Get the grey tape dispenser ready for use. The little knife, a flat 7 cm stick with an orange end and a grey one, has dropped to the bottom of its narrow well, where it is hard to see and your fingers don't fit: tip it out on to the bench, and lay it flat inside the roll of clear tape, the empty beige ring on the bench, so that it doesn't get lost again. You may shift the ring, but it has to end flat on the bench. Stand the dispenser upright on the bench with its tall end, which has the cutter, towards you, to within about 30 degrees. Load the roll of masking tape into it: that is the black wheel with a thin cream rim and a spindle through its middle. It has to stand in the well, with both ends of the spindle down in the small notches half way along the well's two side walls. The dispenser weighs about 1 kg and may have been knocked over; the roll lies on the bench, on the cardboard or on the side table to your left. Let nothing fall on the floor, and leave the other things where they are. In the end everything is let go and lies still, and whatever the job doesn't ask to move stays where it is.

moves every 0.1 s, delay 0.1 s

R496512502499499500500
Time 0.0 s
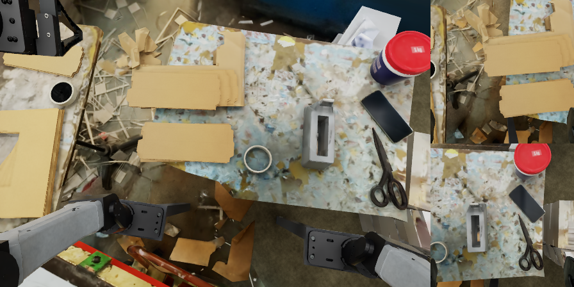C577 R592571291508587548599500485098 L436571312504587549599502488098

R492525504498499501500
R488537506
R487538509499499501500
R489534511
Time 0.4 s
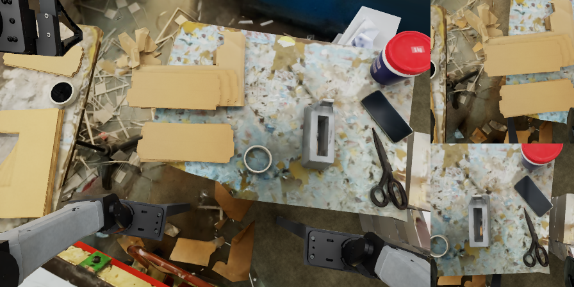C577 R589581291504590543599501487098 L436571312504587549599502488098

R491532513503500499500
R491533514503501499500
R490533514502501500500
R490534515
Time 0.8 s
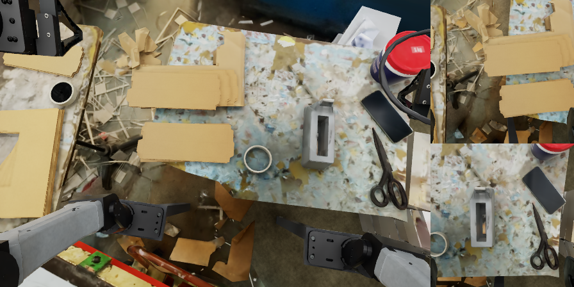C577 R585595292503592540599502488098 L436571312504587549599502488098

R490535514502501499500
R490535514
R490535514502501499500
R491537515
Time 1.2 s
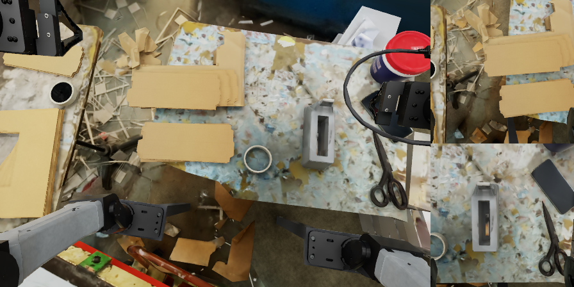C577 R581608294502593538599502489098 L436571312504587549599502488098

R491538515501501500500
R490539515501501500500
R490538516501501499500
R489538515501501499500
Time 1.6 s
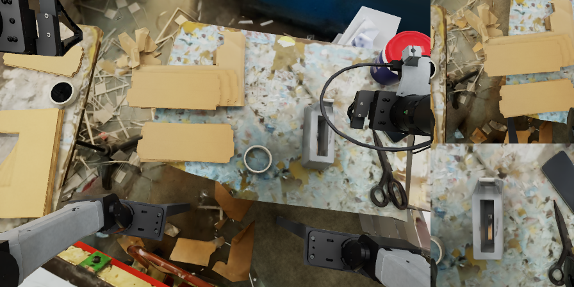C577 R578619296502594535599502490098 L436571312504587549599502488098

R489539515
R490540515501502499500
R490539514
R491537514502502499500
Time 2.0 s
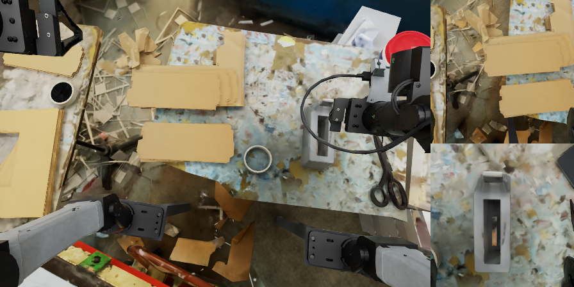C577 R573635299502595532600502490098 L436571312504587549599502488098

R492533513502502499500
R493528512502502499500
R494523511502502498500
R496519508502501498500
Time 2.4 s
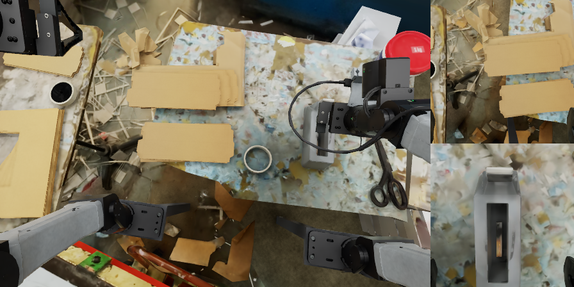C577 R571646301502595531599501490098 L436571312504587549599502488098

R498516506
R499514504
R499513502
R499512501
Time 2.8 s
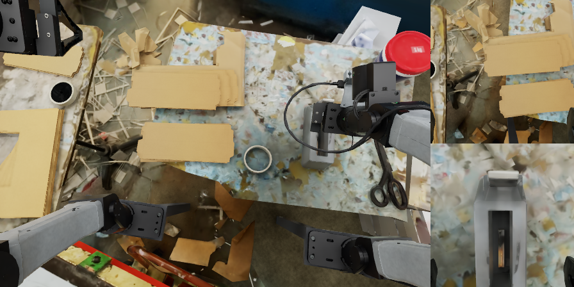C577 R570650303503595532599501489098 L436571312504587549599502488098

R499512500
R500512499
R499512499
R499509498
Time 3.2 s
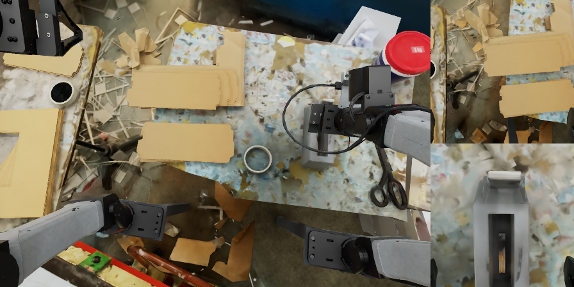C577 R570654303503595533599501489098 L436571312504587549599502488098

R499506499
R500504498
R500503498
R500504497
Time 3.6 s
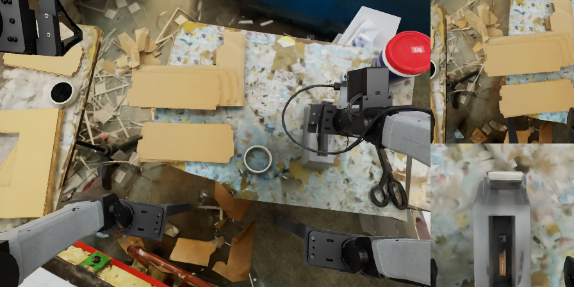C577 R570655304503594533599501489098 L436571312504587549599502488098

R500504496
R500504497
R500503497
hold
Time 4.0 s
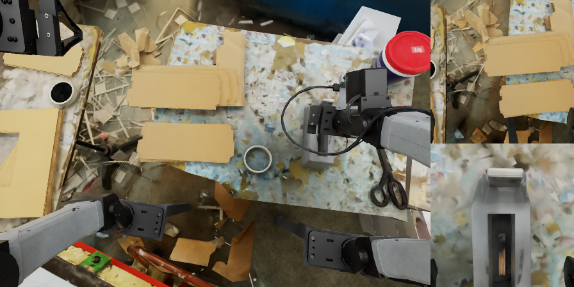C577 R570655303504595532599500489098 L436571312504587549599502488098

hold
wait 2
R501513507503500501500
R502526513506500501500
R502538511504500501500
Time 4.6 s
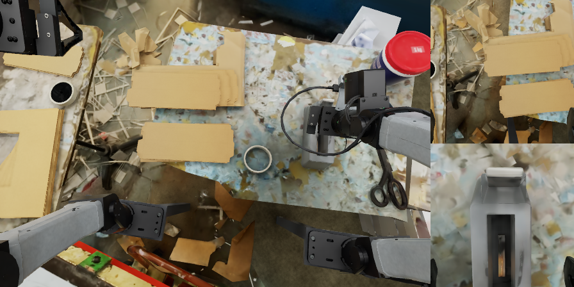C577 R570658303504594533599500489098 L436571312504587549599502488098

R502541508504500501500
R501529511505500501500
R501522509504500501500
R501518505502500501500
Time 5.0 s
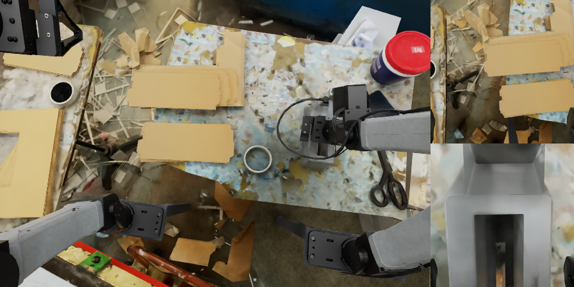C577 R570671302504595530599499489098 L436571312504587549599502488098

R501511504
R501506503
R501500504
R501499504
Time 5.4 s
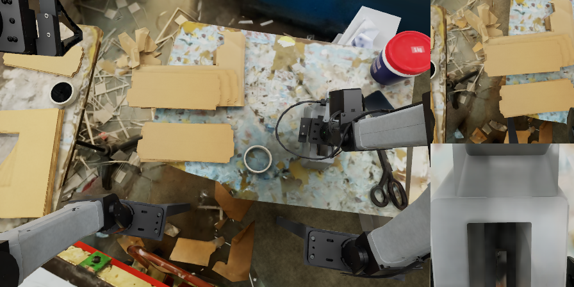C577 R570676302504595531599499489098 L436571312504587549599502488098

R501499502501500500460
R501500502501500500460
R501500501500500500460
R500500501500500501460
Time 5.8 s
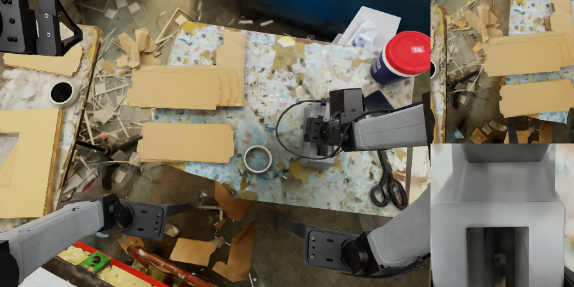C577 R570675303505595532599499489070 L436571312504587549599502488098

R500500501500500501460
R500500501500500501460
R500479501
R500458501
R500459501
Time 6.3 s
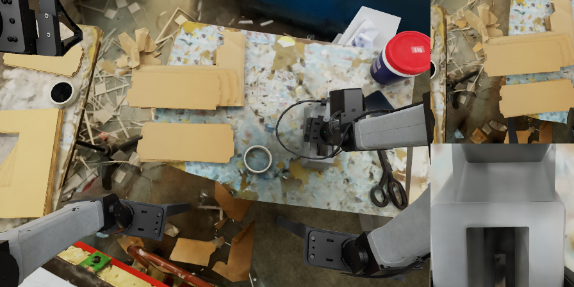C577 R570675301504595530599499489070 L436571312504587549599502488098

R500463509504500500490
R500472522509500500490
R500476525511500500490
R500476527512500500490
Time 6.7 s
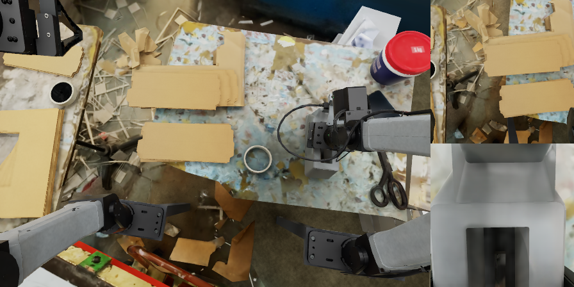C577 R570671296504598522599498489070 L436571312504587549599502488098

R500476529513500500490
R500477529512500500490
R500480526511500500490
R501486521508500500490
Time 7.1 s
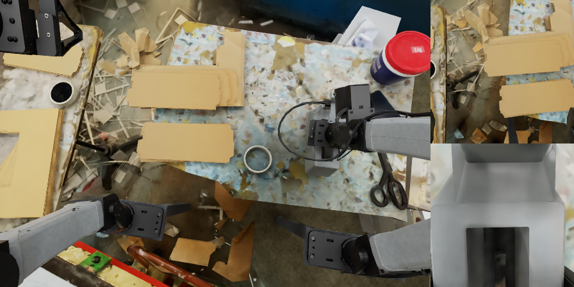C577 R570668298504597526599499489070 L436571312504587549599502488098

R501492515506500500490
R501496509503500500490
R500499504
R500499503
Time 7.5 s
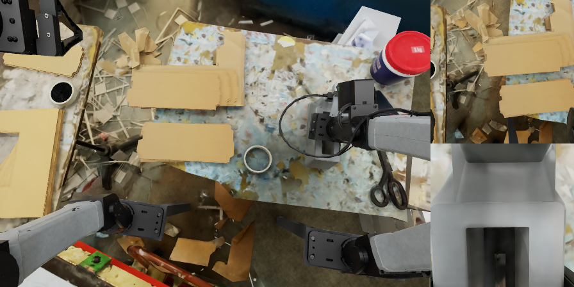C577 R570666302504595531599500489070 L436571312504587549599502488098

R500499502
R499498510502504503490
R497497516503508505490
R495496527505514510490
R493497534505519514490
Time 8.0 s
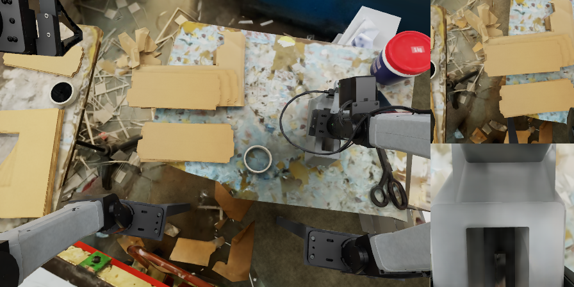C577 R570664305503594533599502486070 L436571312504587549599502488098

R492500536505521517490
R492502535505523518490
R491502533505523518490
R491501534507523518490
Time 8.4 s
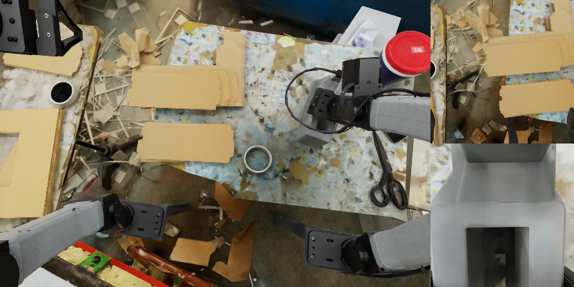C577 R569662316499592539594514470070 L436571312504587549599502488098

R489498538509523519490
R489495541512523519490
R489492544514523518490
R489489545516523517490
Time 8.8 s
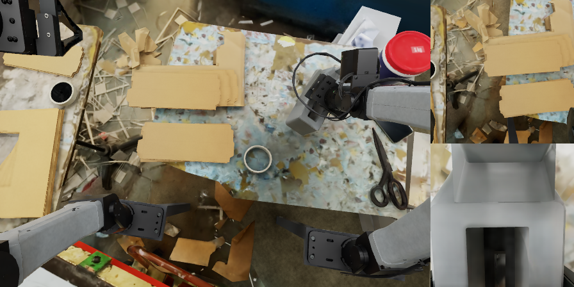C577 R567662324496589545581529449070 L436571312504587549599502488098

R490487546518523516490
R491485546520523516490
R490484546522522515490
R491482547523522514490
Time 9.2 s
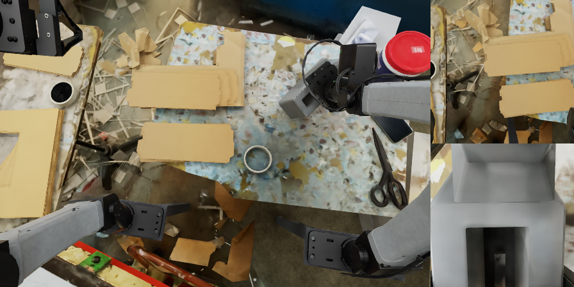C577 R566661331495585553565543437070 L436571312504587549599502488098

R493479547525523512490
R494475548526524512490
R496472548528524511490
R497469548529525510490
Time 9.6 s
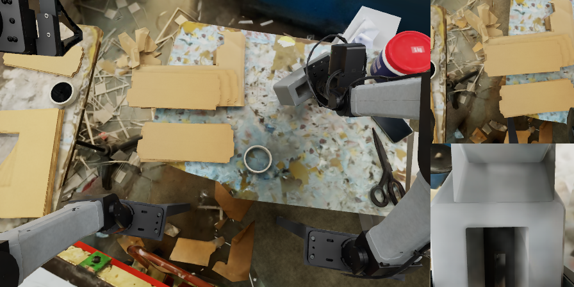C577 R564662338500578563544556430070 L436571312504587549599502488098

R499468546531526509490
R500467544532526508490
R501466541532527508490
R503465538533528507490
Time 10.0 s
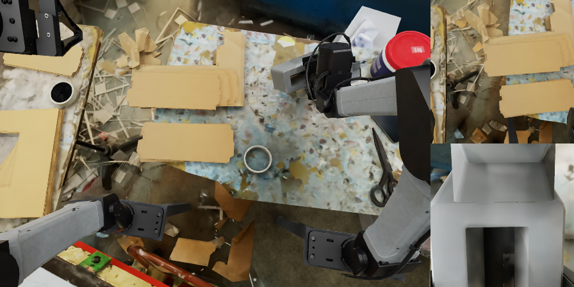C577 R563662344510570571526567431070 L436571312504587549599502488098

R505464536533529506490
R506463533534530505490
R507463530534531504490
R509464526535532504490
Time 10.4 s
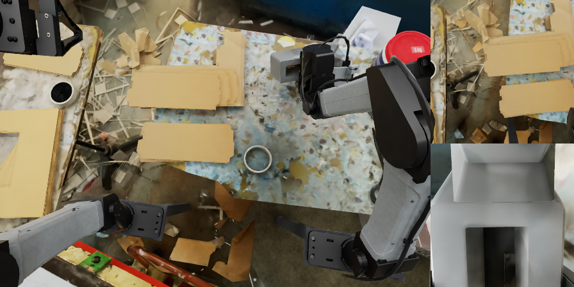C577 R562662348522562576511576436070 L436571312504587549599502488098

R510475522534531503490
R511485519532530503490
R511495514527524502490
R511500509523518501490
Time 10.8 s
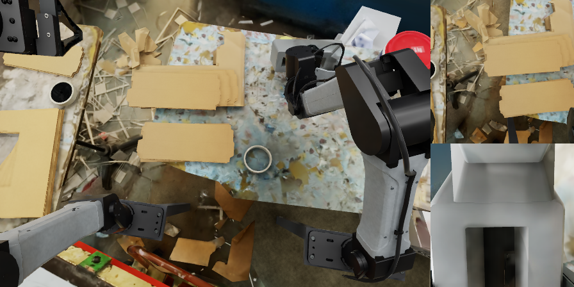C577 R561665353538549579496586449070 L436571312504587549599502488098

R509502502517513500490
R507500499514510499490
R505496499513508499490
R504487502515508499490
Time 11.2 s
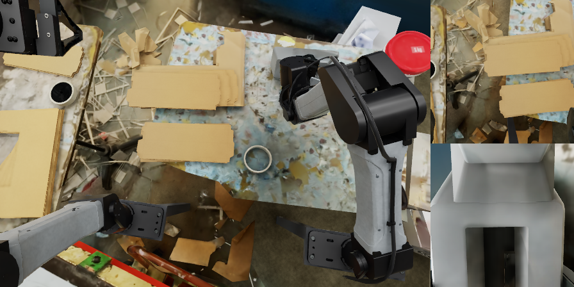C577 R562674352542549577494586449070 L436571312504587549599502488098

R502489500512507499490
R502492497510506498490
R502495495508506498490
R501498493507505498490
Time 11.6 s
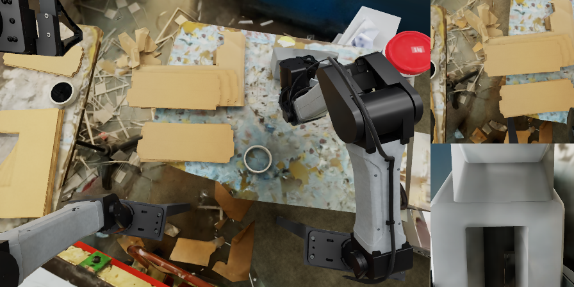C577 R562675352542548577493586450070 L436571312504587549599502488098

R501500492506505498490
R500502490505504498490
R500505488504504498490
R499507486503504498490
R499507486503504498490
R500507487503504498490
R500507487503504498490
R500507487503503498490
R500507487503503498490
R500507487503503498490
R501507488502504498490
R502506491501503498490
R503506493
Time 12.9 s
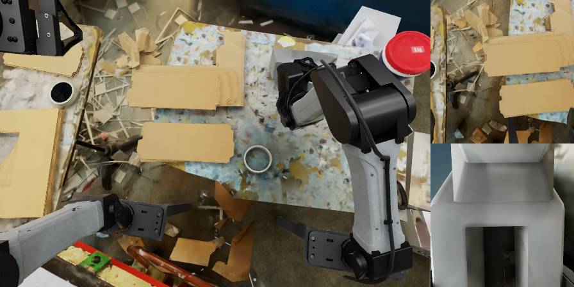C577 R561675350543544578493588454070 L436571312504587549599502488098

R504506494
R504505495497501499490
R504505496497501499490
R504505496497501499490
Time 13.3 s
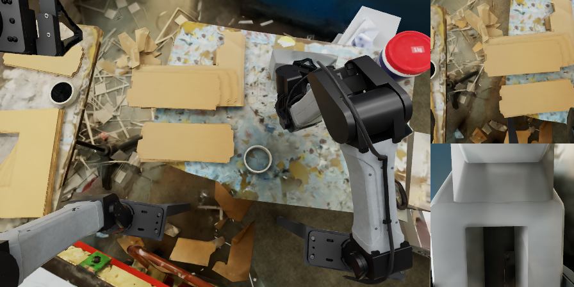C577 R561675350544543579493589455070 L436571312504587549599502488098

R503507494501501498490
R501508492504501497490
R501508492505501497490
R500509492507501497490
R499510492507500497490
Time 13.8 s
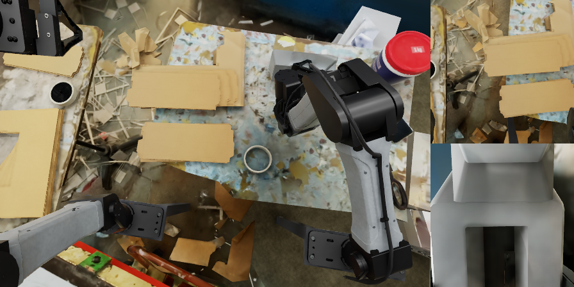C577 R560676349545538581493592461070 L436571312504587549599502488098

R499510492506500497490
R499509494503499498490
R500509496
R500508496498498499490
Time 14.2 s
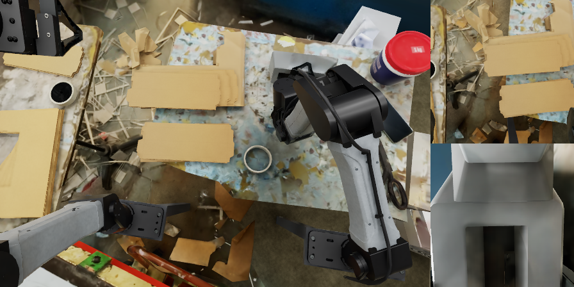C577 R560676348547529583494595469070 L436571312504587549599502488098

R500508497497498499490
R500508497497498499514
R500508497497498499513
R499508497497499499512
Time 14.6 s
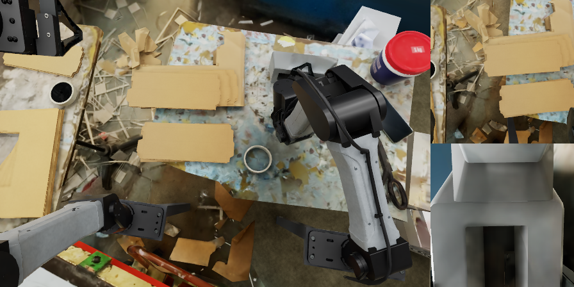C577 R560676348547529584494595470077 L436571312504587549599502488098

R499508498496498499500
R498506500496498499500
R498506500496498499500
R498506500496498499500
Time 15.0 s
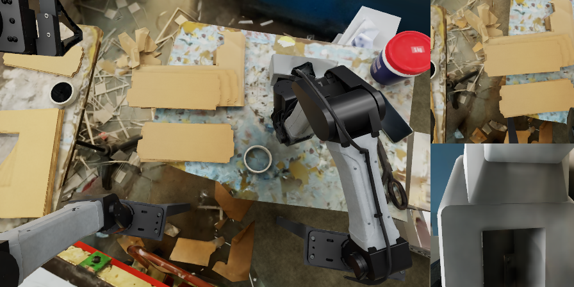C577 R560677347547529583494595471083 L436571312504587549599502488098

R498506500496498499500
R498506499496498499500
R498506500497498499500
R499506500497498499500
R498506500497498499500
R499506499497498499500
R499506500497498499500
R498505494497499499500
R497505487497499499500
R496504478497499499500
R494504468497499499500
R493500462497499499500
R494496460
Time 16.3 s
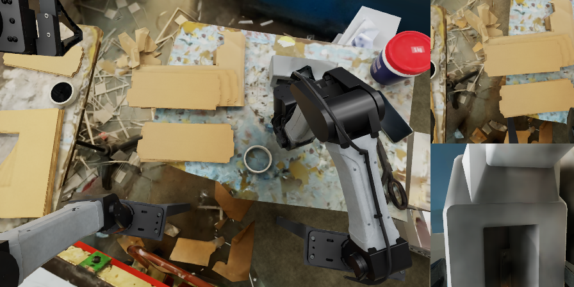C577 R559677343545530584495595469082 L436571312504587549599502488098

R496482463496500496500
R498467468496500494500
R502465483494499490500
R505466498494498488500
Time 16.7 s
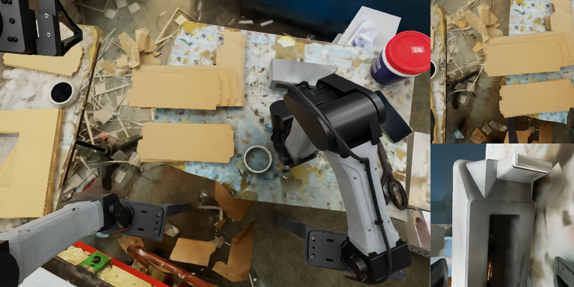C577 R557676331543536583501592460082 L436571312504587549599502488098

R505476505491496486500
R506486502487494483500
R506490501485492483500
R506490503484491483500
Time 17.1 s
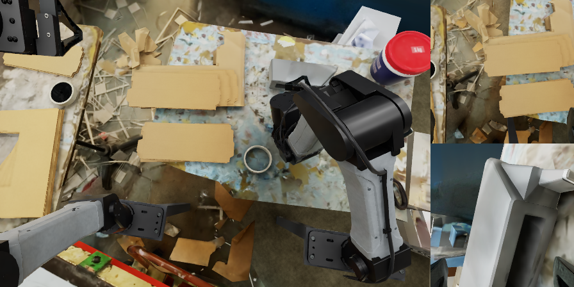C577 R557669331542538582517586452082 L436571312504587549599502488098

R506489504484491483500
R504489504485490484500
R503488506485489484500
R503488507486489485500
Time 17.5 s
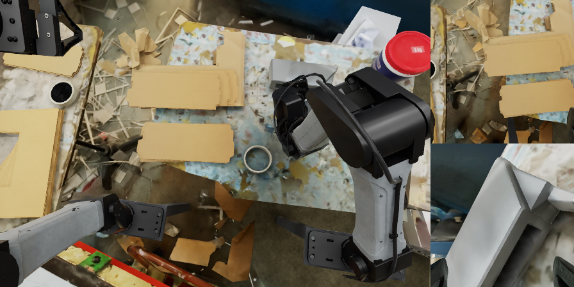C577 R558668331541547578541567439082 L436571312504587549599502488098

R503486509486488485500
R503485510487488485500
R502485509487488486500
R502485509487487486500
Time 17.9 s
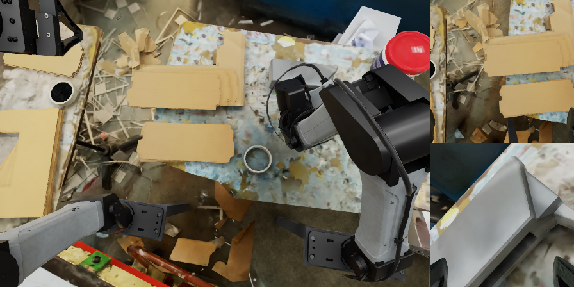C577 R559667331539553575558549435082 L436571312504587549599502488098

R502485509486487486516
R503485510487487486516
R503485510487486487509
R503485509487486487500
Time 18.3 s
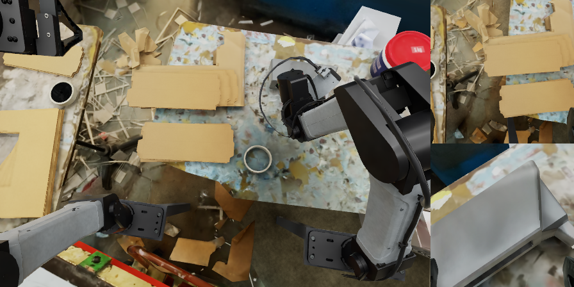C577 R559665333537561570576524440097 L436571312504587549599502488098

R503485509487485488500
R502483511487485488500
R502483511488485489500
R502483511488484489500
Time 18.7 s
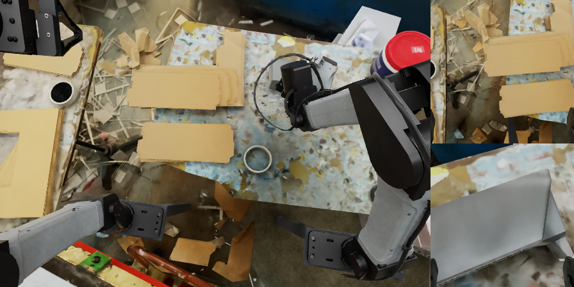C577 R560664334534568565587504450097 L436571312504587549599502488098

R502483510488484490500
R502483510488483490500
R502482510488483490500
R502482510488483491500
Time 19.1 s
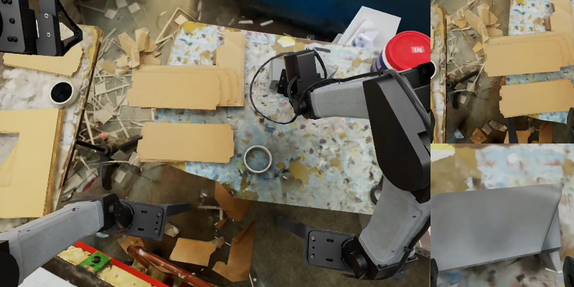C577 R560663336531575558594483471097 L436571312504587549599502488098

R502482511488482491500
R502482511488482492500
R502482510489482493500
R502482509489482493500
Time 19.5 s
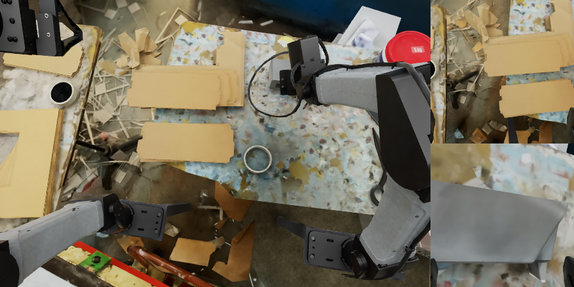C577 R560661338529581551595471492097 L436571312504587549599502488098

R503484509488481493500
R503484509488480494500
R503485509488480495500
R503489507487480495500
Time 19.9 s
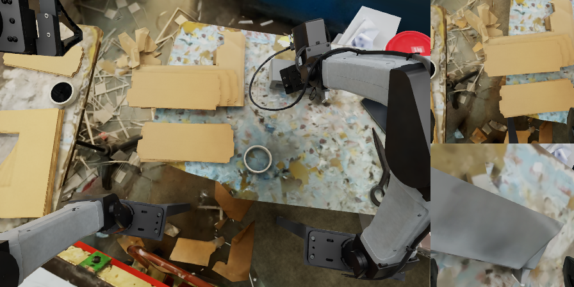C577 R560657341525586544591464520097 L436571312504587549599502488098

R502492505487480495500
R502496505486479496500
R503500502485479496500
R503502502484478497500
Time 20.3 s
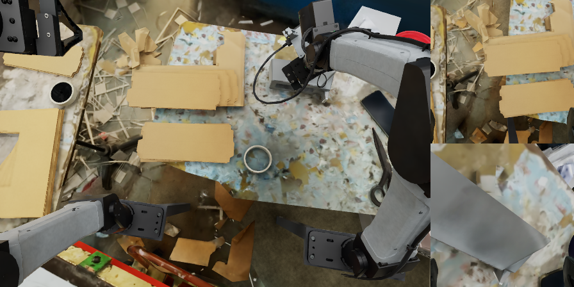C577 R559653344521590539583463542097 L436571312504587549599502488098

R503501501485478497500
R503499502485478498500
R502499501486478499500
R502499501486477500500
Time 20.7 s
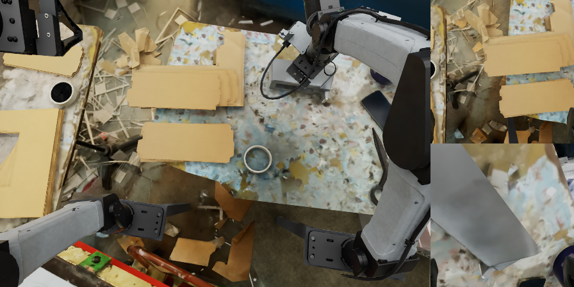C577 R560652346517594528565468569097 L436571312504587549599502488098

R503500500486477501500
R503501500486477502500
R502501500486477502500
R502502499486477503500
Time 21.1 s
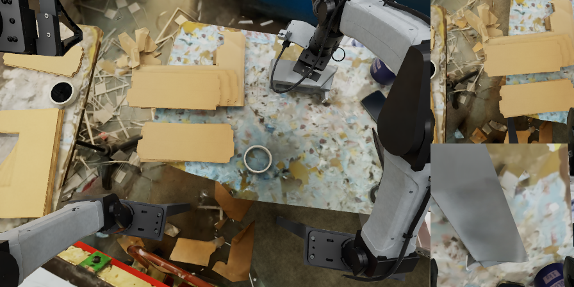C577 R560650348511597520545477586097 L436571312504587549599502488098

R501504498486476504500
R501507496486476505500
R501511494488483504500
R501514492491490503500
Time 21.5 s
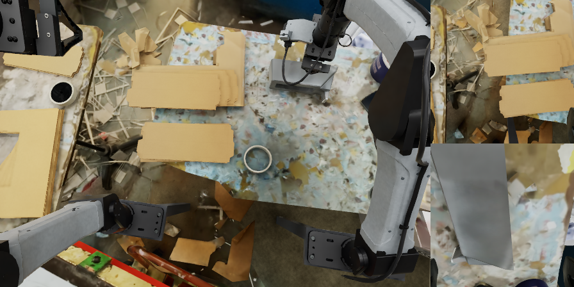C577 R559650351505599511522488597097 L436571312504587549599502488098

R500514492494496503500
R501513495496499503500
R501513499498501502500
R502515499498501502500
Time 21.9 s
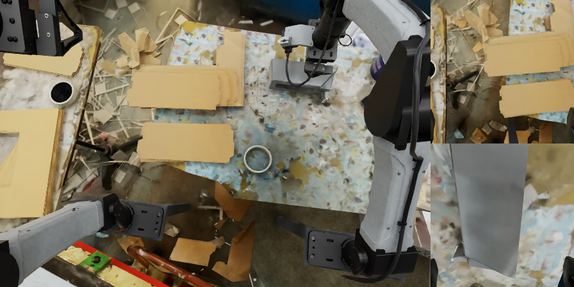C577 R559653349503600506513494599097 L436571312504587549599502488098

R502513500498502502500
R502510501499503502500
R502507501500504502500
R502505502500505502500
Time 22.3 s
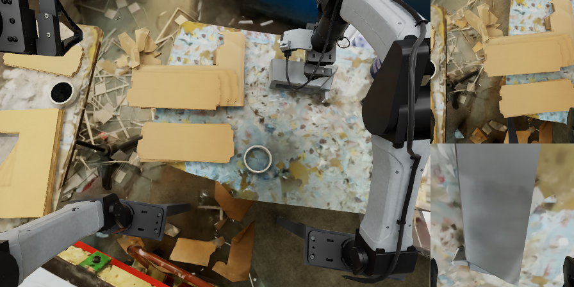C577 R559655349503600504510496599097 L436571312504587549599502488098

R503504502501505502500
R503504502501505501500
R503504502500504501500
R501504500500504501500
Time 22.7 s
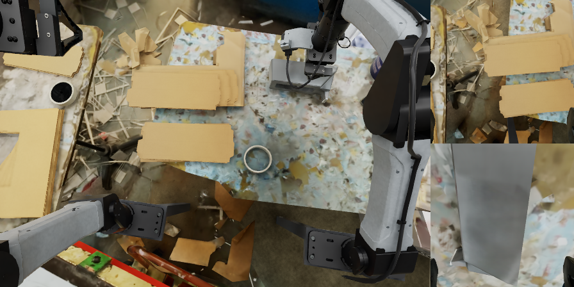C577 R559655349502600505512495599097 L436571312504587549599502488098

R500504499
R499503500
R499502499
R500501498
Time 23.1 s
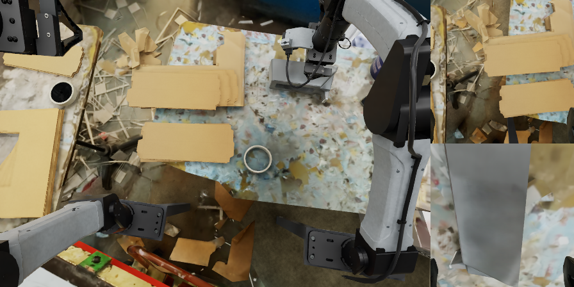C577 R560656350501600505515495599097 L436571312504587549599502488098

R500501498
hold
hold
hold
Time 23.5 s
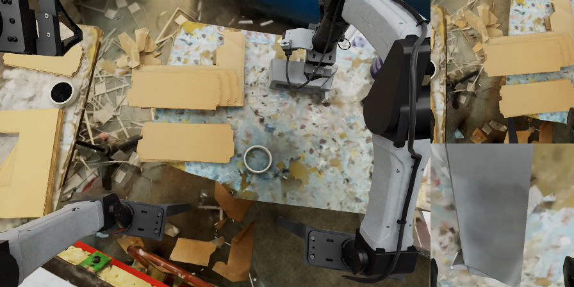C577 R560657349501600505515495599097 L436571312504587549599502488098

R499512501501501500500
R497525502503502500500
R497538501
R497544502501501500500
R498532505
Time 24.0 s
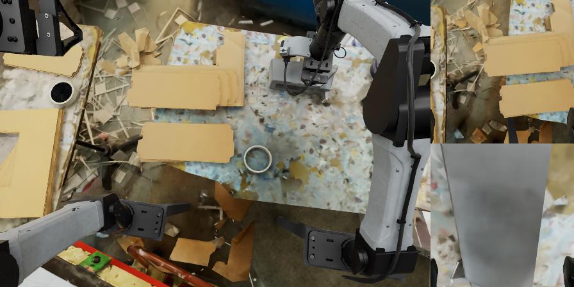C577 R560664347501600504517496599097 L436571312504587549599502488098

R498523505
R498514503502499500500
R497507503
R497505502
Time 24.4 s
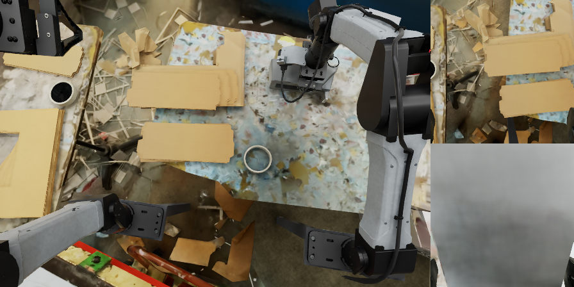C577 R560673347501600504517496598097 L436571312504587549599502488098

R498503501
R498502501
R498502500500499500460
R498502500499499500460
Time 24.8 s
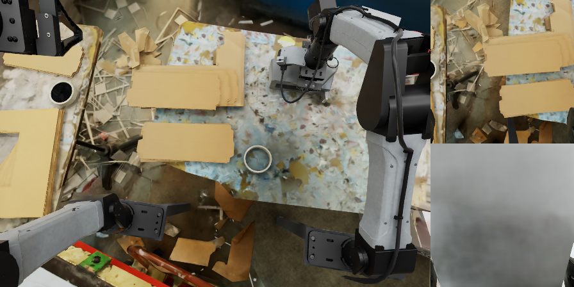C577 R560673348501600505517495598089 L436571312504587549599502488098

R499501500500500500460
R500501501500500499460
R500501501500500500460
R500501501500500500460
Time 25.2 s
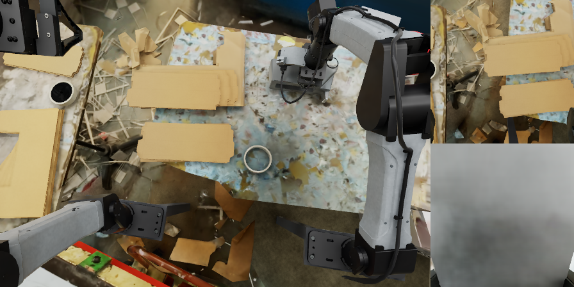C577 R560673348501600504517495598071 L436571312504587549599502488098

R500480501
R500459501
R500460500
R500460501
R499461506
R499462508503499500490
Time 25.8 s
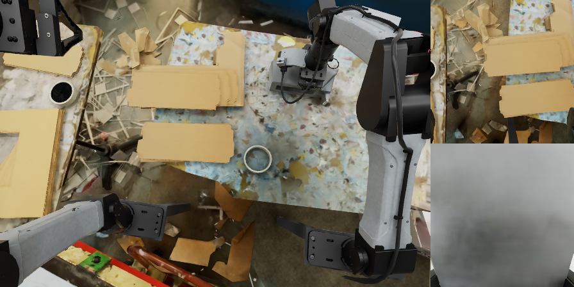C577 R560673346501600501517499598071 L436571312504587549599502488098

R499462509504499500490
R499462511505499500490
R499464514507499500490
R499466518508499500490
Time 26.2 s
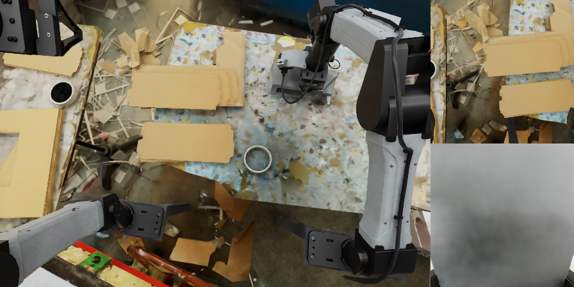C577 R560672343502600496517504598071 L436571312504587549599502488098

R499468519509500500490
R499471517509500500490
R499476513507500500490
R500486509505500500490
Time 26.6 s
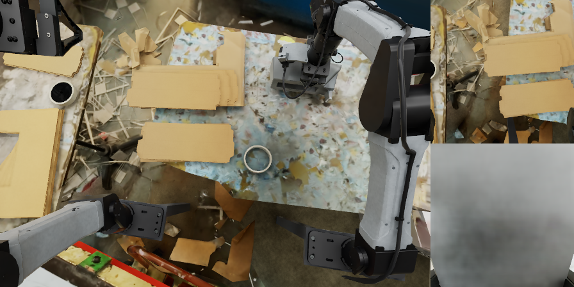C577 R560666346501600501517499599071 L436571312504587549599502488098

R500498504
R500507499
R500509498
R500509498
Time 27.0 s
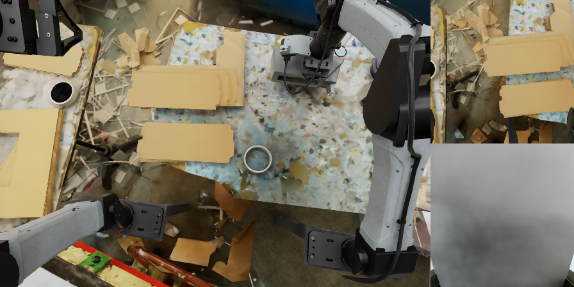C577 R560662348501600505517495598071 L436571312504587549599502488098

R501504495499504497490
R502499491500508495490
R505491483501514492490
R507480478504519490490
R508471474510521489490
R509466476517521489490
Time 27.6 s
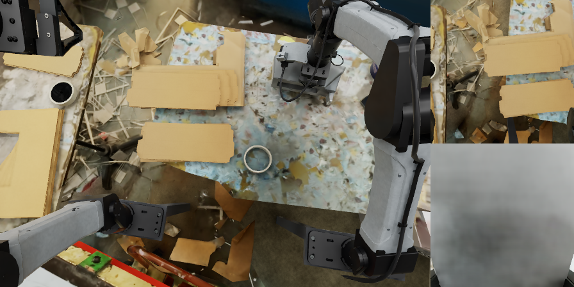C577 R560663343506600502525496597071 L436571312504587549599502488098

R508472476524518490490
R507480477527515491490
R506491477529512492490
R505496481532510493490
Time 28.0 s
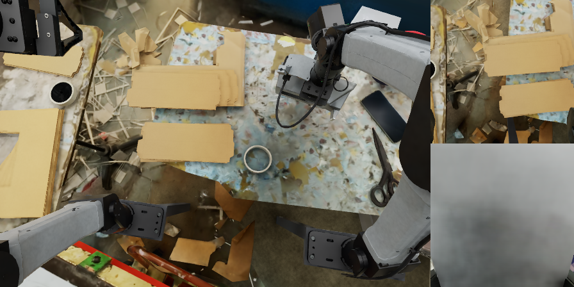C577 R560654326516598515538479590071 L436571312504587549599502488098

R507499484533510494490
R509498488533511496490
R511495499531511497490
R517497503527514497490
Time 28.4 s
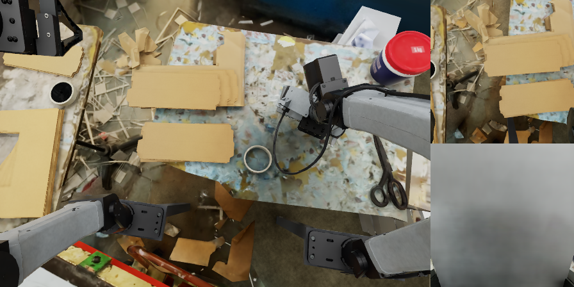C577 R561657309519593530541465584071 L436571312504587549599502488098

R521500504523517498490
R525504499520519498490
R521501504516516497490
R525506501510517497490
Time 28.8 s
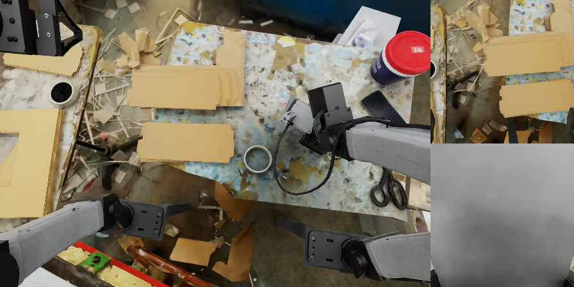C577 R564659302521591537548458577071 L436571312504587549599502488098

R529509502506519497490
R530510502505519497490
R530515496503519495490
R527519491500518493490
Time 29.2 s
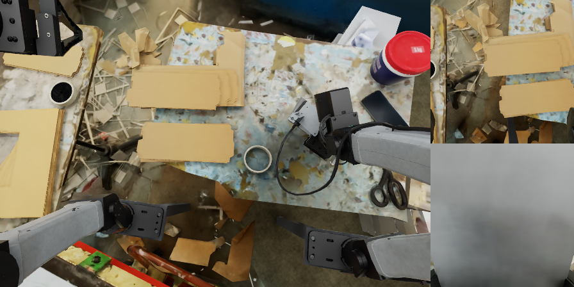C577 R568661299524591534559458569071 L436571312504587549599502488098

R525521488499516492490
R526519488499515491490
R526516490500514491490
R523513490504513487490
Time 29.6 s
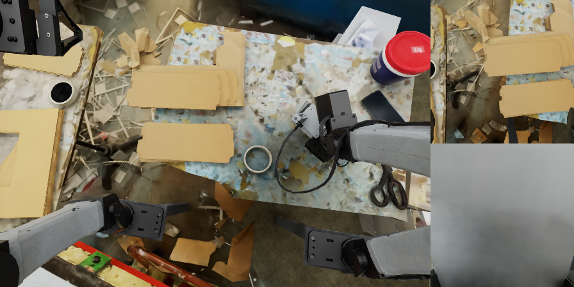C577 R571665296527592528566461564071 L436571312504587549599502488098

R520512490507511483490
R518511489509510480490
R516509492509508482490
R515505497513508482490
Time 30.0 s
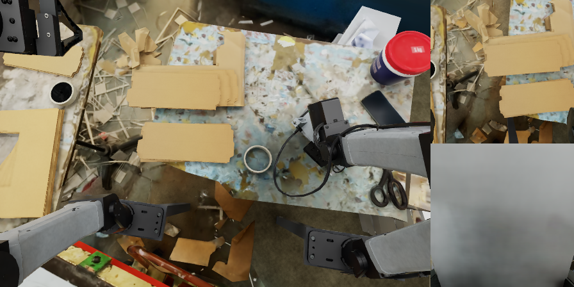C577 R571667293534590528567456560071 L436571312504587549599502488098

R516500501517508481490
R518499502515507482490
R520499501512507484490
R523498501509508486490
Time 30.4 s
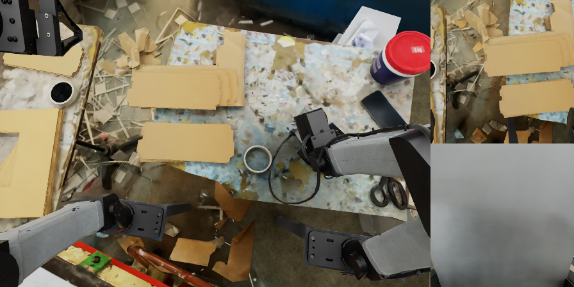C577 R569668292538586535564448556071 L436571312504587549599502488098

R524498500508507486490
R523499499506506486490
R523500498506506486490
R522499498505506487490
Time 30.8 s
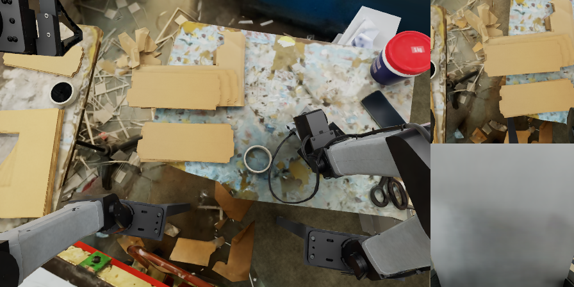C577 R570669293540584536565446554071 L436571312504587549599502488098

R519495500505505488490
R515494501504504490490
R512494501503503492490
R510495501502502493490
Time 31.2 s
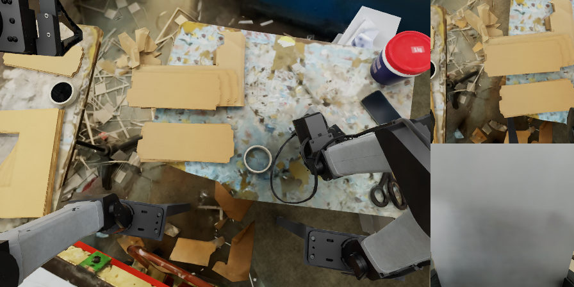C577 R573669292546581537563441550071 L436571312504587549599502488098

R507495501502501495490
R505495502501501496490
R503496501
R502498501
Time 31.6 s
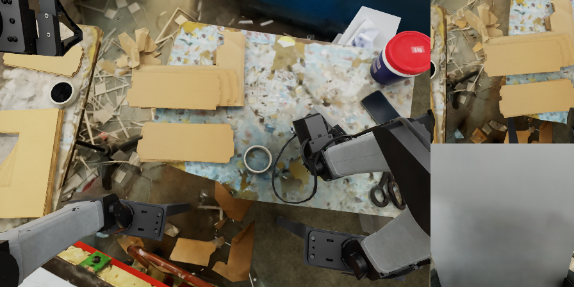C577 R574668292550578538561438548071 L436571312504587549599502488098

hold
hold
hold
R496497503497501504490
R492495506494502508490
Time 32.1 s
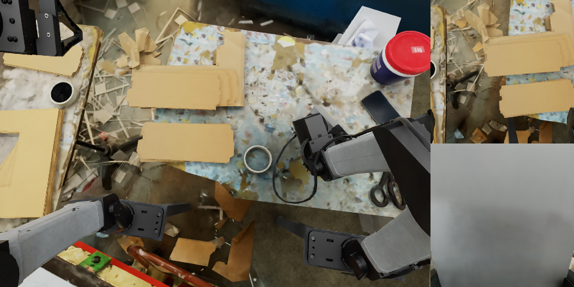C577 R575668292551577537560437548071 L436571312504587549599502488098

R483492511491504515490
R475490514488505522490
R469489513486507527490
R465491508484507530490
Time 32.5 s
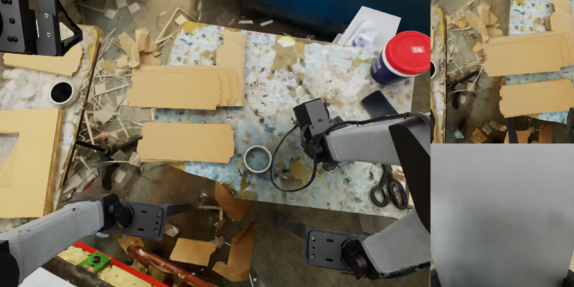C577 R573665297547583530567444549071 L436571312504587549599502488098

R464493501481507531490
R463495496480507532490
R461495495479508533490
R459497495479508534490
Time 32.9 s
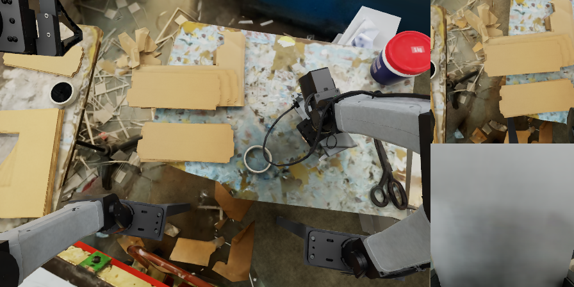C577 R567662303533592520579462548071 L436571312504587549599502488098

R456498494479508535490
R454497492478508537490
R452494492479508539490
R450490494480509540490
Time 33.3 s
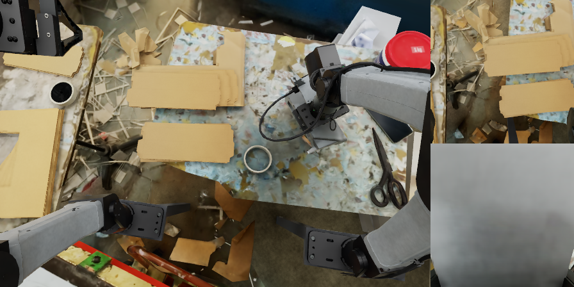C577 R561661309513599506589486544071 L436571312504587549599502488098

R448486495480510542490
R446483495481510543490
R445480496481510545490
R443476495481510546490
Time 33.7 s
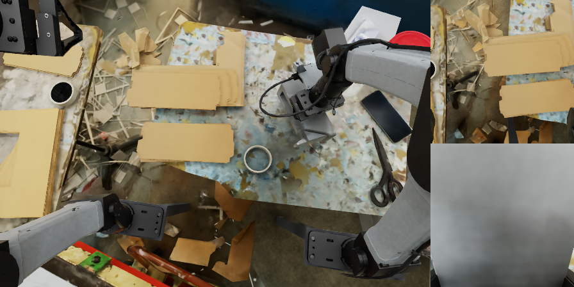C577 R556661314493600497593508536071 L436571312504587549599502488098

R441473496482511548490
R440470497482511550490
R439467499483512552490
R438464501483512554490
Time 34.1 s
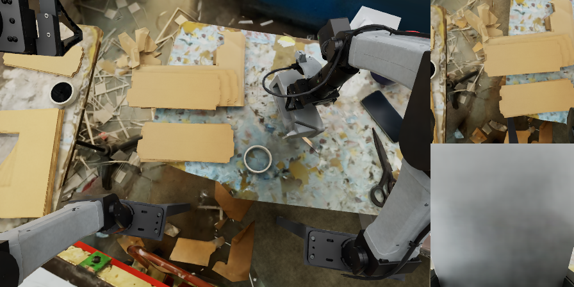C577 R551661318472596491592529527071 L436571312504587549599502488098

R438460504484513555490
R438456506485513557490
R439451508486513559490
R445449503488511553490
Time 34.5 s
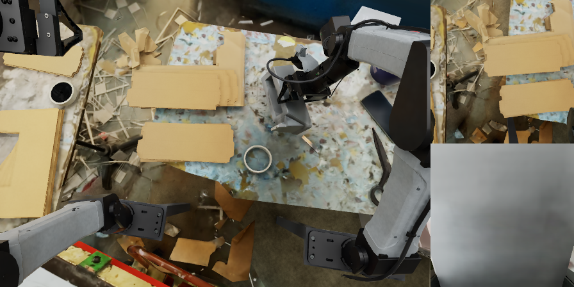C577 R545663323453587489585549518071 L436571312504587549599502488098

R445445507489512556490
R450445504490510551490
R449441510491511555490
R453441509492509552490
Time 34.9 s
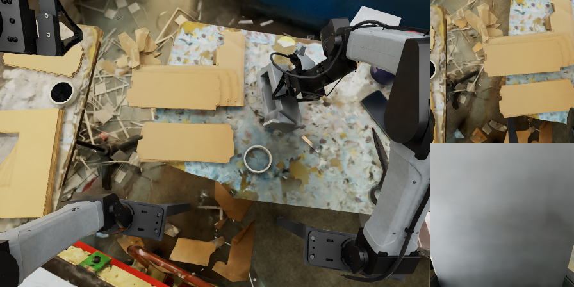C577 R541664324440579489579561511071 L436571312504587549599502488098

R452437514492511557490
R455436511493510554490
R457437509493509552490
R459437507493508550490
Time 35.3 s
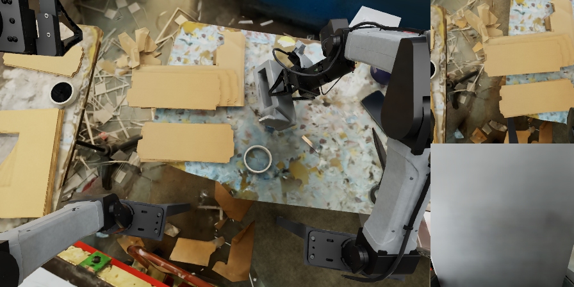C577 R538664326433574490574567508071 L436571312504587549599502488098

R457433512493508556490
R459433511493508554490
R461433510494507553490
R462433509494507551490
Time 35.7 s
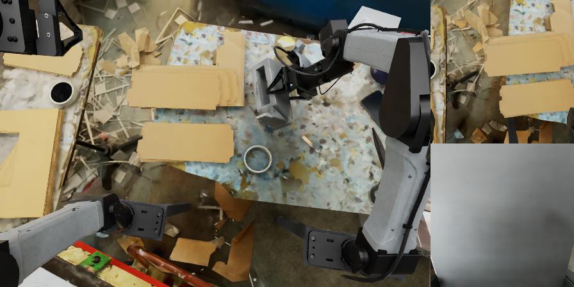C577 R536664327430570491570571506071 L436571312504587549599502488098

R464433508494506550490
R465433507494506549490
R466433506494505548490
R466433505494505547490
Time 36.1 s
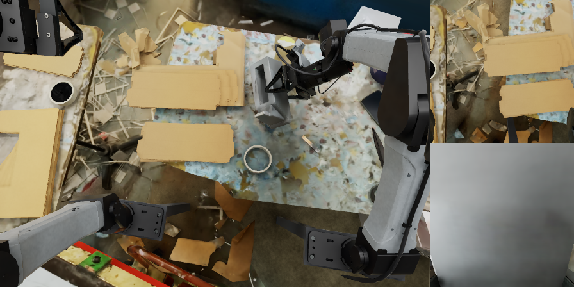C577 R535664328427568492568573505071 L436571312504587549599502488098

R467434505494505547490
R464429511494506554490
R464429510494506553490
R465429510495506553490
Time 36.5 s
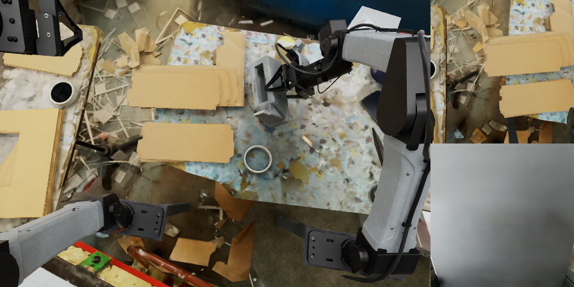C577 R535664329426566492566575504071 L436571312504587549599502488098

R466429510495506552490
R466429509495506552490
R466429509495506552490
R467429509495506551490
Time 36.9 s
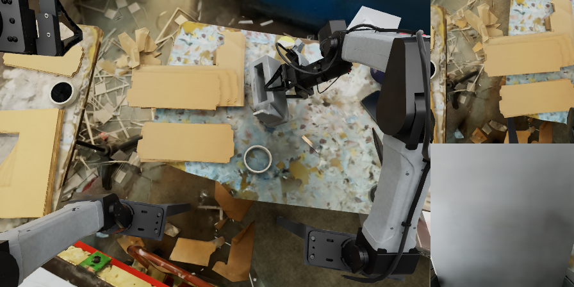C577 R534664329425565492565576503071 L436571312504587549599502488098

R467431508495505550490
R468433506495505549490
R465442509495504554490
R462449513495504558490
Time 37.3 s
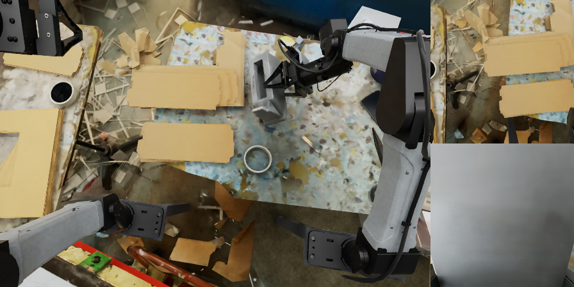C577 R533663330422562494562579502071 L436571312504587549599502488098

R463458513495504557490
R464467512496504556490
R470479512497504551490
R475490512498504545490
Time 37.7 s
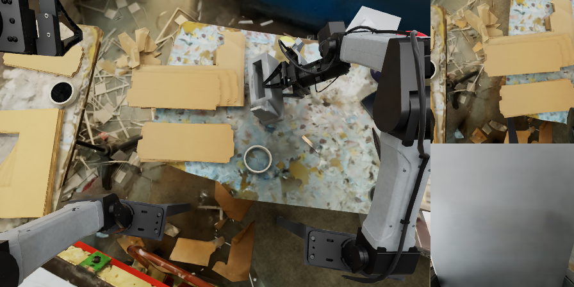C577 R532665331420559494559581500071 L436571312504587549599502488098

R476488511498504544490
R483490507498503537490
R488474500498502530490
R491479500498501521490
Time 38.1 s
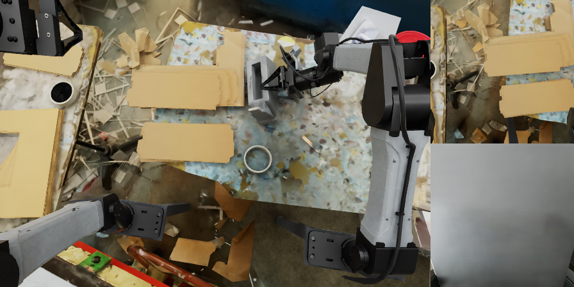C577 R531673334414552496552586500071 L436571312504587549599502488098

R493484499498501519490
R494488499498501516490
R496491499498501515490
R497493499498501514490
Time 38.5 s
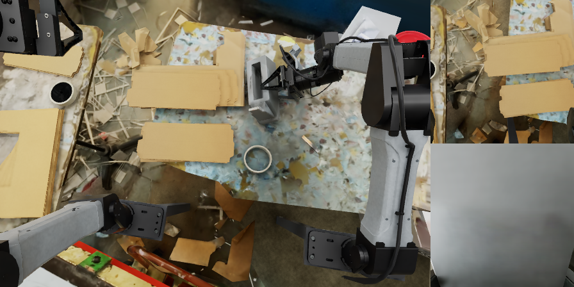C577 R531673334415552496552585501071 L436571312504587549599502488098

R498496499498501512490
R499499499498502511490
R500502499499502510490
R501504499499502509490
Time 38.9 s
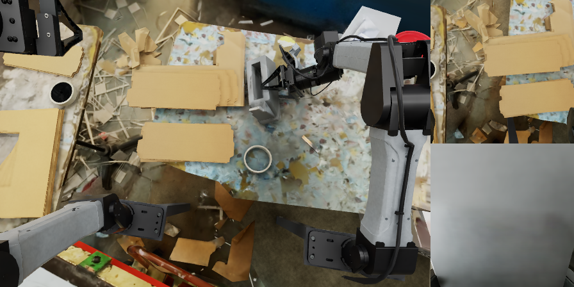C577 R532673334415552495552585501071 L436571312504587549599502488098

R500503499499502510490
R500503499499502510490
R500503499499502510490
R500503499499502510490
R500503499499502510490
R500503499499502510490
R500503499499502510490
R500503499499502510490
R500503499499502510514
R500503499499502510513
R500503499499502510512
R495500491495502513500
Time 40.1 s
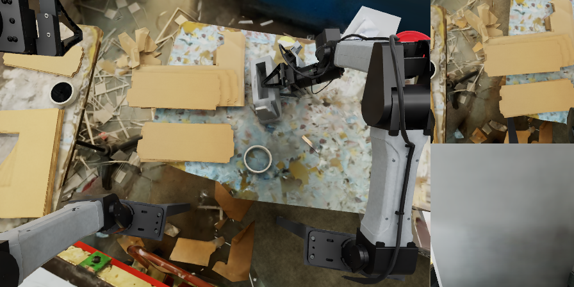C577 R534676337418557498557582504083 L436571312504587549599502488098

R488490489495500516500
R484485490495499516500
R490486490496500516500
R496486490496500516500
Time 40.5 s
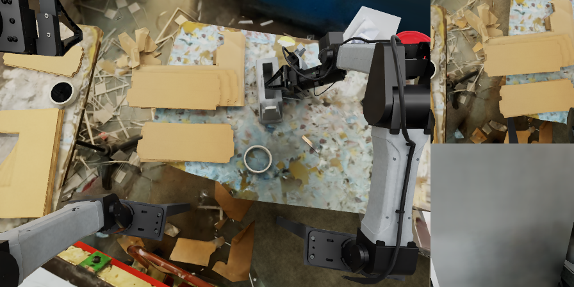C577 R536678337418558499558582503083 L436571312504587549599502488098

R505488491496500515500
R511489491495499513500
R519491491495500512500
R525492492495501510500
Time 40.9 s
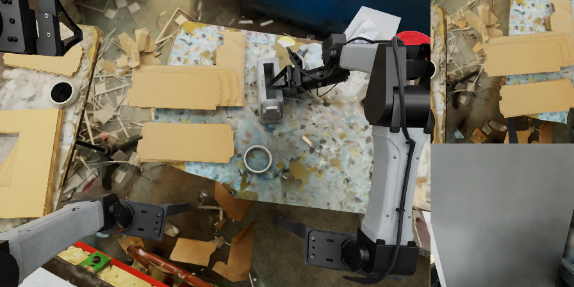C577 R539678336415553498553585504083 L436571312504587549599502488098

R527482492496501509500
R527471493497501508500
R520464485500497503500
R516461479504494498500
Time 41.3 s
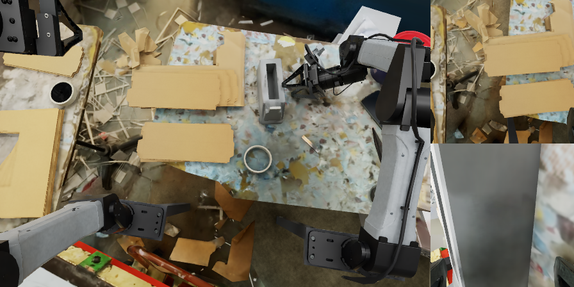C577 R549676336414552498552586502083 L436571312504587549599502488098

R509466473508491492460
R506469474513490488460
R506477477516489486467
R506486479517489485488
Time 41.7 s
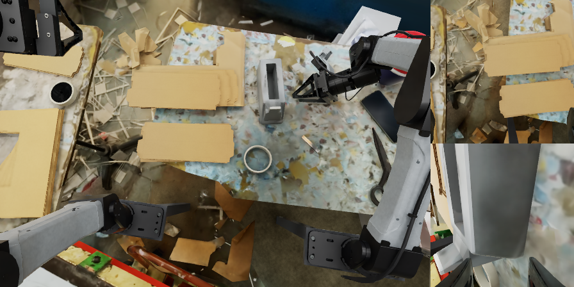C577 R554670326421561493561579510041 L436571312504587549599502488098

R507492481517489484494
R506493481517488483500
R505492482518488483500
R504492483518487483500
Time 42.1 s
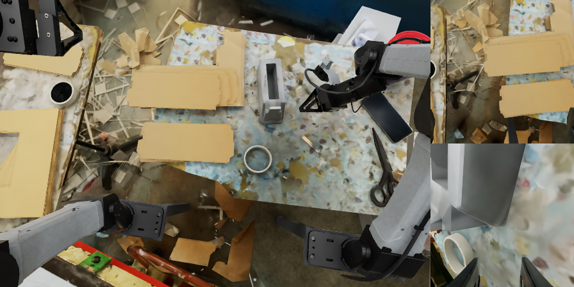C577 R558670317436576492573564526032 L436571312504587549599502488098

R505492484518487483500
R506493484518487483500
R506494483517487483500
R505493483517487483500
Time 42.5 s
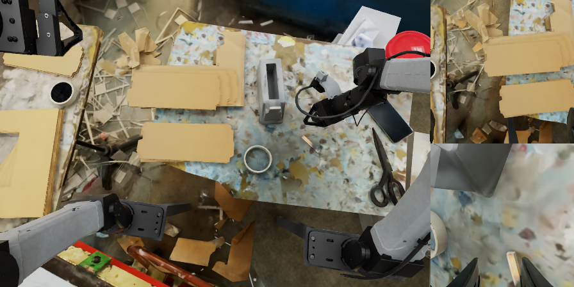C577 R561670309454589496579543543032 L436571312504587549599502488098

R505494484517487483500
R505495484517487483500
R505498486516488485500
R504500490515489487500
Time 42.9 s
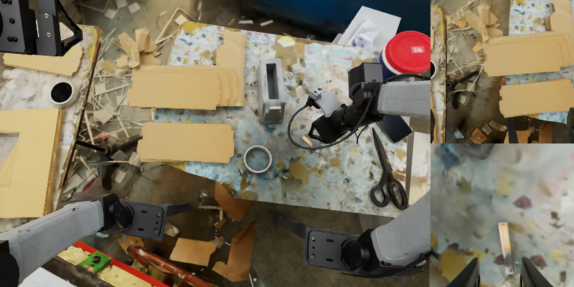C577 R564670300474596502579520557032 L436571312504587549599502488098

R503500494513491490500
R499498499511493494500
R496499504509495498500
R494500506507497500500
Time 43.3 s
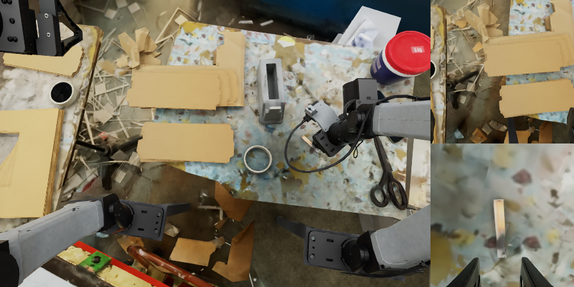C577 R567672295487599508576505565032 L436571312504587549599502488098

R493502504505497502500
R491504500504497503500
R491507497502497503500
R490510494501498504500
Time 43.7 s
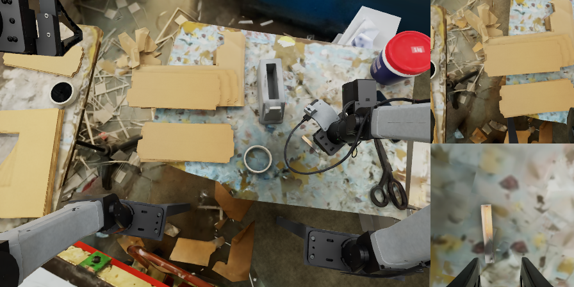C577 R568672297490599514575499566032 L436571312504587549599502488098

R490508494500498504500
R489504495500498505500
R489501496501498505500
R489501496500498505500
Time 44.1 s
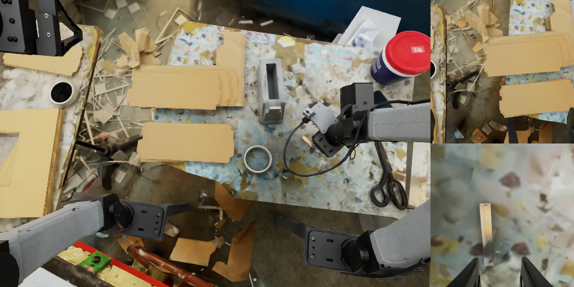C577 R568674297491599514575498566032 L436571312504587549599502488098

R489501495500498505500
R489501495500498505500
R489500495500498505500
R491500497500499505500
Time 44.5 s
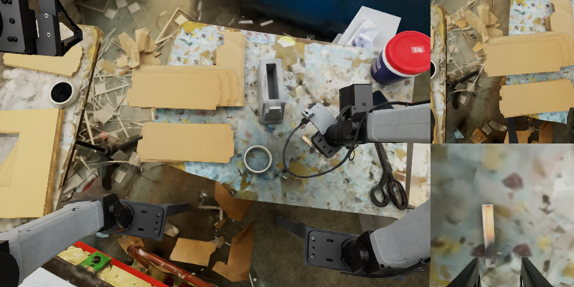C577 R567675296490599514574498567032 L436571312504587549599502488098

R494499500500500504500
R496498501
R498499501
hold
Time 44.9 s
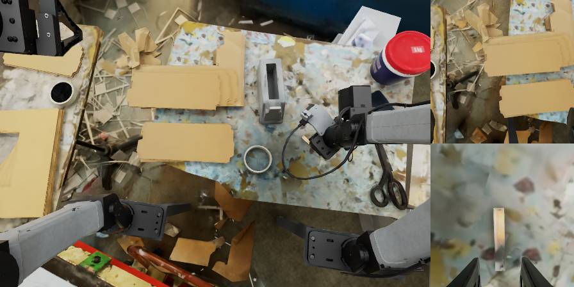C577 R565675296486598514574501568032 L436571312504587549599502488098

hold
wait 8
R501499502
R501499502
hold
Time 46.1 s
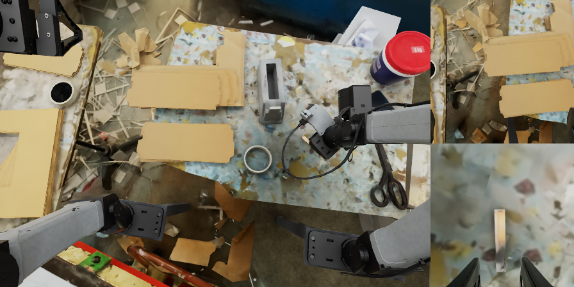C577 R565675296486598514574501567032 L436571312504587549599502488098

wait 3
R500508503502500499500
R500515506503500499500
R500521506504500499500
R500519504503500499500
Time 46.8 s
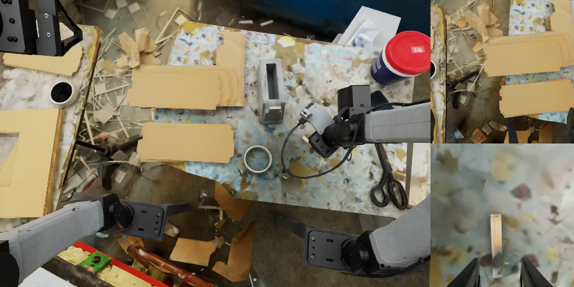C577 R565676297486598515574500567032 L436571312504587549599502488098

R500515502
R500512498501500499500
R500513493498500499500
R500514489497500499500
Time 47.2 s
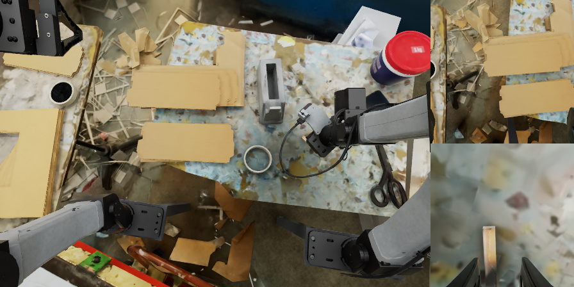C577 R565680299486597518574498567032 L436571312504587549599502488098

R501514488496500499500
R501514489497500499500
R501513490497499499500
R501510491
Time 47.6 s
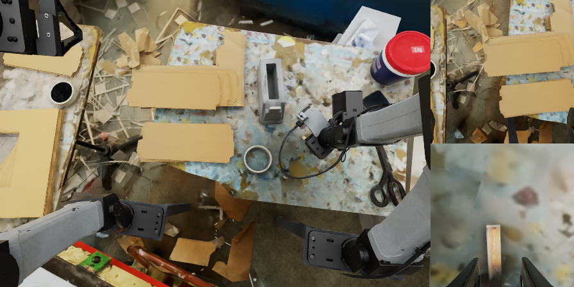C577 R565683297486598516574500567032 L436571312504587549599502488098

R501507492
R501505494
R501505493
R501505493
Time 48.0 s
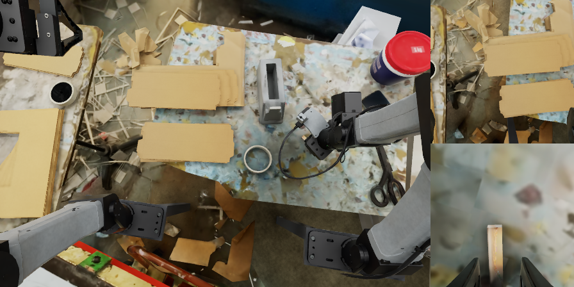C577 R565684297486598516574500567032 L436571312504587549599502488098

R501505493
R500504494
R500502497
hold
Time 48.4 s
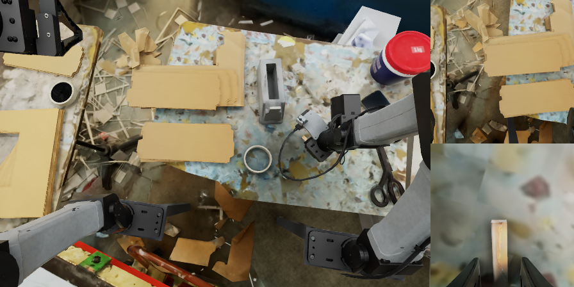C577 R565685295486598514574500567032 L436571312504587549599502488098

hold
hold
R500501499499500500488
R500502499499500500488
R500502500499500500473
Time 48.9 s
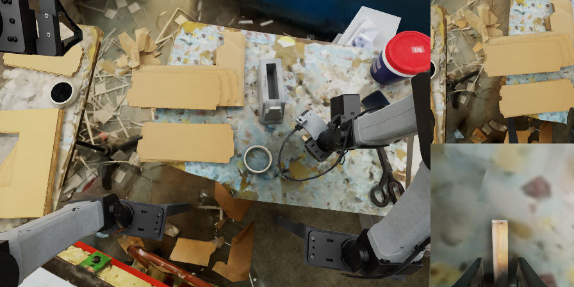C577 R565685295487598514573500568024 L436571312504587549599502488098

R500501500500500500479
R500502500500501500492
R500501500500501500492
R500501500500501500492
R500488500
R499475500500500500492
R491465498500493500492
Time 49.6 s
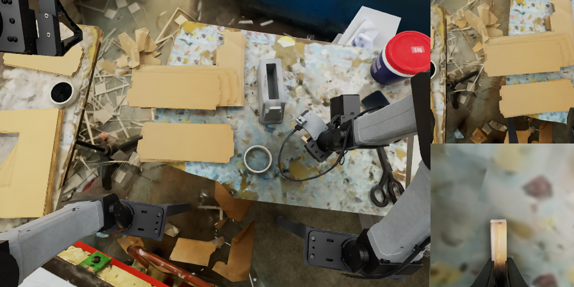C577 R565684295487598514573500568009 L436571312504587549599502488098

R482459498500486500492
R476470494499480500492
R473481489497477500492
R474490490498476500492
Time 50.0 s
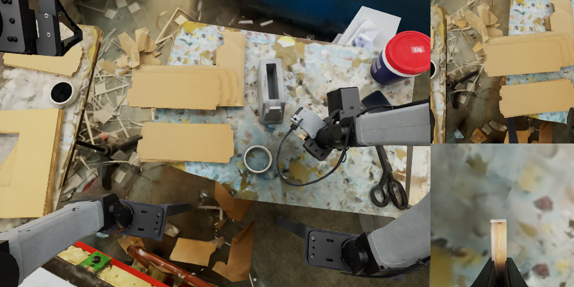C577 R559675295486598513563499578009 L436571312504587549599502488098

R473491493499475501492
R472490497501475502492
R471490500502475502492
R470490499501475503492
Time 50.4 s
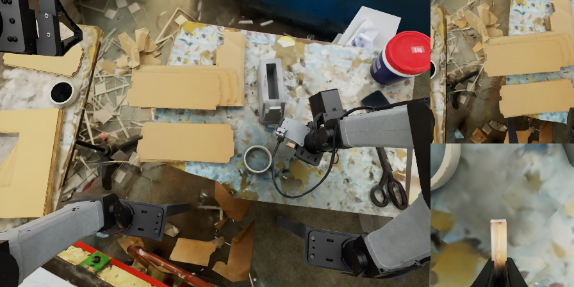C577 R551675290485599506541500591009 L436571312504587549599502488098

R469491498501475503492
R469492497500475503492
R469493495499475503492
R470495493499475503492
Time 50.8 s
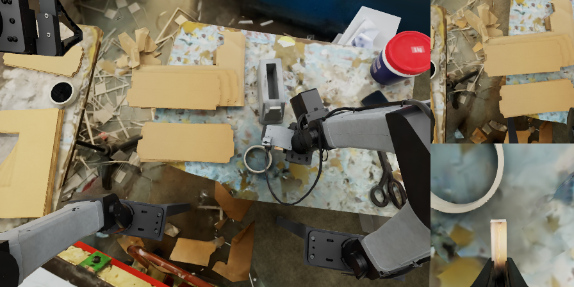C577 R543674290484599504519499598009 L436571312504587549599502488098

R470496492498475503492
R471497490497475503492
R470497491497476503492
R479497493497483503492
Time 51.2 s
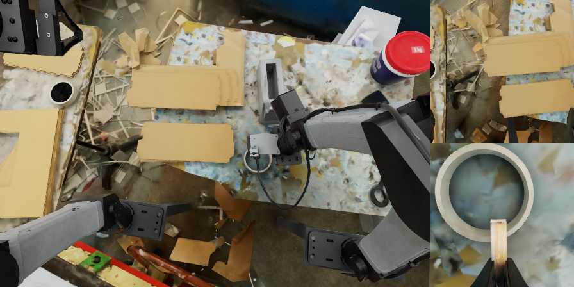C577 R533673288483599499489499599009 L436571312504587549599502488098

R481499493497485503492
R483500492497486502492
R481501493497486502492
R484499494497489503492
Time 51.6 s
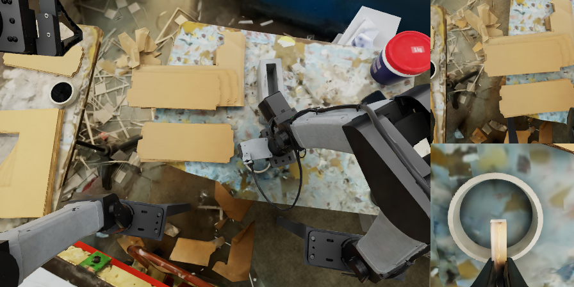C577 R527674286483599496472499596009 L436571312504587549599502488098

R489501496497493503492
R493503497497496503492
R493505497497496502492
R492505499498497503492
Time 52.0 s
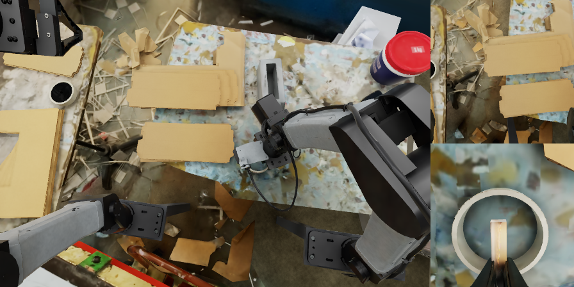C577 R525676284484598494465500594009 L436571312504587549599502488098

R490505501499497503492
R491503502500498503492
R491501503500499503492
R492498503499499503492
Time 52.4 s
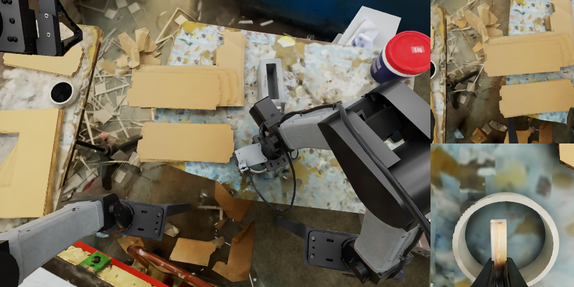C577 R524678284485599492462501593009 L436571312504587549599502488098

R494497503499500503492
R494497502499500503492
R495497500499500503492
R496498501
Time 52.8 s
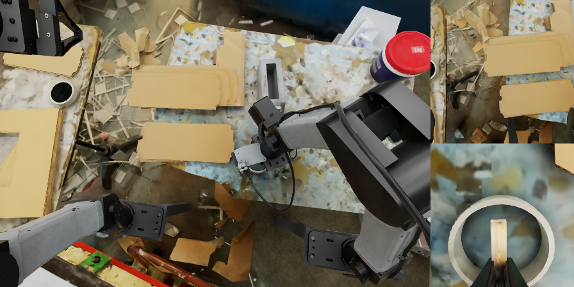C577 R523678284484598493462500592010 L436571312504587549599502488098

R497498501
R498498501
hold
hold
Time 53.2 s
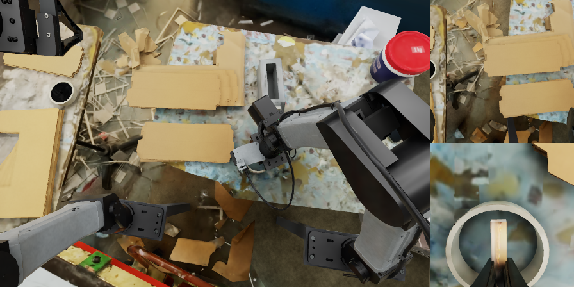C577 R522678284482598492461500592010 L436571312504587549599502488098

hold
hold
R501501499 L490509504498501504500
R500502499 L480519508496502509500
R500503499 L472530512494503512500
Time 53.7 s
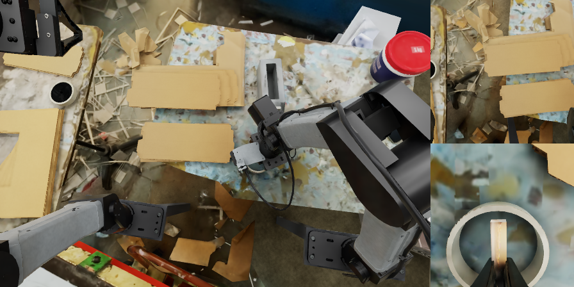C577 R522678284481598492461500592010 L435572312504587548599503487098

R500505500 L468536515492505514500
R500506500 L466536517492506516500
R500506501 L474524514495506513500
R500507502 L474524513495507512500
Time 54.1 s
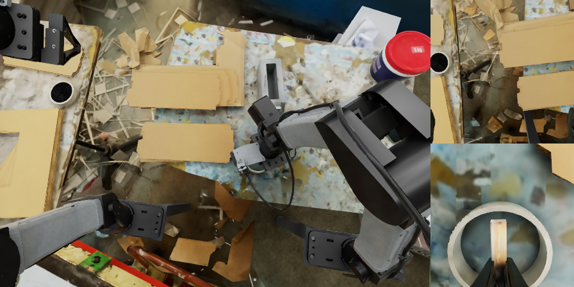C577 R522678284482598491461501592010 L427583316496591540598512483098

R499507503 L473526513495507512500
R498508504 L469533513492507513500
R498506504 L475528511493506511500
R498507504 L475528512493507511500
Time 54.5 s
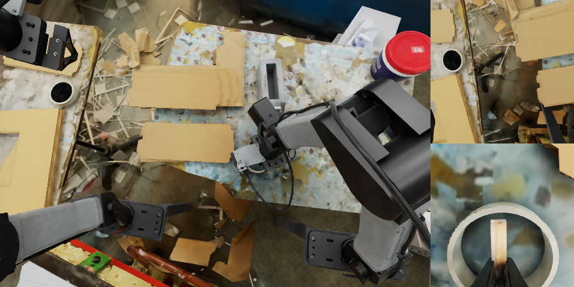C577 R522680284482598491461502592010 L420591319489593535595520477098

R498508504 L473528512493508511500
R498510503 L469534512491508512500
R499508503 L475529510492506510500
R499507503 L476530509492507509500
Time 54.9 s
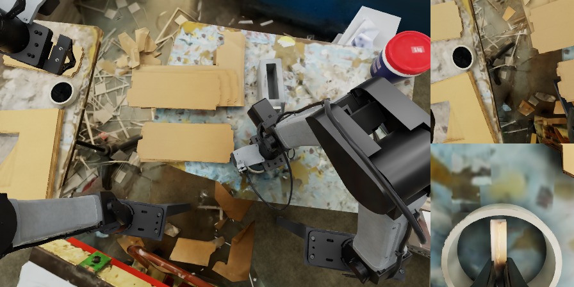C577 R522682284482598491461502592010 L412600322482594528591526469098

R499507502 L474529510491508509500
R500508501 L470535511489509510500
R501507500 L476530508490507508500
R501506499 L476530507490508508500
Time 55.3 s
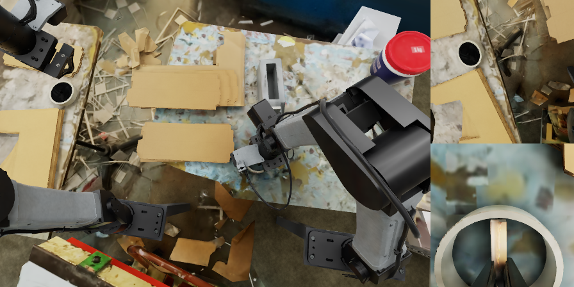C577 R522683284482598491461501592010 L405609325477595522587530460098

R501504499 L475530507490509508500
R501504498 L470536508488510509500
R502504498 L476531506490508507500
R502504498499500499517 L476530506489508507500
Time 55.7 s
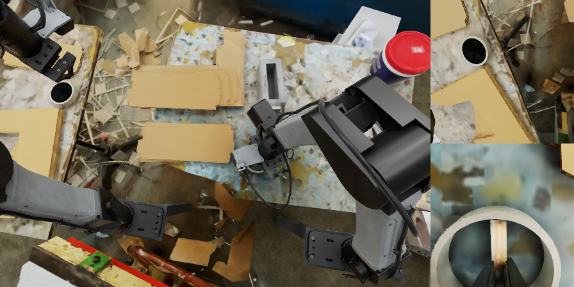C577 R522684284481598492461500592010 L400617328473595516582531452098

R502504497499500499517 L475529507489509507500
R502502498499500500514 L470534509487510508500
L476526508490508506500
R500491500 L475524508490508506500
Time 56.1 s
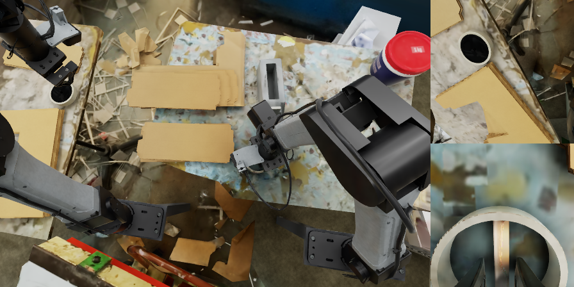C577 R522685284482598491461501592025 L392629330469595506576529441098

R500482499 L474523509489509506500
R500474499 L469530512487511507500
R499475501 L477526506489508505500
R500466505501502501500 L478527503488509504500
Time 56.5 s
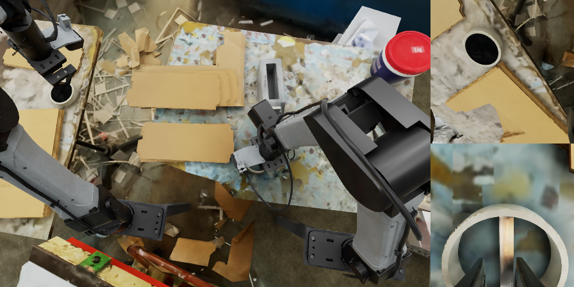C577 R522682283482598491461501592025 L385637334465594501569527433098

R505460505499503501500 L476526504487509504500
R507452506498504502500 L471530508486510505500
R511449512497507504500 L470537506483511504500
R513450516496509505500 L471539502482512503500
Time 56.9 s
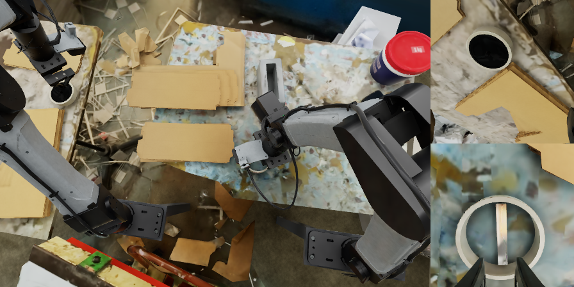C577 R524671285480598491464501593025 L378646338461592495562522425098

R515452516495509506500 L471537503482512503500
R517455516494510507500 L472537500481512502500
R518457515494510508500 L473538499481511502500
R518459516494510509500 L475540496480511501500
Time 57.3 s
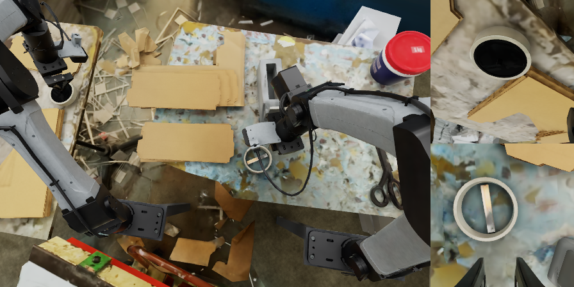C577 R529659292474596491475502597025 L369657342457590489553514416098

R512468510495507507500 L483530491483508500500
R513469514496507509500 L489527487486506500500
R517470518496509511500 L493525485488505499500
R517471521497510511500 L493522488491503499500
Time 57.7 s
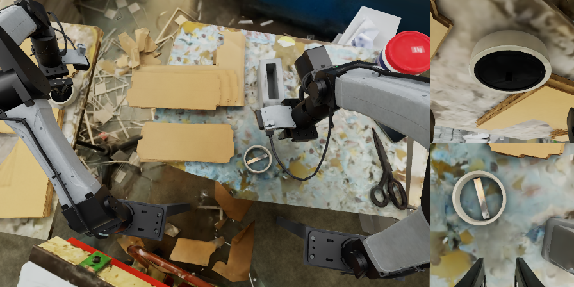C577 R535652297466593489484506599025 L363667343455588483546506412098

R521474525497511513540 L494519490492502499500
R521480523496511514540 L496514489493501500500
R517485518495509513540 L498508491494501500500
R520486521496510514534 L499506491495501500500
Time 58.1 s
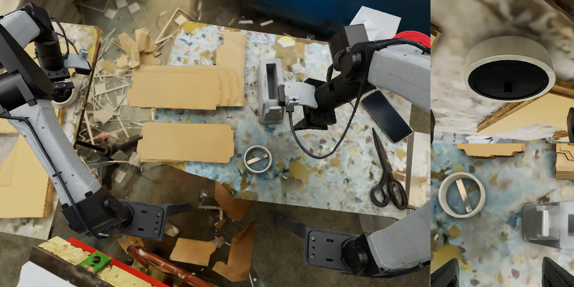C577 R543646306454589493497506600069 L362670342455587481545503411098

R520486523497509515525 L499506491495501500500
R517486523498508515508 L499506491495500500500
R521487525499509515500 L500506491495500499500
R521486525500509516500 L500506492496500499500
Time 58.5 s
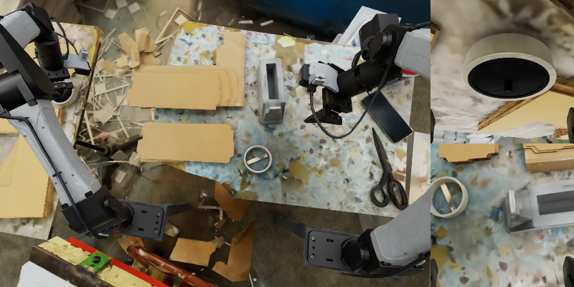C577 R551645315443582497507509599097 L362670342455587480544502410098

R520486525500508516500 L501504494497500499500
R522486527501508516500 L500500497
R522485527502508517500
R521485526502508517500
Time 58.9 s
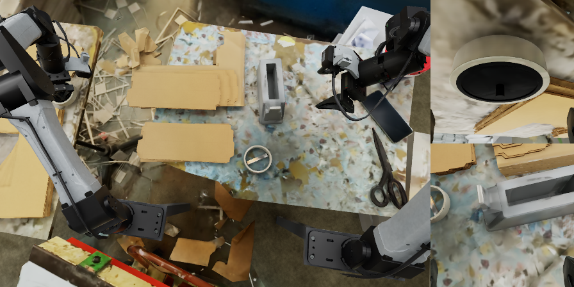C577 R560643324433574504516509598097 L362672340455586477544499410098

R521484525502508517500
R519484523502507515500
R516484520502506514500
R513484516502505513500
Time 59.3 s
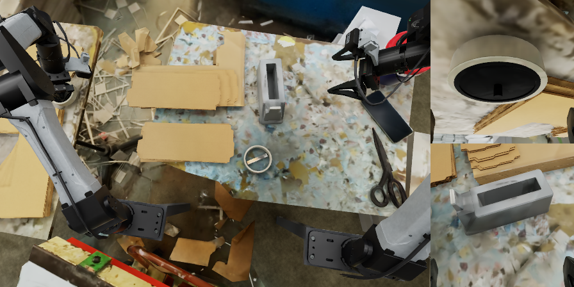C577 R568642333425565513523508597097 L362672340455586477544499410098

R509486512501504511500
R508487510501503509500
R506488508500502508500
R506489507500502507500
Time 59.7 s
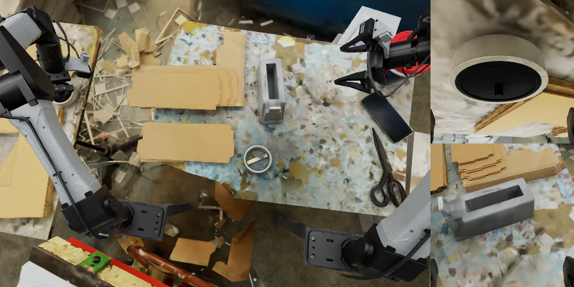C577 R572640338420558517526507596097 L362672340455586477544499410098

R506491506500502507500
R506491505500503507500
R507491505500503506500
R506491505500503506500
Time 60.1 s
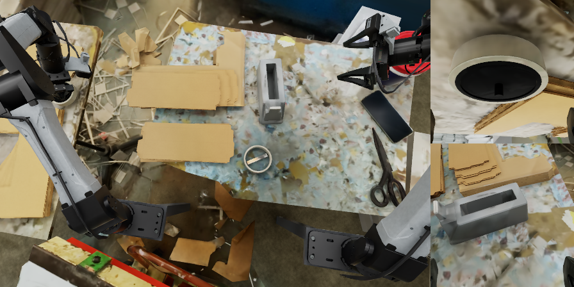C577 R574639340419555519527507596097 L362672340455586477544499410098

R504491504500502505500
R502493502499501504500
R501493500499501503500
R501494500499501503500
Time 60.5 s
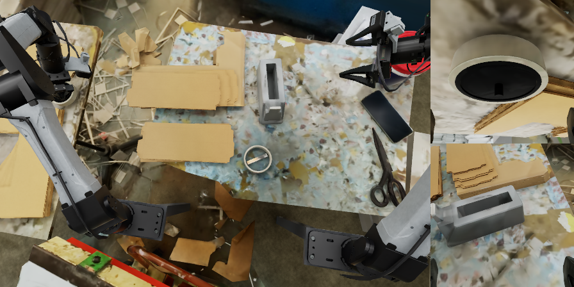C577 R575639341417553520528507596097 L362672340455586477544499410098

R501494500499501503500
R501494500499501503500
R501495500
R502497500
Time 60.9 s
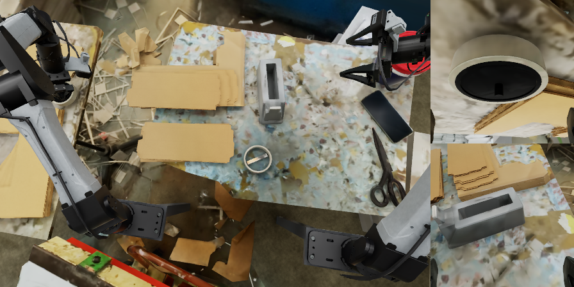C577 R575638341417552520528508596097 L362672340455586477544499410098

hold
hold
hold
hold
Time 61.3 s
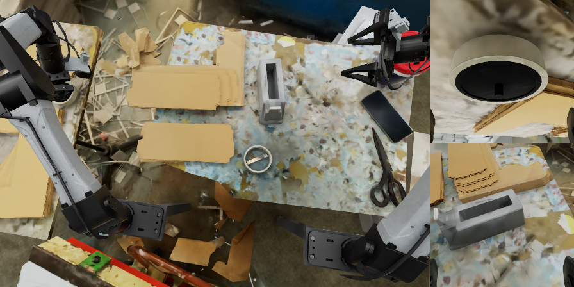C577 R575637341416551520529509595097 L362672340455586477544499410098

L498511500
L495519500
L495522500
L495523498
L496520499
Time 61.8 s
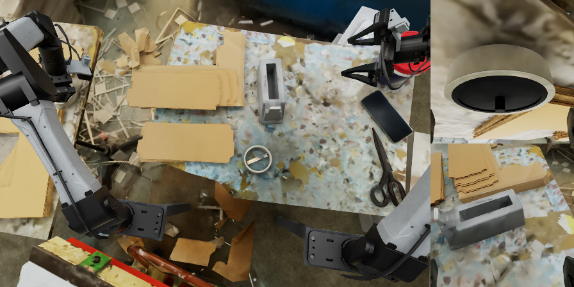C577 R575637341416551520529509595097 L361676340456586476544498410098

L496516501
L497515501
L498513501
L498512501
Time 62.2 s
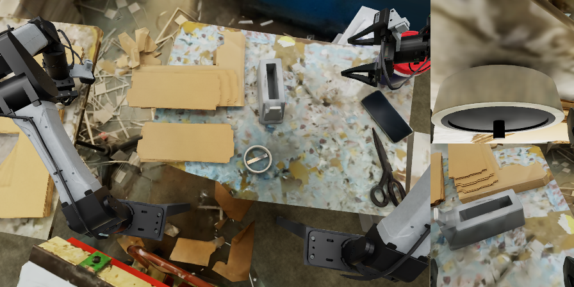C577 R575637341416551520529509595097 L360680339456587477544498410098

L498511501
L498512501
L498510500
L499508500
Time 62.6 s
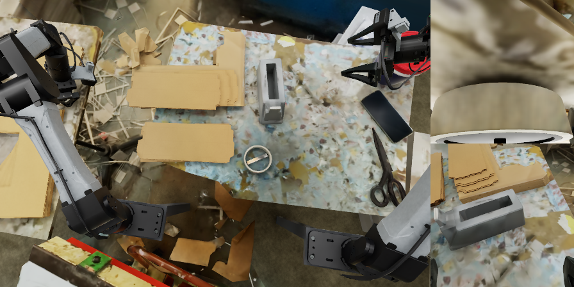C577 R575637341416551520529509595097 L359683339456587477544499410098

L499505500
L500504500
L500504500
L501504500
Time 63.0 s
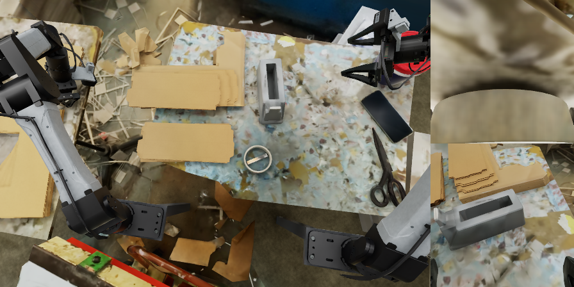C577 R575637341416551520529509595097 L359684339455587477544499410098

L501504499
L501503499
hold
hold
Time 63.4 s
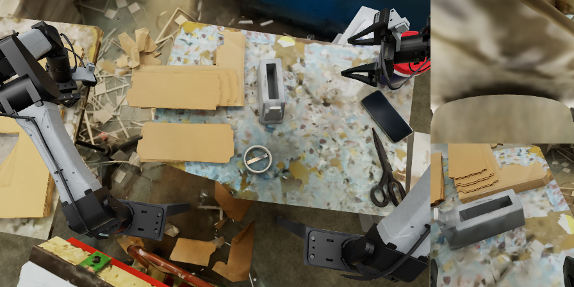C577 R575637341416551520529509595097 L359685339455587477544499410098

hold
hold
L501501499
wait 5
L501500499500500500460
L501500499500500500460
L501500499500500500460
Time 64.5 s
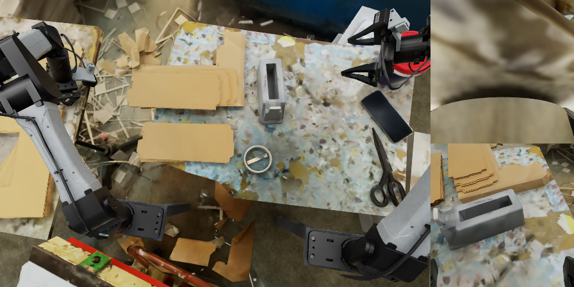C577 R575637341416551521529508595097 L359685339455587477544499410086

L501500499500500500460
L500500499500500500460
L501486499
L502471499
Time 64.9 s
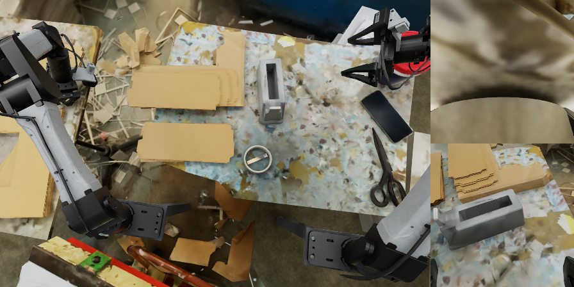C577 R575637341416551521529508595097 L359685339455586477544499410086

L519456500505500498490
L535441503509501496490
L542440510515501496490
L541444523521500498490
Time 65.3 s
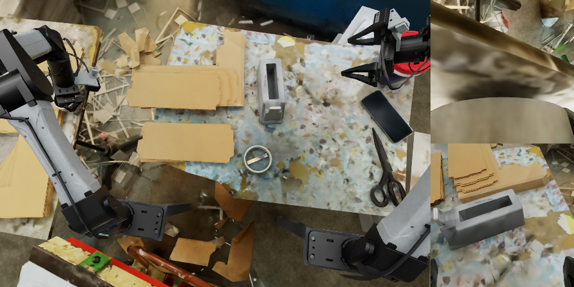C577 R575637341416551521529508595097 L366680333460588475543493410086

L540458525523499498490
L529473521519498498490
L529477519518498497490
L532476521520498497490
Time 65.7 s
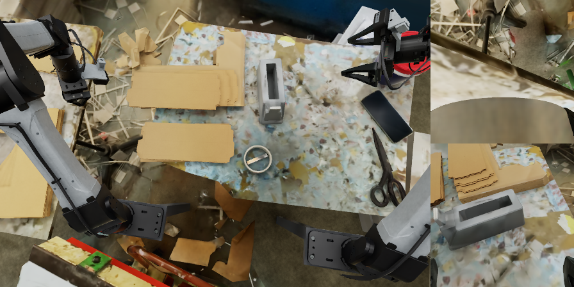C577 R575637341416551521529508595097 L380673334464592486541502409086

L539471520521499496490
L531469524520499497490
L531469527520499496490
L533472525520499495490
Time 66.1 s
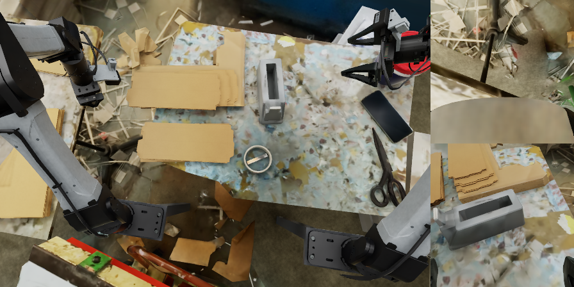C577 R575637341416551521529508595097 L391671334470595495541508409086

L540474519520499494490
L533475520517499495490
L535473524518500494490
L536473525519500493490
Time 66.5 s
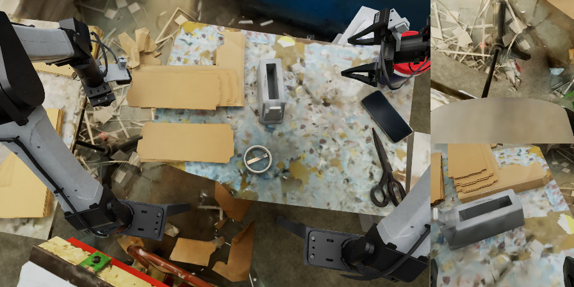C577 R575637341416551521529508595097 L402669334475597504541514410086

L542473519519500491490
L535474520517500492490
L536473523517500491490
L538474522517500490490
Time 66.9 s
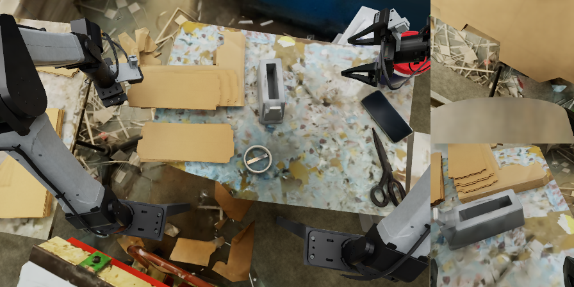C577 R575637341416551521529508595097 L414668334483598512540518410086

L545474520518501489490
L538474519516501490490
L539474521516502489490
L540473522516501488490
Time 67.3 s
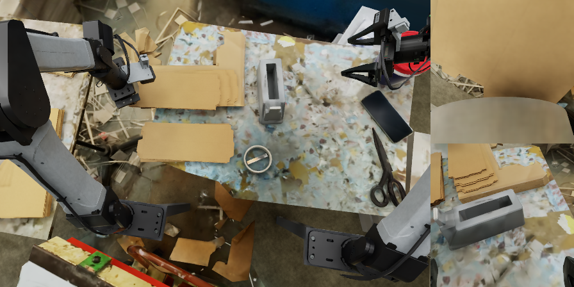C577 R575637341416551521529508595097 L424666333491598518539520410086

L546473520516502487490
L540474520514502489490
L542473520514502488490
L543473520514502486490
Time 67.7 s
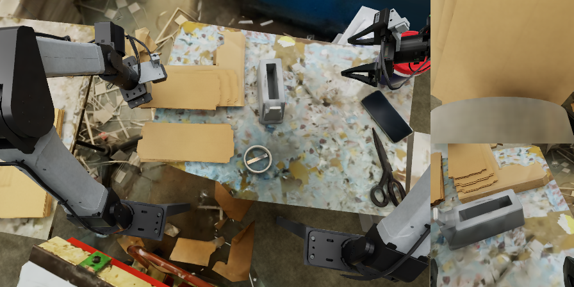C577 R575637341416551521529508595097 L436665334501597525538522410086

L549472518514503485490
L542472518513503487490
L543472519513503486490
L545471519512503485490
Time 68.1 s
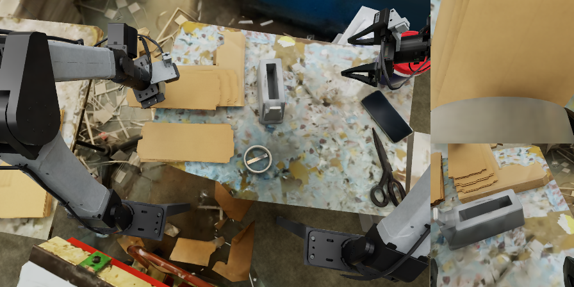C577 R575637341416551521529508595097 L448664334512595528537522410086

L551471518512504483490
L544471517512504485490
L545471516511504484490
L547470516510504484490
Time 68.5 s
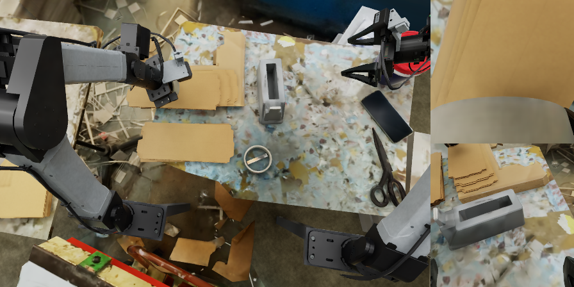C577 R575637341416551521529508595097 L459663334523592530535521409086

L553468517510505482490
L547470516510504484490
L547470517509504484490
L548470518508504483490
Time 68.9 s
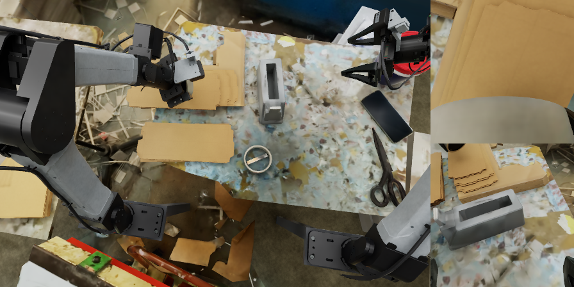C577 R575637341416551521529508595097 L470661334534589530533519407086

L555470517508506482490
L548473517508505483490
L549475516506506483490
L550477514504506483490
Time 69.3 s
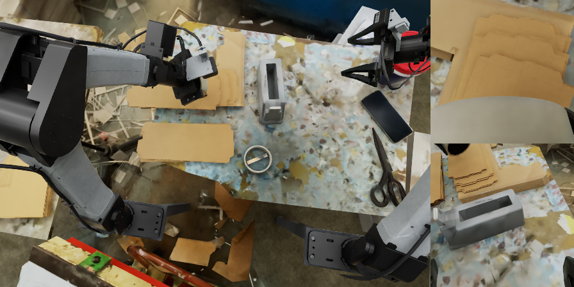C577 R575637341416551521529508595097 L482658334546584530530517406086

L556475515504507482490
L549475513505506484490
L549474512504506483490
L550474512503506482490
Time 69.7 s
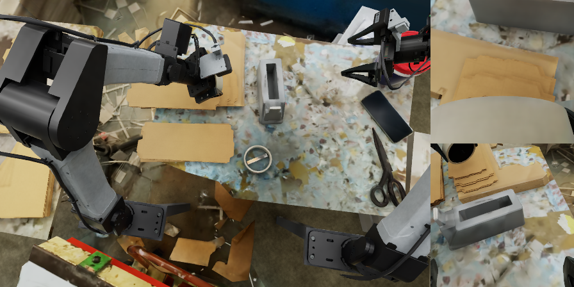C577 R575637341416551521529508595097 L494657334556579526526513404086

L557473513503507481490
L550474511503507484490
L550473510503507483490
L551472510502508483490
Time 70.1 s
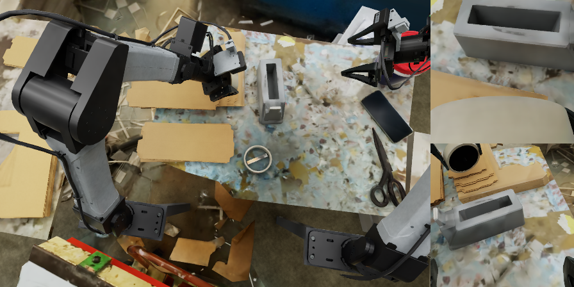C577 R575637341416551521529508595097 L505656335565573520522508403086

L557472510501509482490
L549473507502508484490
L548473505501508484490
L544475505500507485490
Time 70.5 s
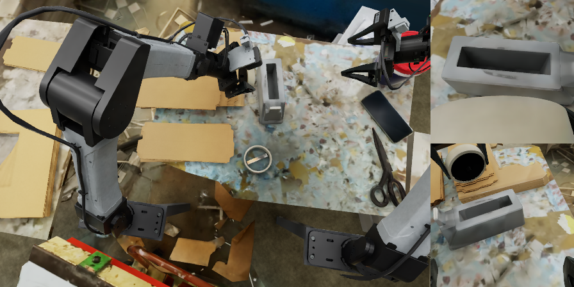C577 R575637341416551521529508595097 L517654336573567514516504401086

L545475508501507485490
L542476506501507486490
L537476504501507487490
L530476505502505488490
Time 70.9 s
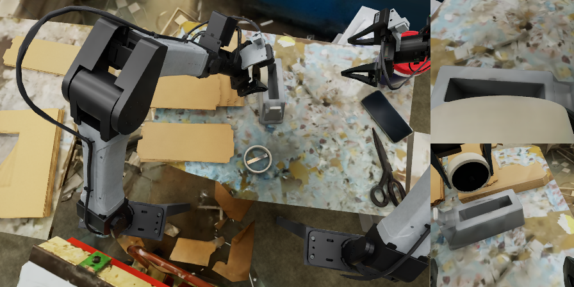C577 R575637341416551521529508595097 L526654336578562509511499401086

L525480505503504489490
L521483505503504490490
L521485506504504491490
L521485507504504491490
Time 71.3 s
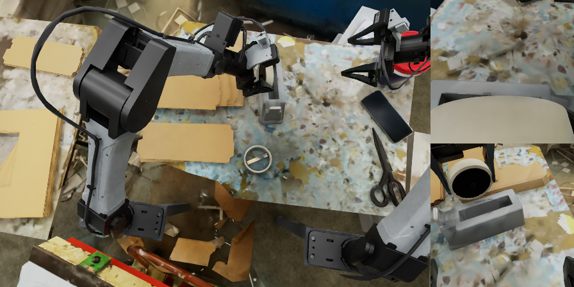C577 R575637341416551521529508595097 L530655336580559505509496400086

L521484506504503491490
L521483506504503491490
L519482506504503491490
L517480507505503492490
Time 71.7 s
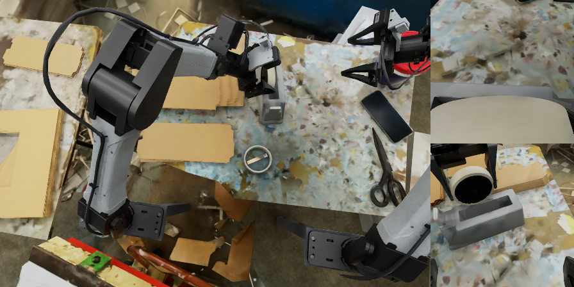C577 R575637341416551521529508595097 L532657336581558504508495400086

L516479507505503492490
L515479506505503492490
L515479506505503492490
L515479506505503493490
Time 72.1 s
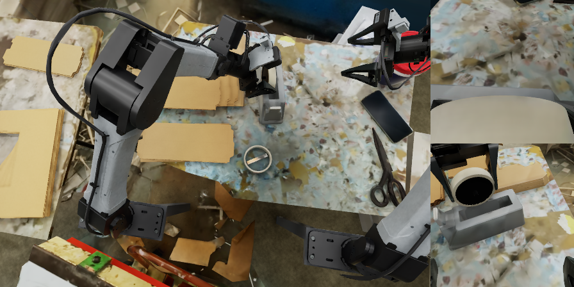C577 R575637341416551521529508595097 L532658336582558503508495400086

L513481505505502494490
L508486503503501496490
L503493501
L500496501
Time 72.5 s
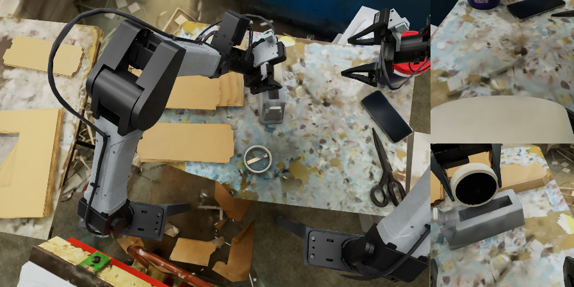C577 R575637341416551521529508595097 L536653337585553504505498400086

L499497502
L499497501
L499497501
L499498501
L499498501
L499498501
L499498501
L499498501
L500498501
L500498500
L500498501
L500498501
L500498501
L500498500
hold
L500498501
L501501501
L503503501
L504505501
L505508501
L506508501
L506508501
L505508501
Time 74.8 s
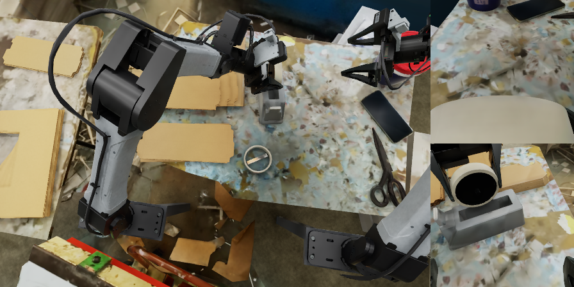C577 R575637341416551521529508595097 L536653337585552504505498400086

L503509501
L503510500
L503510500
L502510500
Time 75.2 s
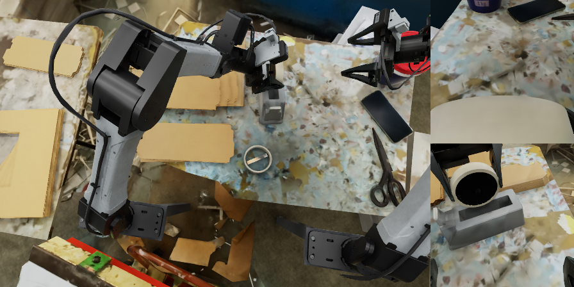C577 R575637341416551521529508595097 L537653337585552504505499400086

L501511499
L499512498
L498509498
L499504499
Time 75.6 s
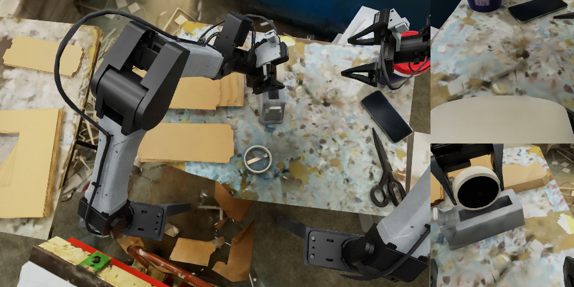C577 R575637341416551521529508595097 L538655337585552504505499400086

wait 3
L499503500
L500505500501500499490
L500512500
L499518500
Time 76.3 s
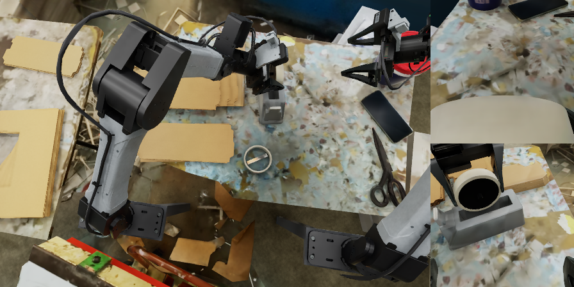C577 R575637341416551521529508595097 L538656338585552505506500400086

L499517498
L498516498
L499512499
L499511500
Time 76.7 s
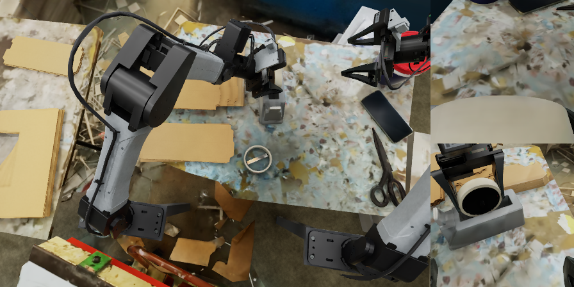C577 R575637341416551521529508595097 L538660337585552505506500400086

L499513499
L499510499
L499508499
L499507500
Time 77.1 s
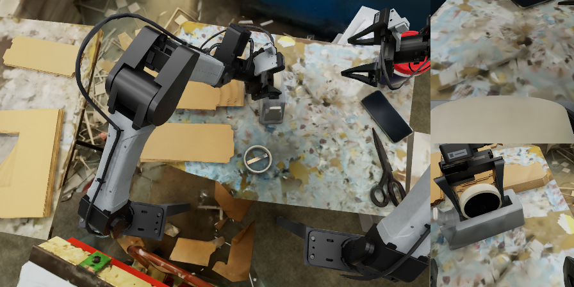C577 R575637341416551521529508595097 L537664337585552504506499400086

L499508499499501500490
L499509499
L499506499
L499503499
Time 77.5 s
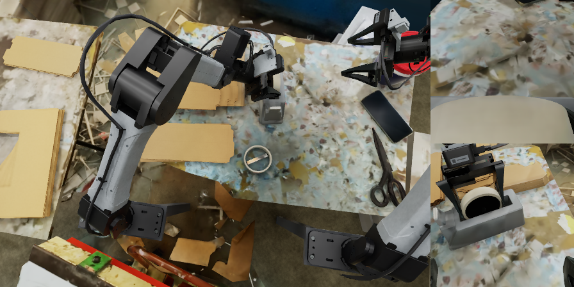C577 R575637341416551521529508595097 L537666337585552504506499400086

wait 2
L499503499
L499506499
L499506500
L499504500
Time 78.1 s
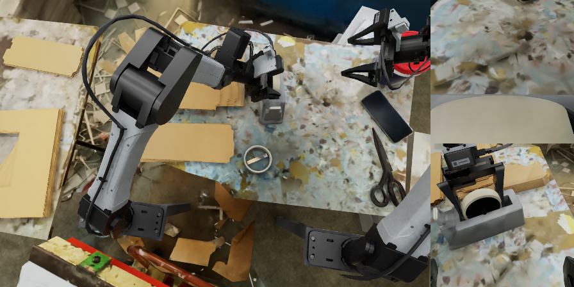C577 R575637341416551521529508595097 L537667337585552504506499400086

L499502499
L499502499
L499502499500500500514
L499502499500500500507
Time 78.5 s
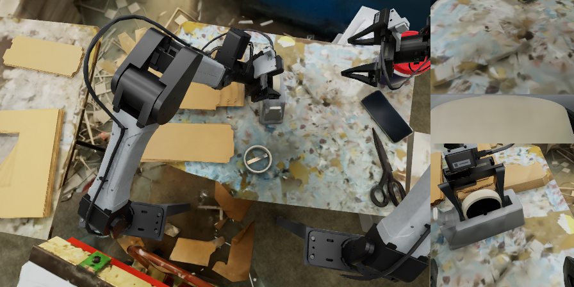C577 R575637341416551521529508595097 L537667337585552504505499400086

L499502499500500500506
L499503498
L498503498
L498503498
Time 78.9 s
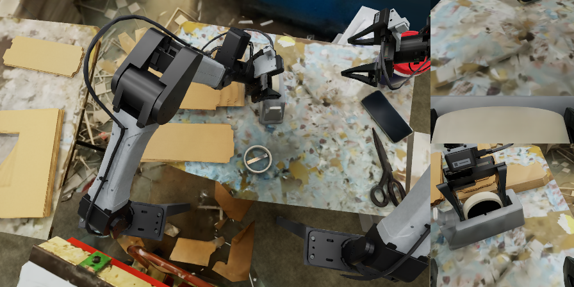C577 R575637341416551521529508595097 L537667337585552505505500400093

L498503498
L499503497
L499503497
L497495499
L495487500
L490472500499500500506
L485458499499500501506
L476442499
L472430502
L481441504503501498500
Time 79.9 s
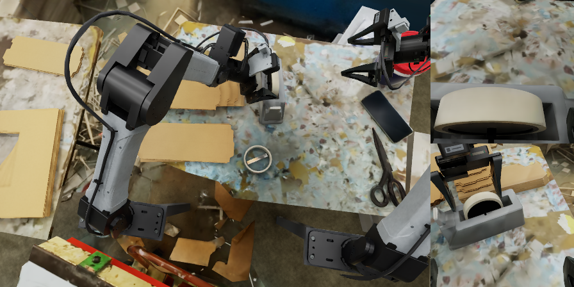C577 R575637341416551521529508595097 L532661336584554503506496400098

L490459503503501498500
L497480498
L498491496
L499489497
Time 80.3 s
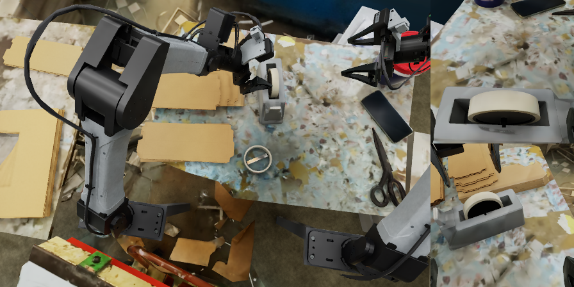C577 R575637341416551521529508595097 L528651338585553505507498400098

L500487499
L501487500
L501486501
L501487502
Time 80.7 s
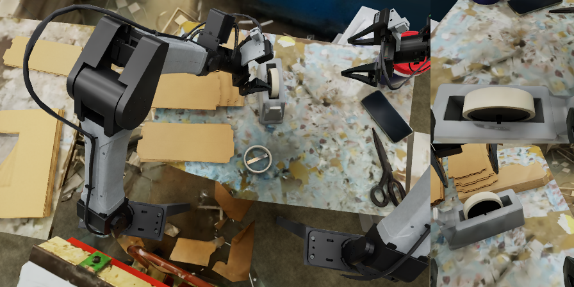C577 R575637341416551521529508595097 L528652337584553504507497400098

L501491502
L501498500
L500502500
L500503500
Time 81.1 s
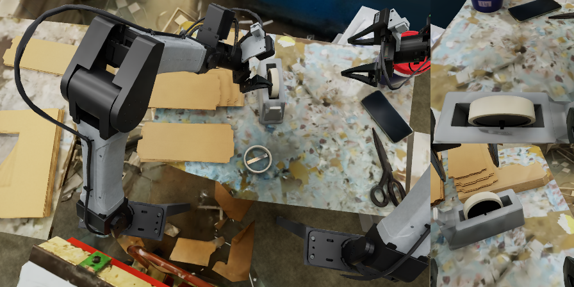C577 R575637341416551521529508595097 L528648337585552505506499400098

L500503500
L500503500
L500503500
L500503500
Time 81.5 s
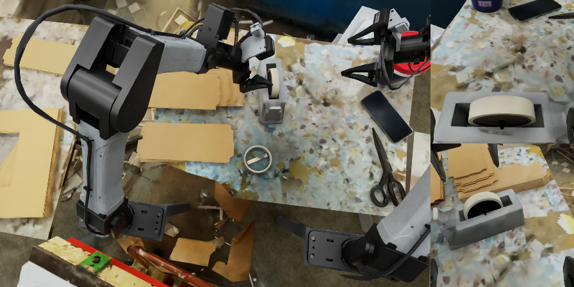C577 R575637341416551521529508595097 L528648337585552505506499400098

L500503500
L500503500
L499503500
L500502500
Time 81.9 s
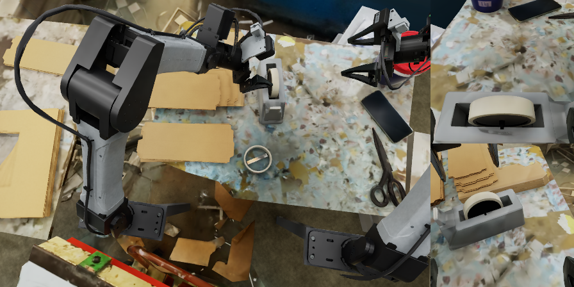C577 R575637341416551521529508595097 L528648337585552505506499400098

L500502500
L500502500
L500502500
L500502500
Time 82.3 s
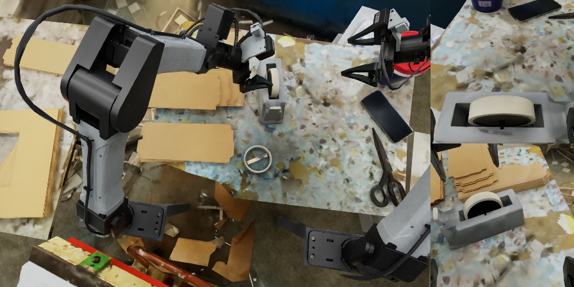C577 R575637341416551521529508595097 L528648337585552505506499400098

L500502500
L499502500
L500502500
L500502500
done
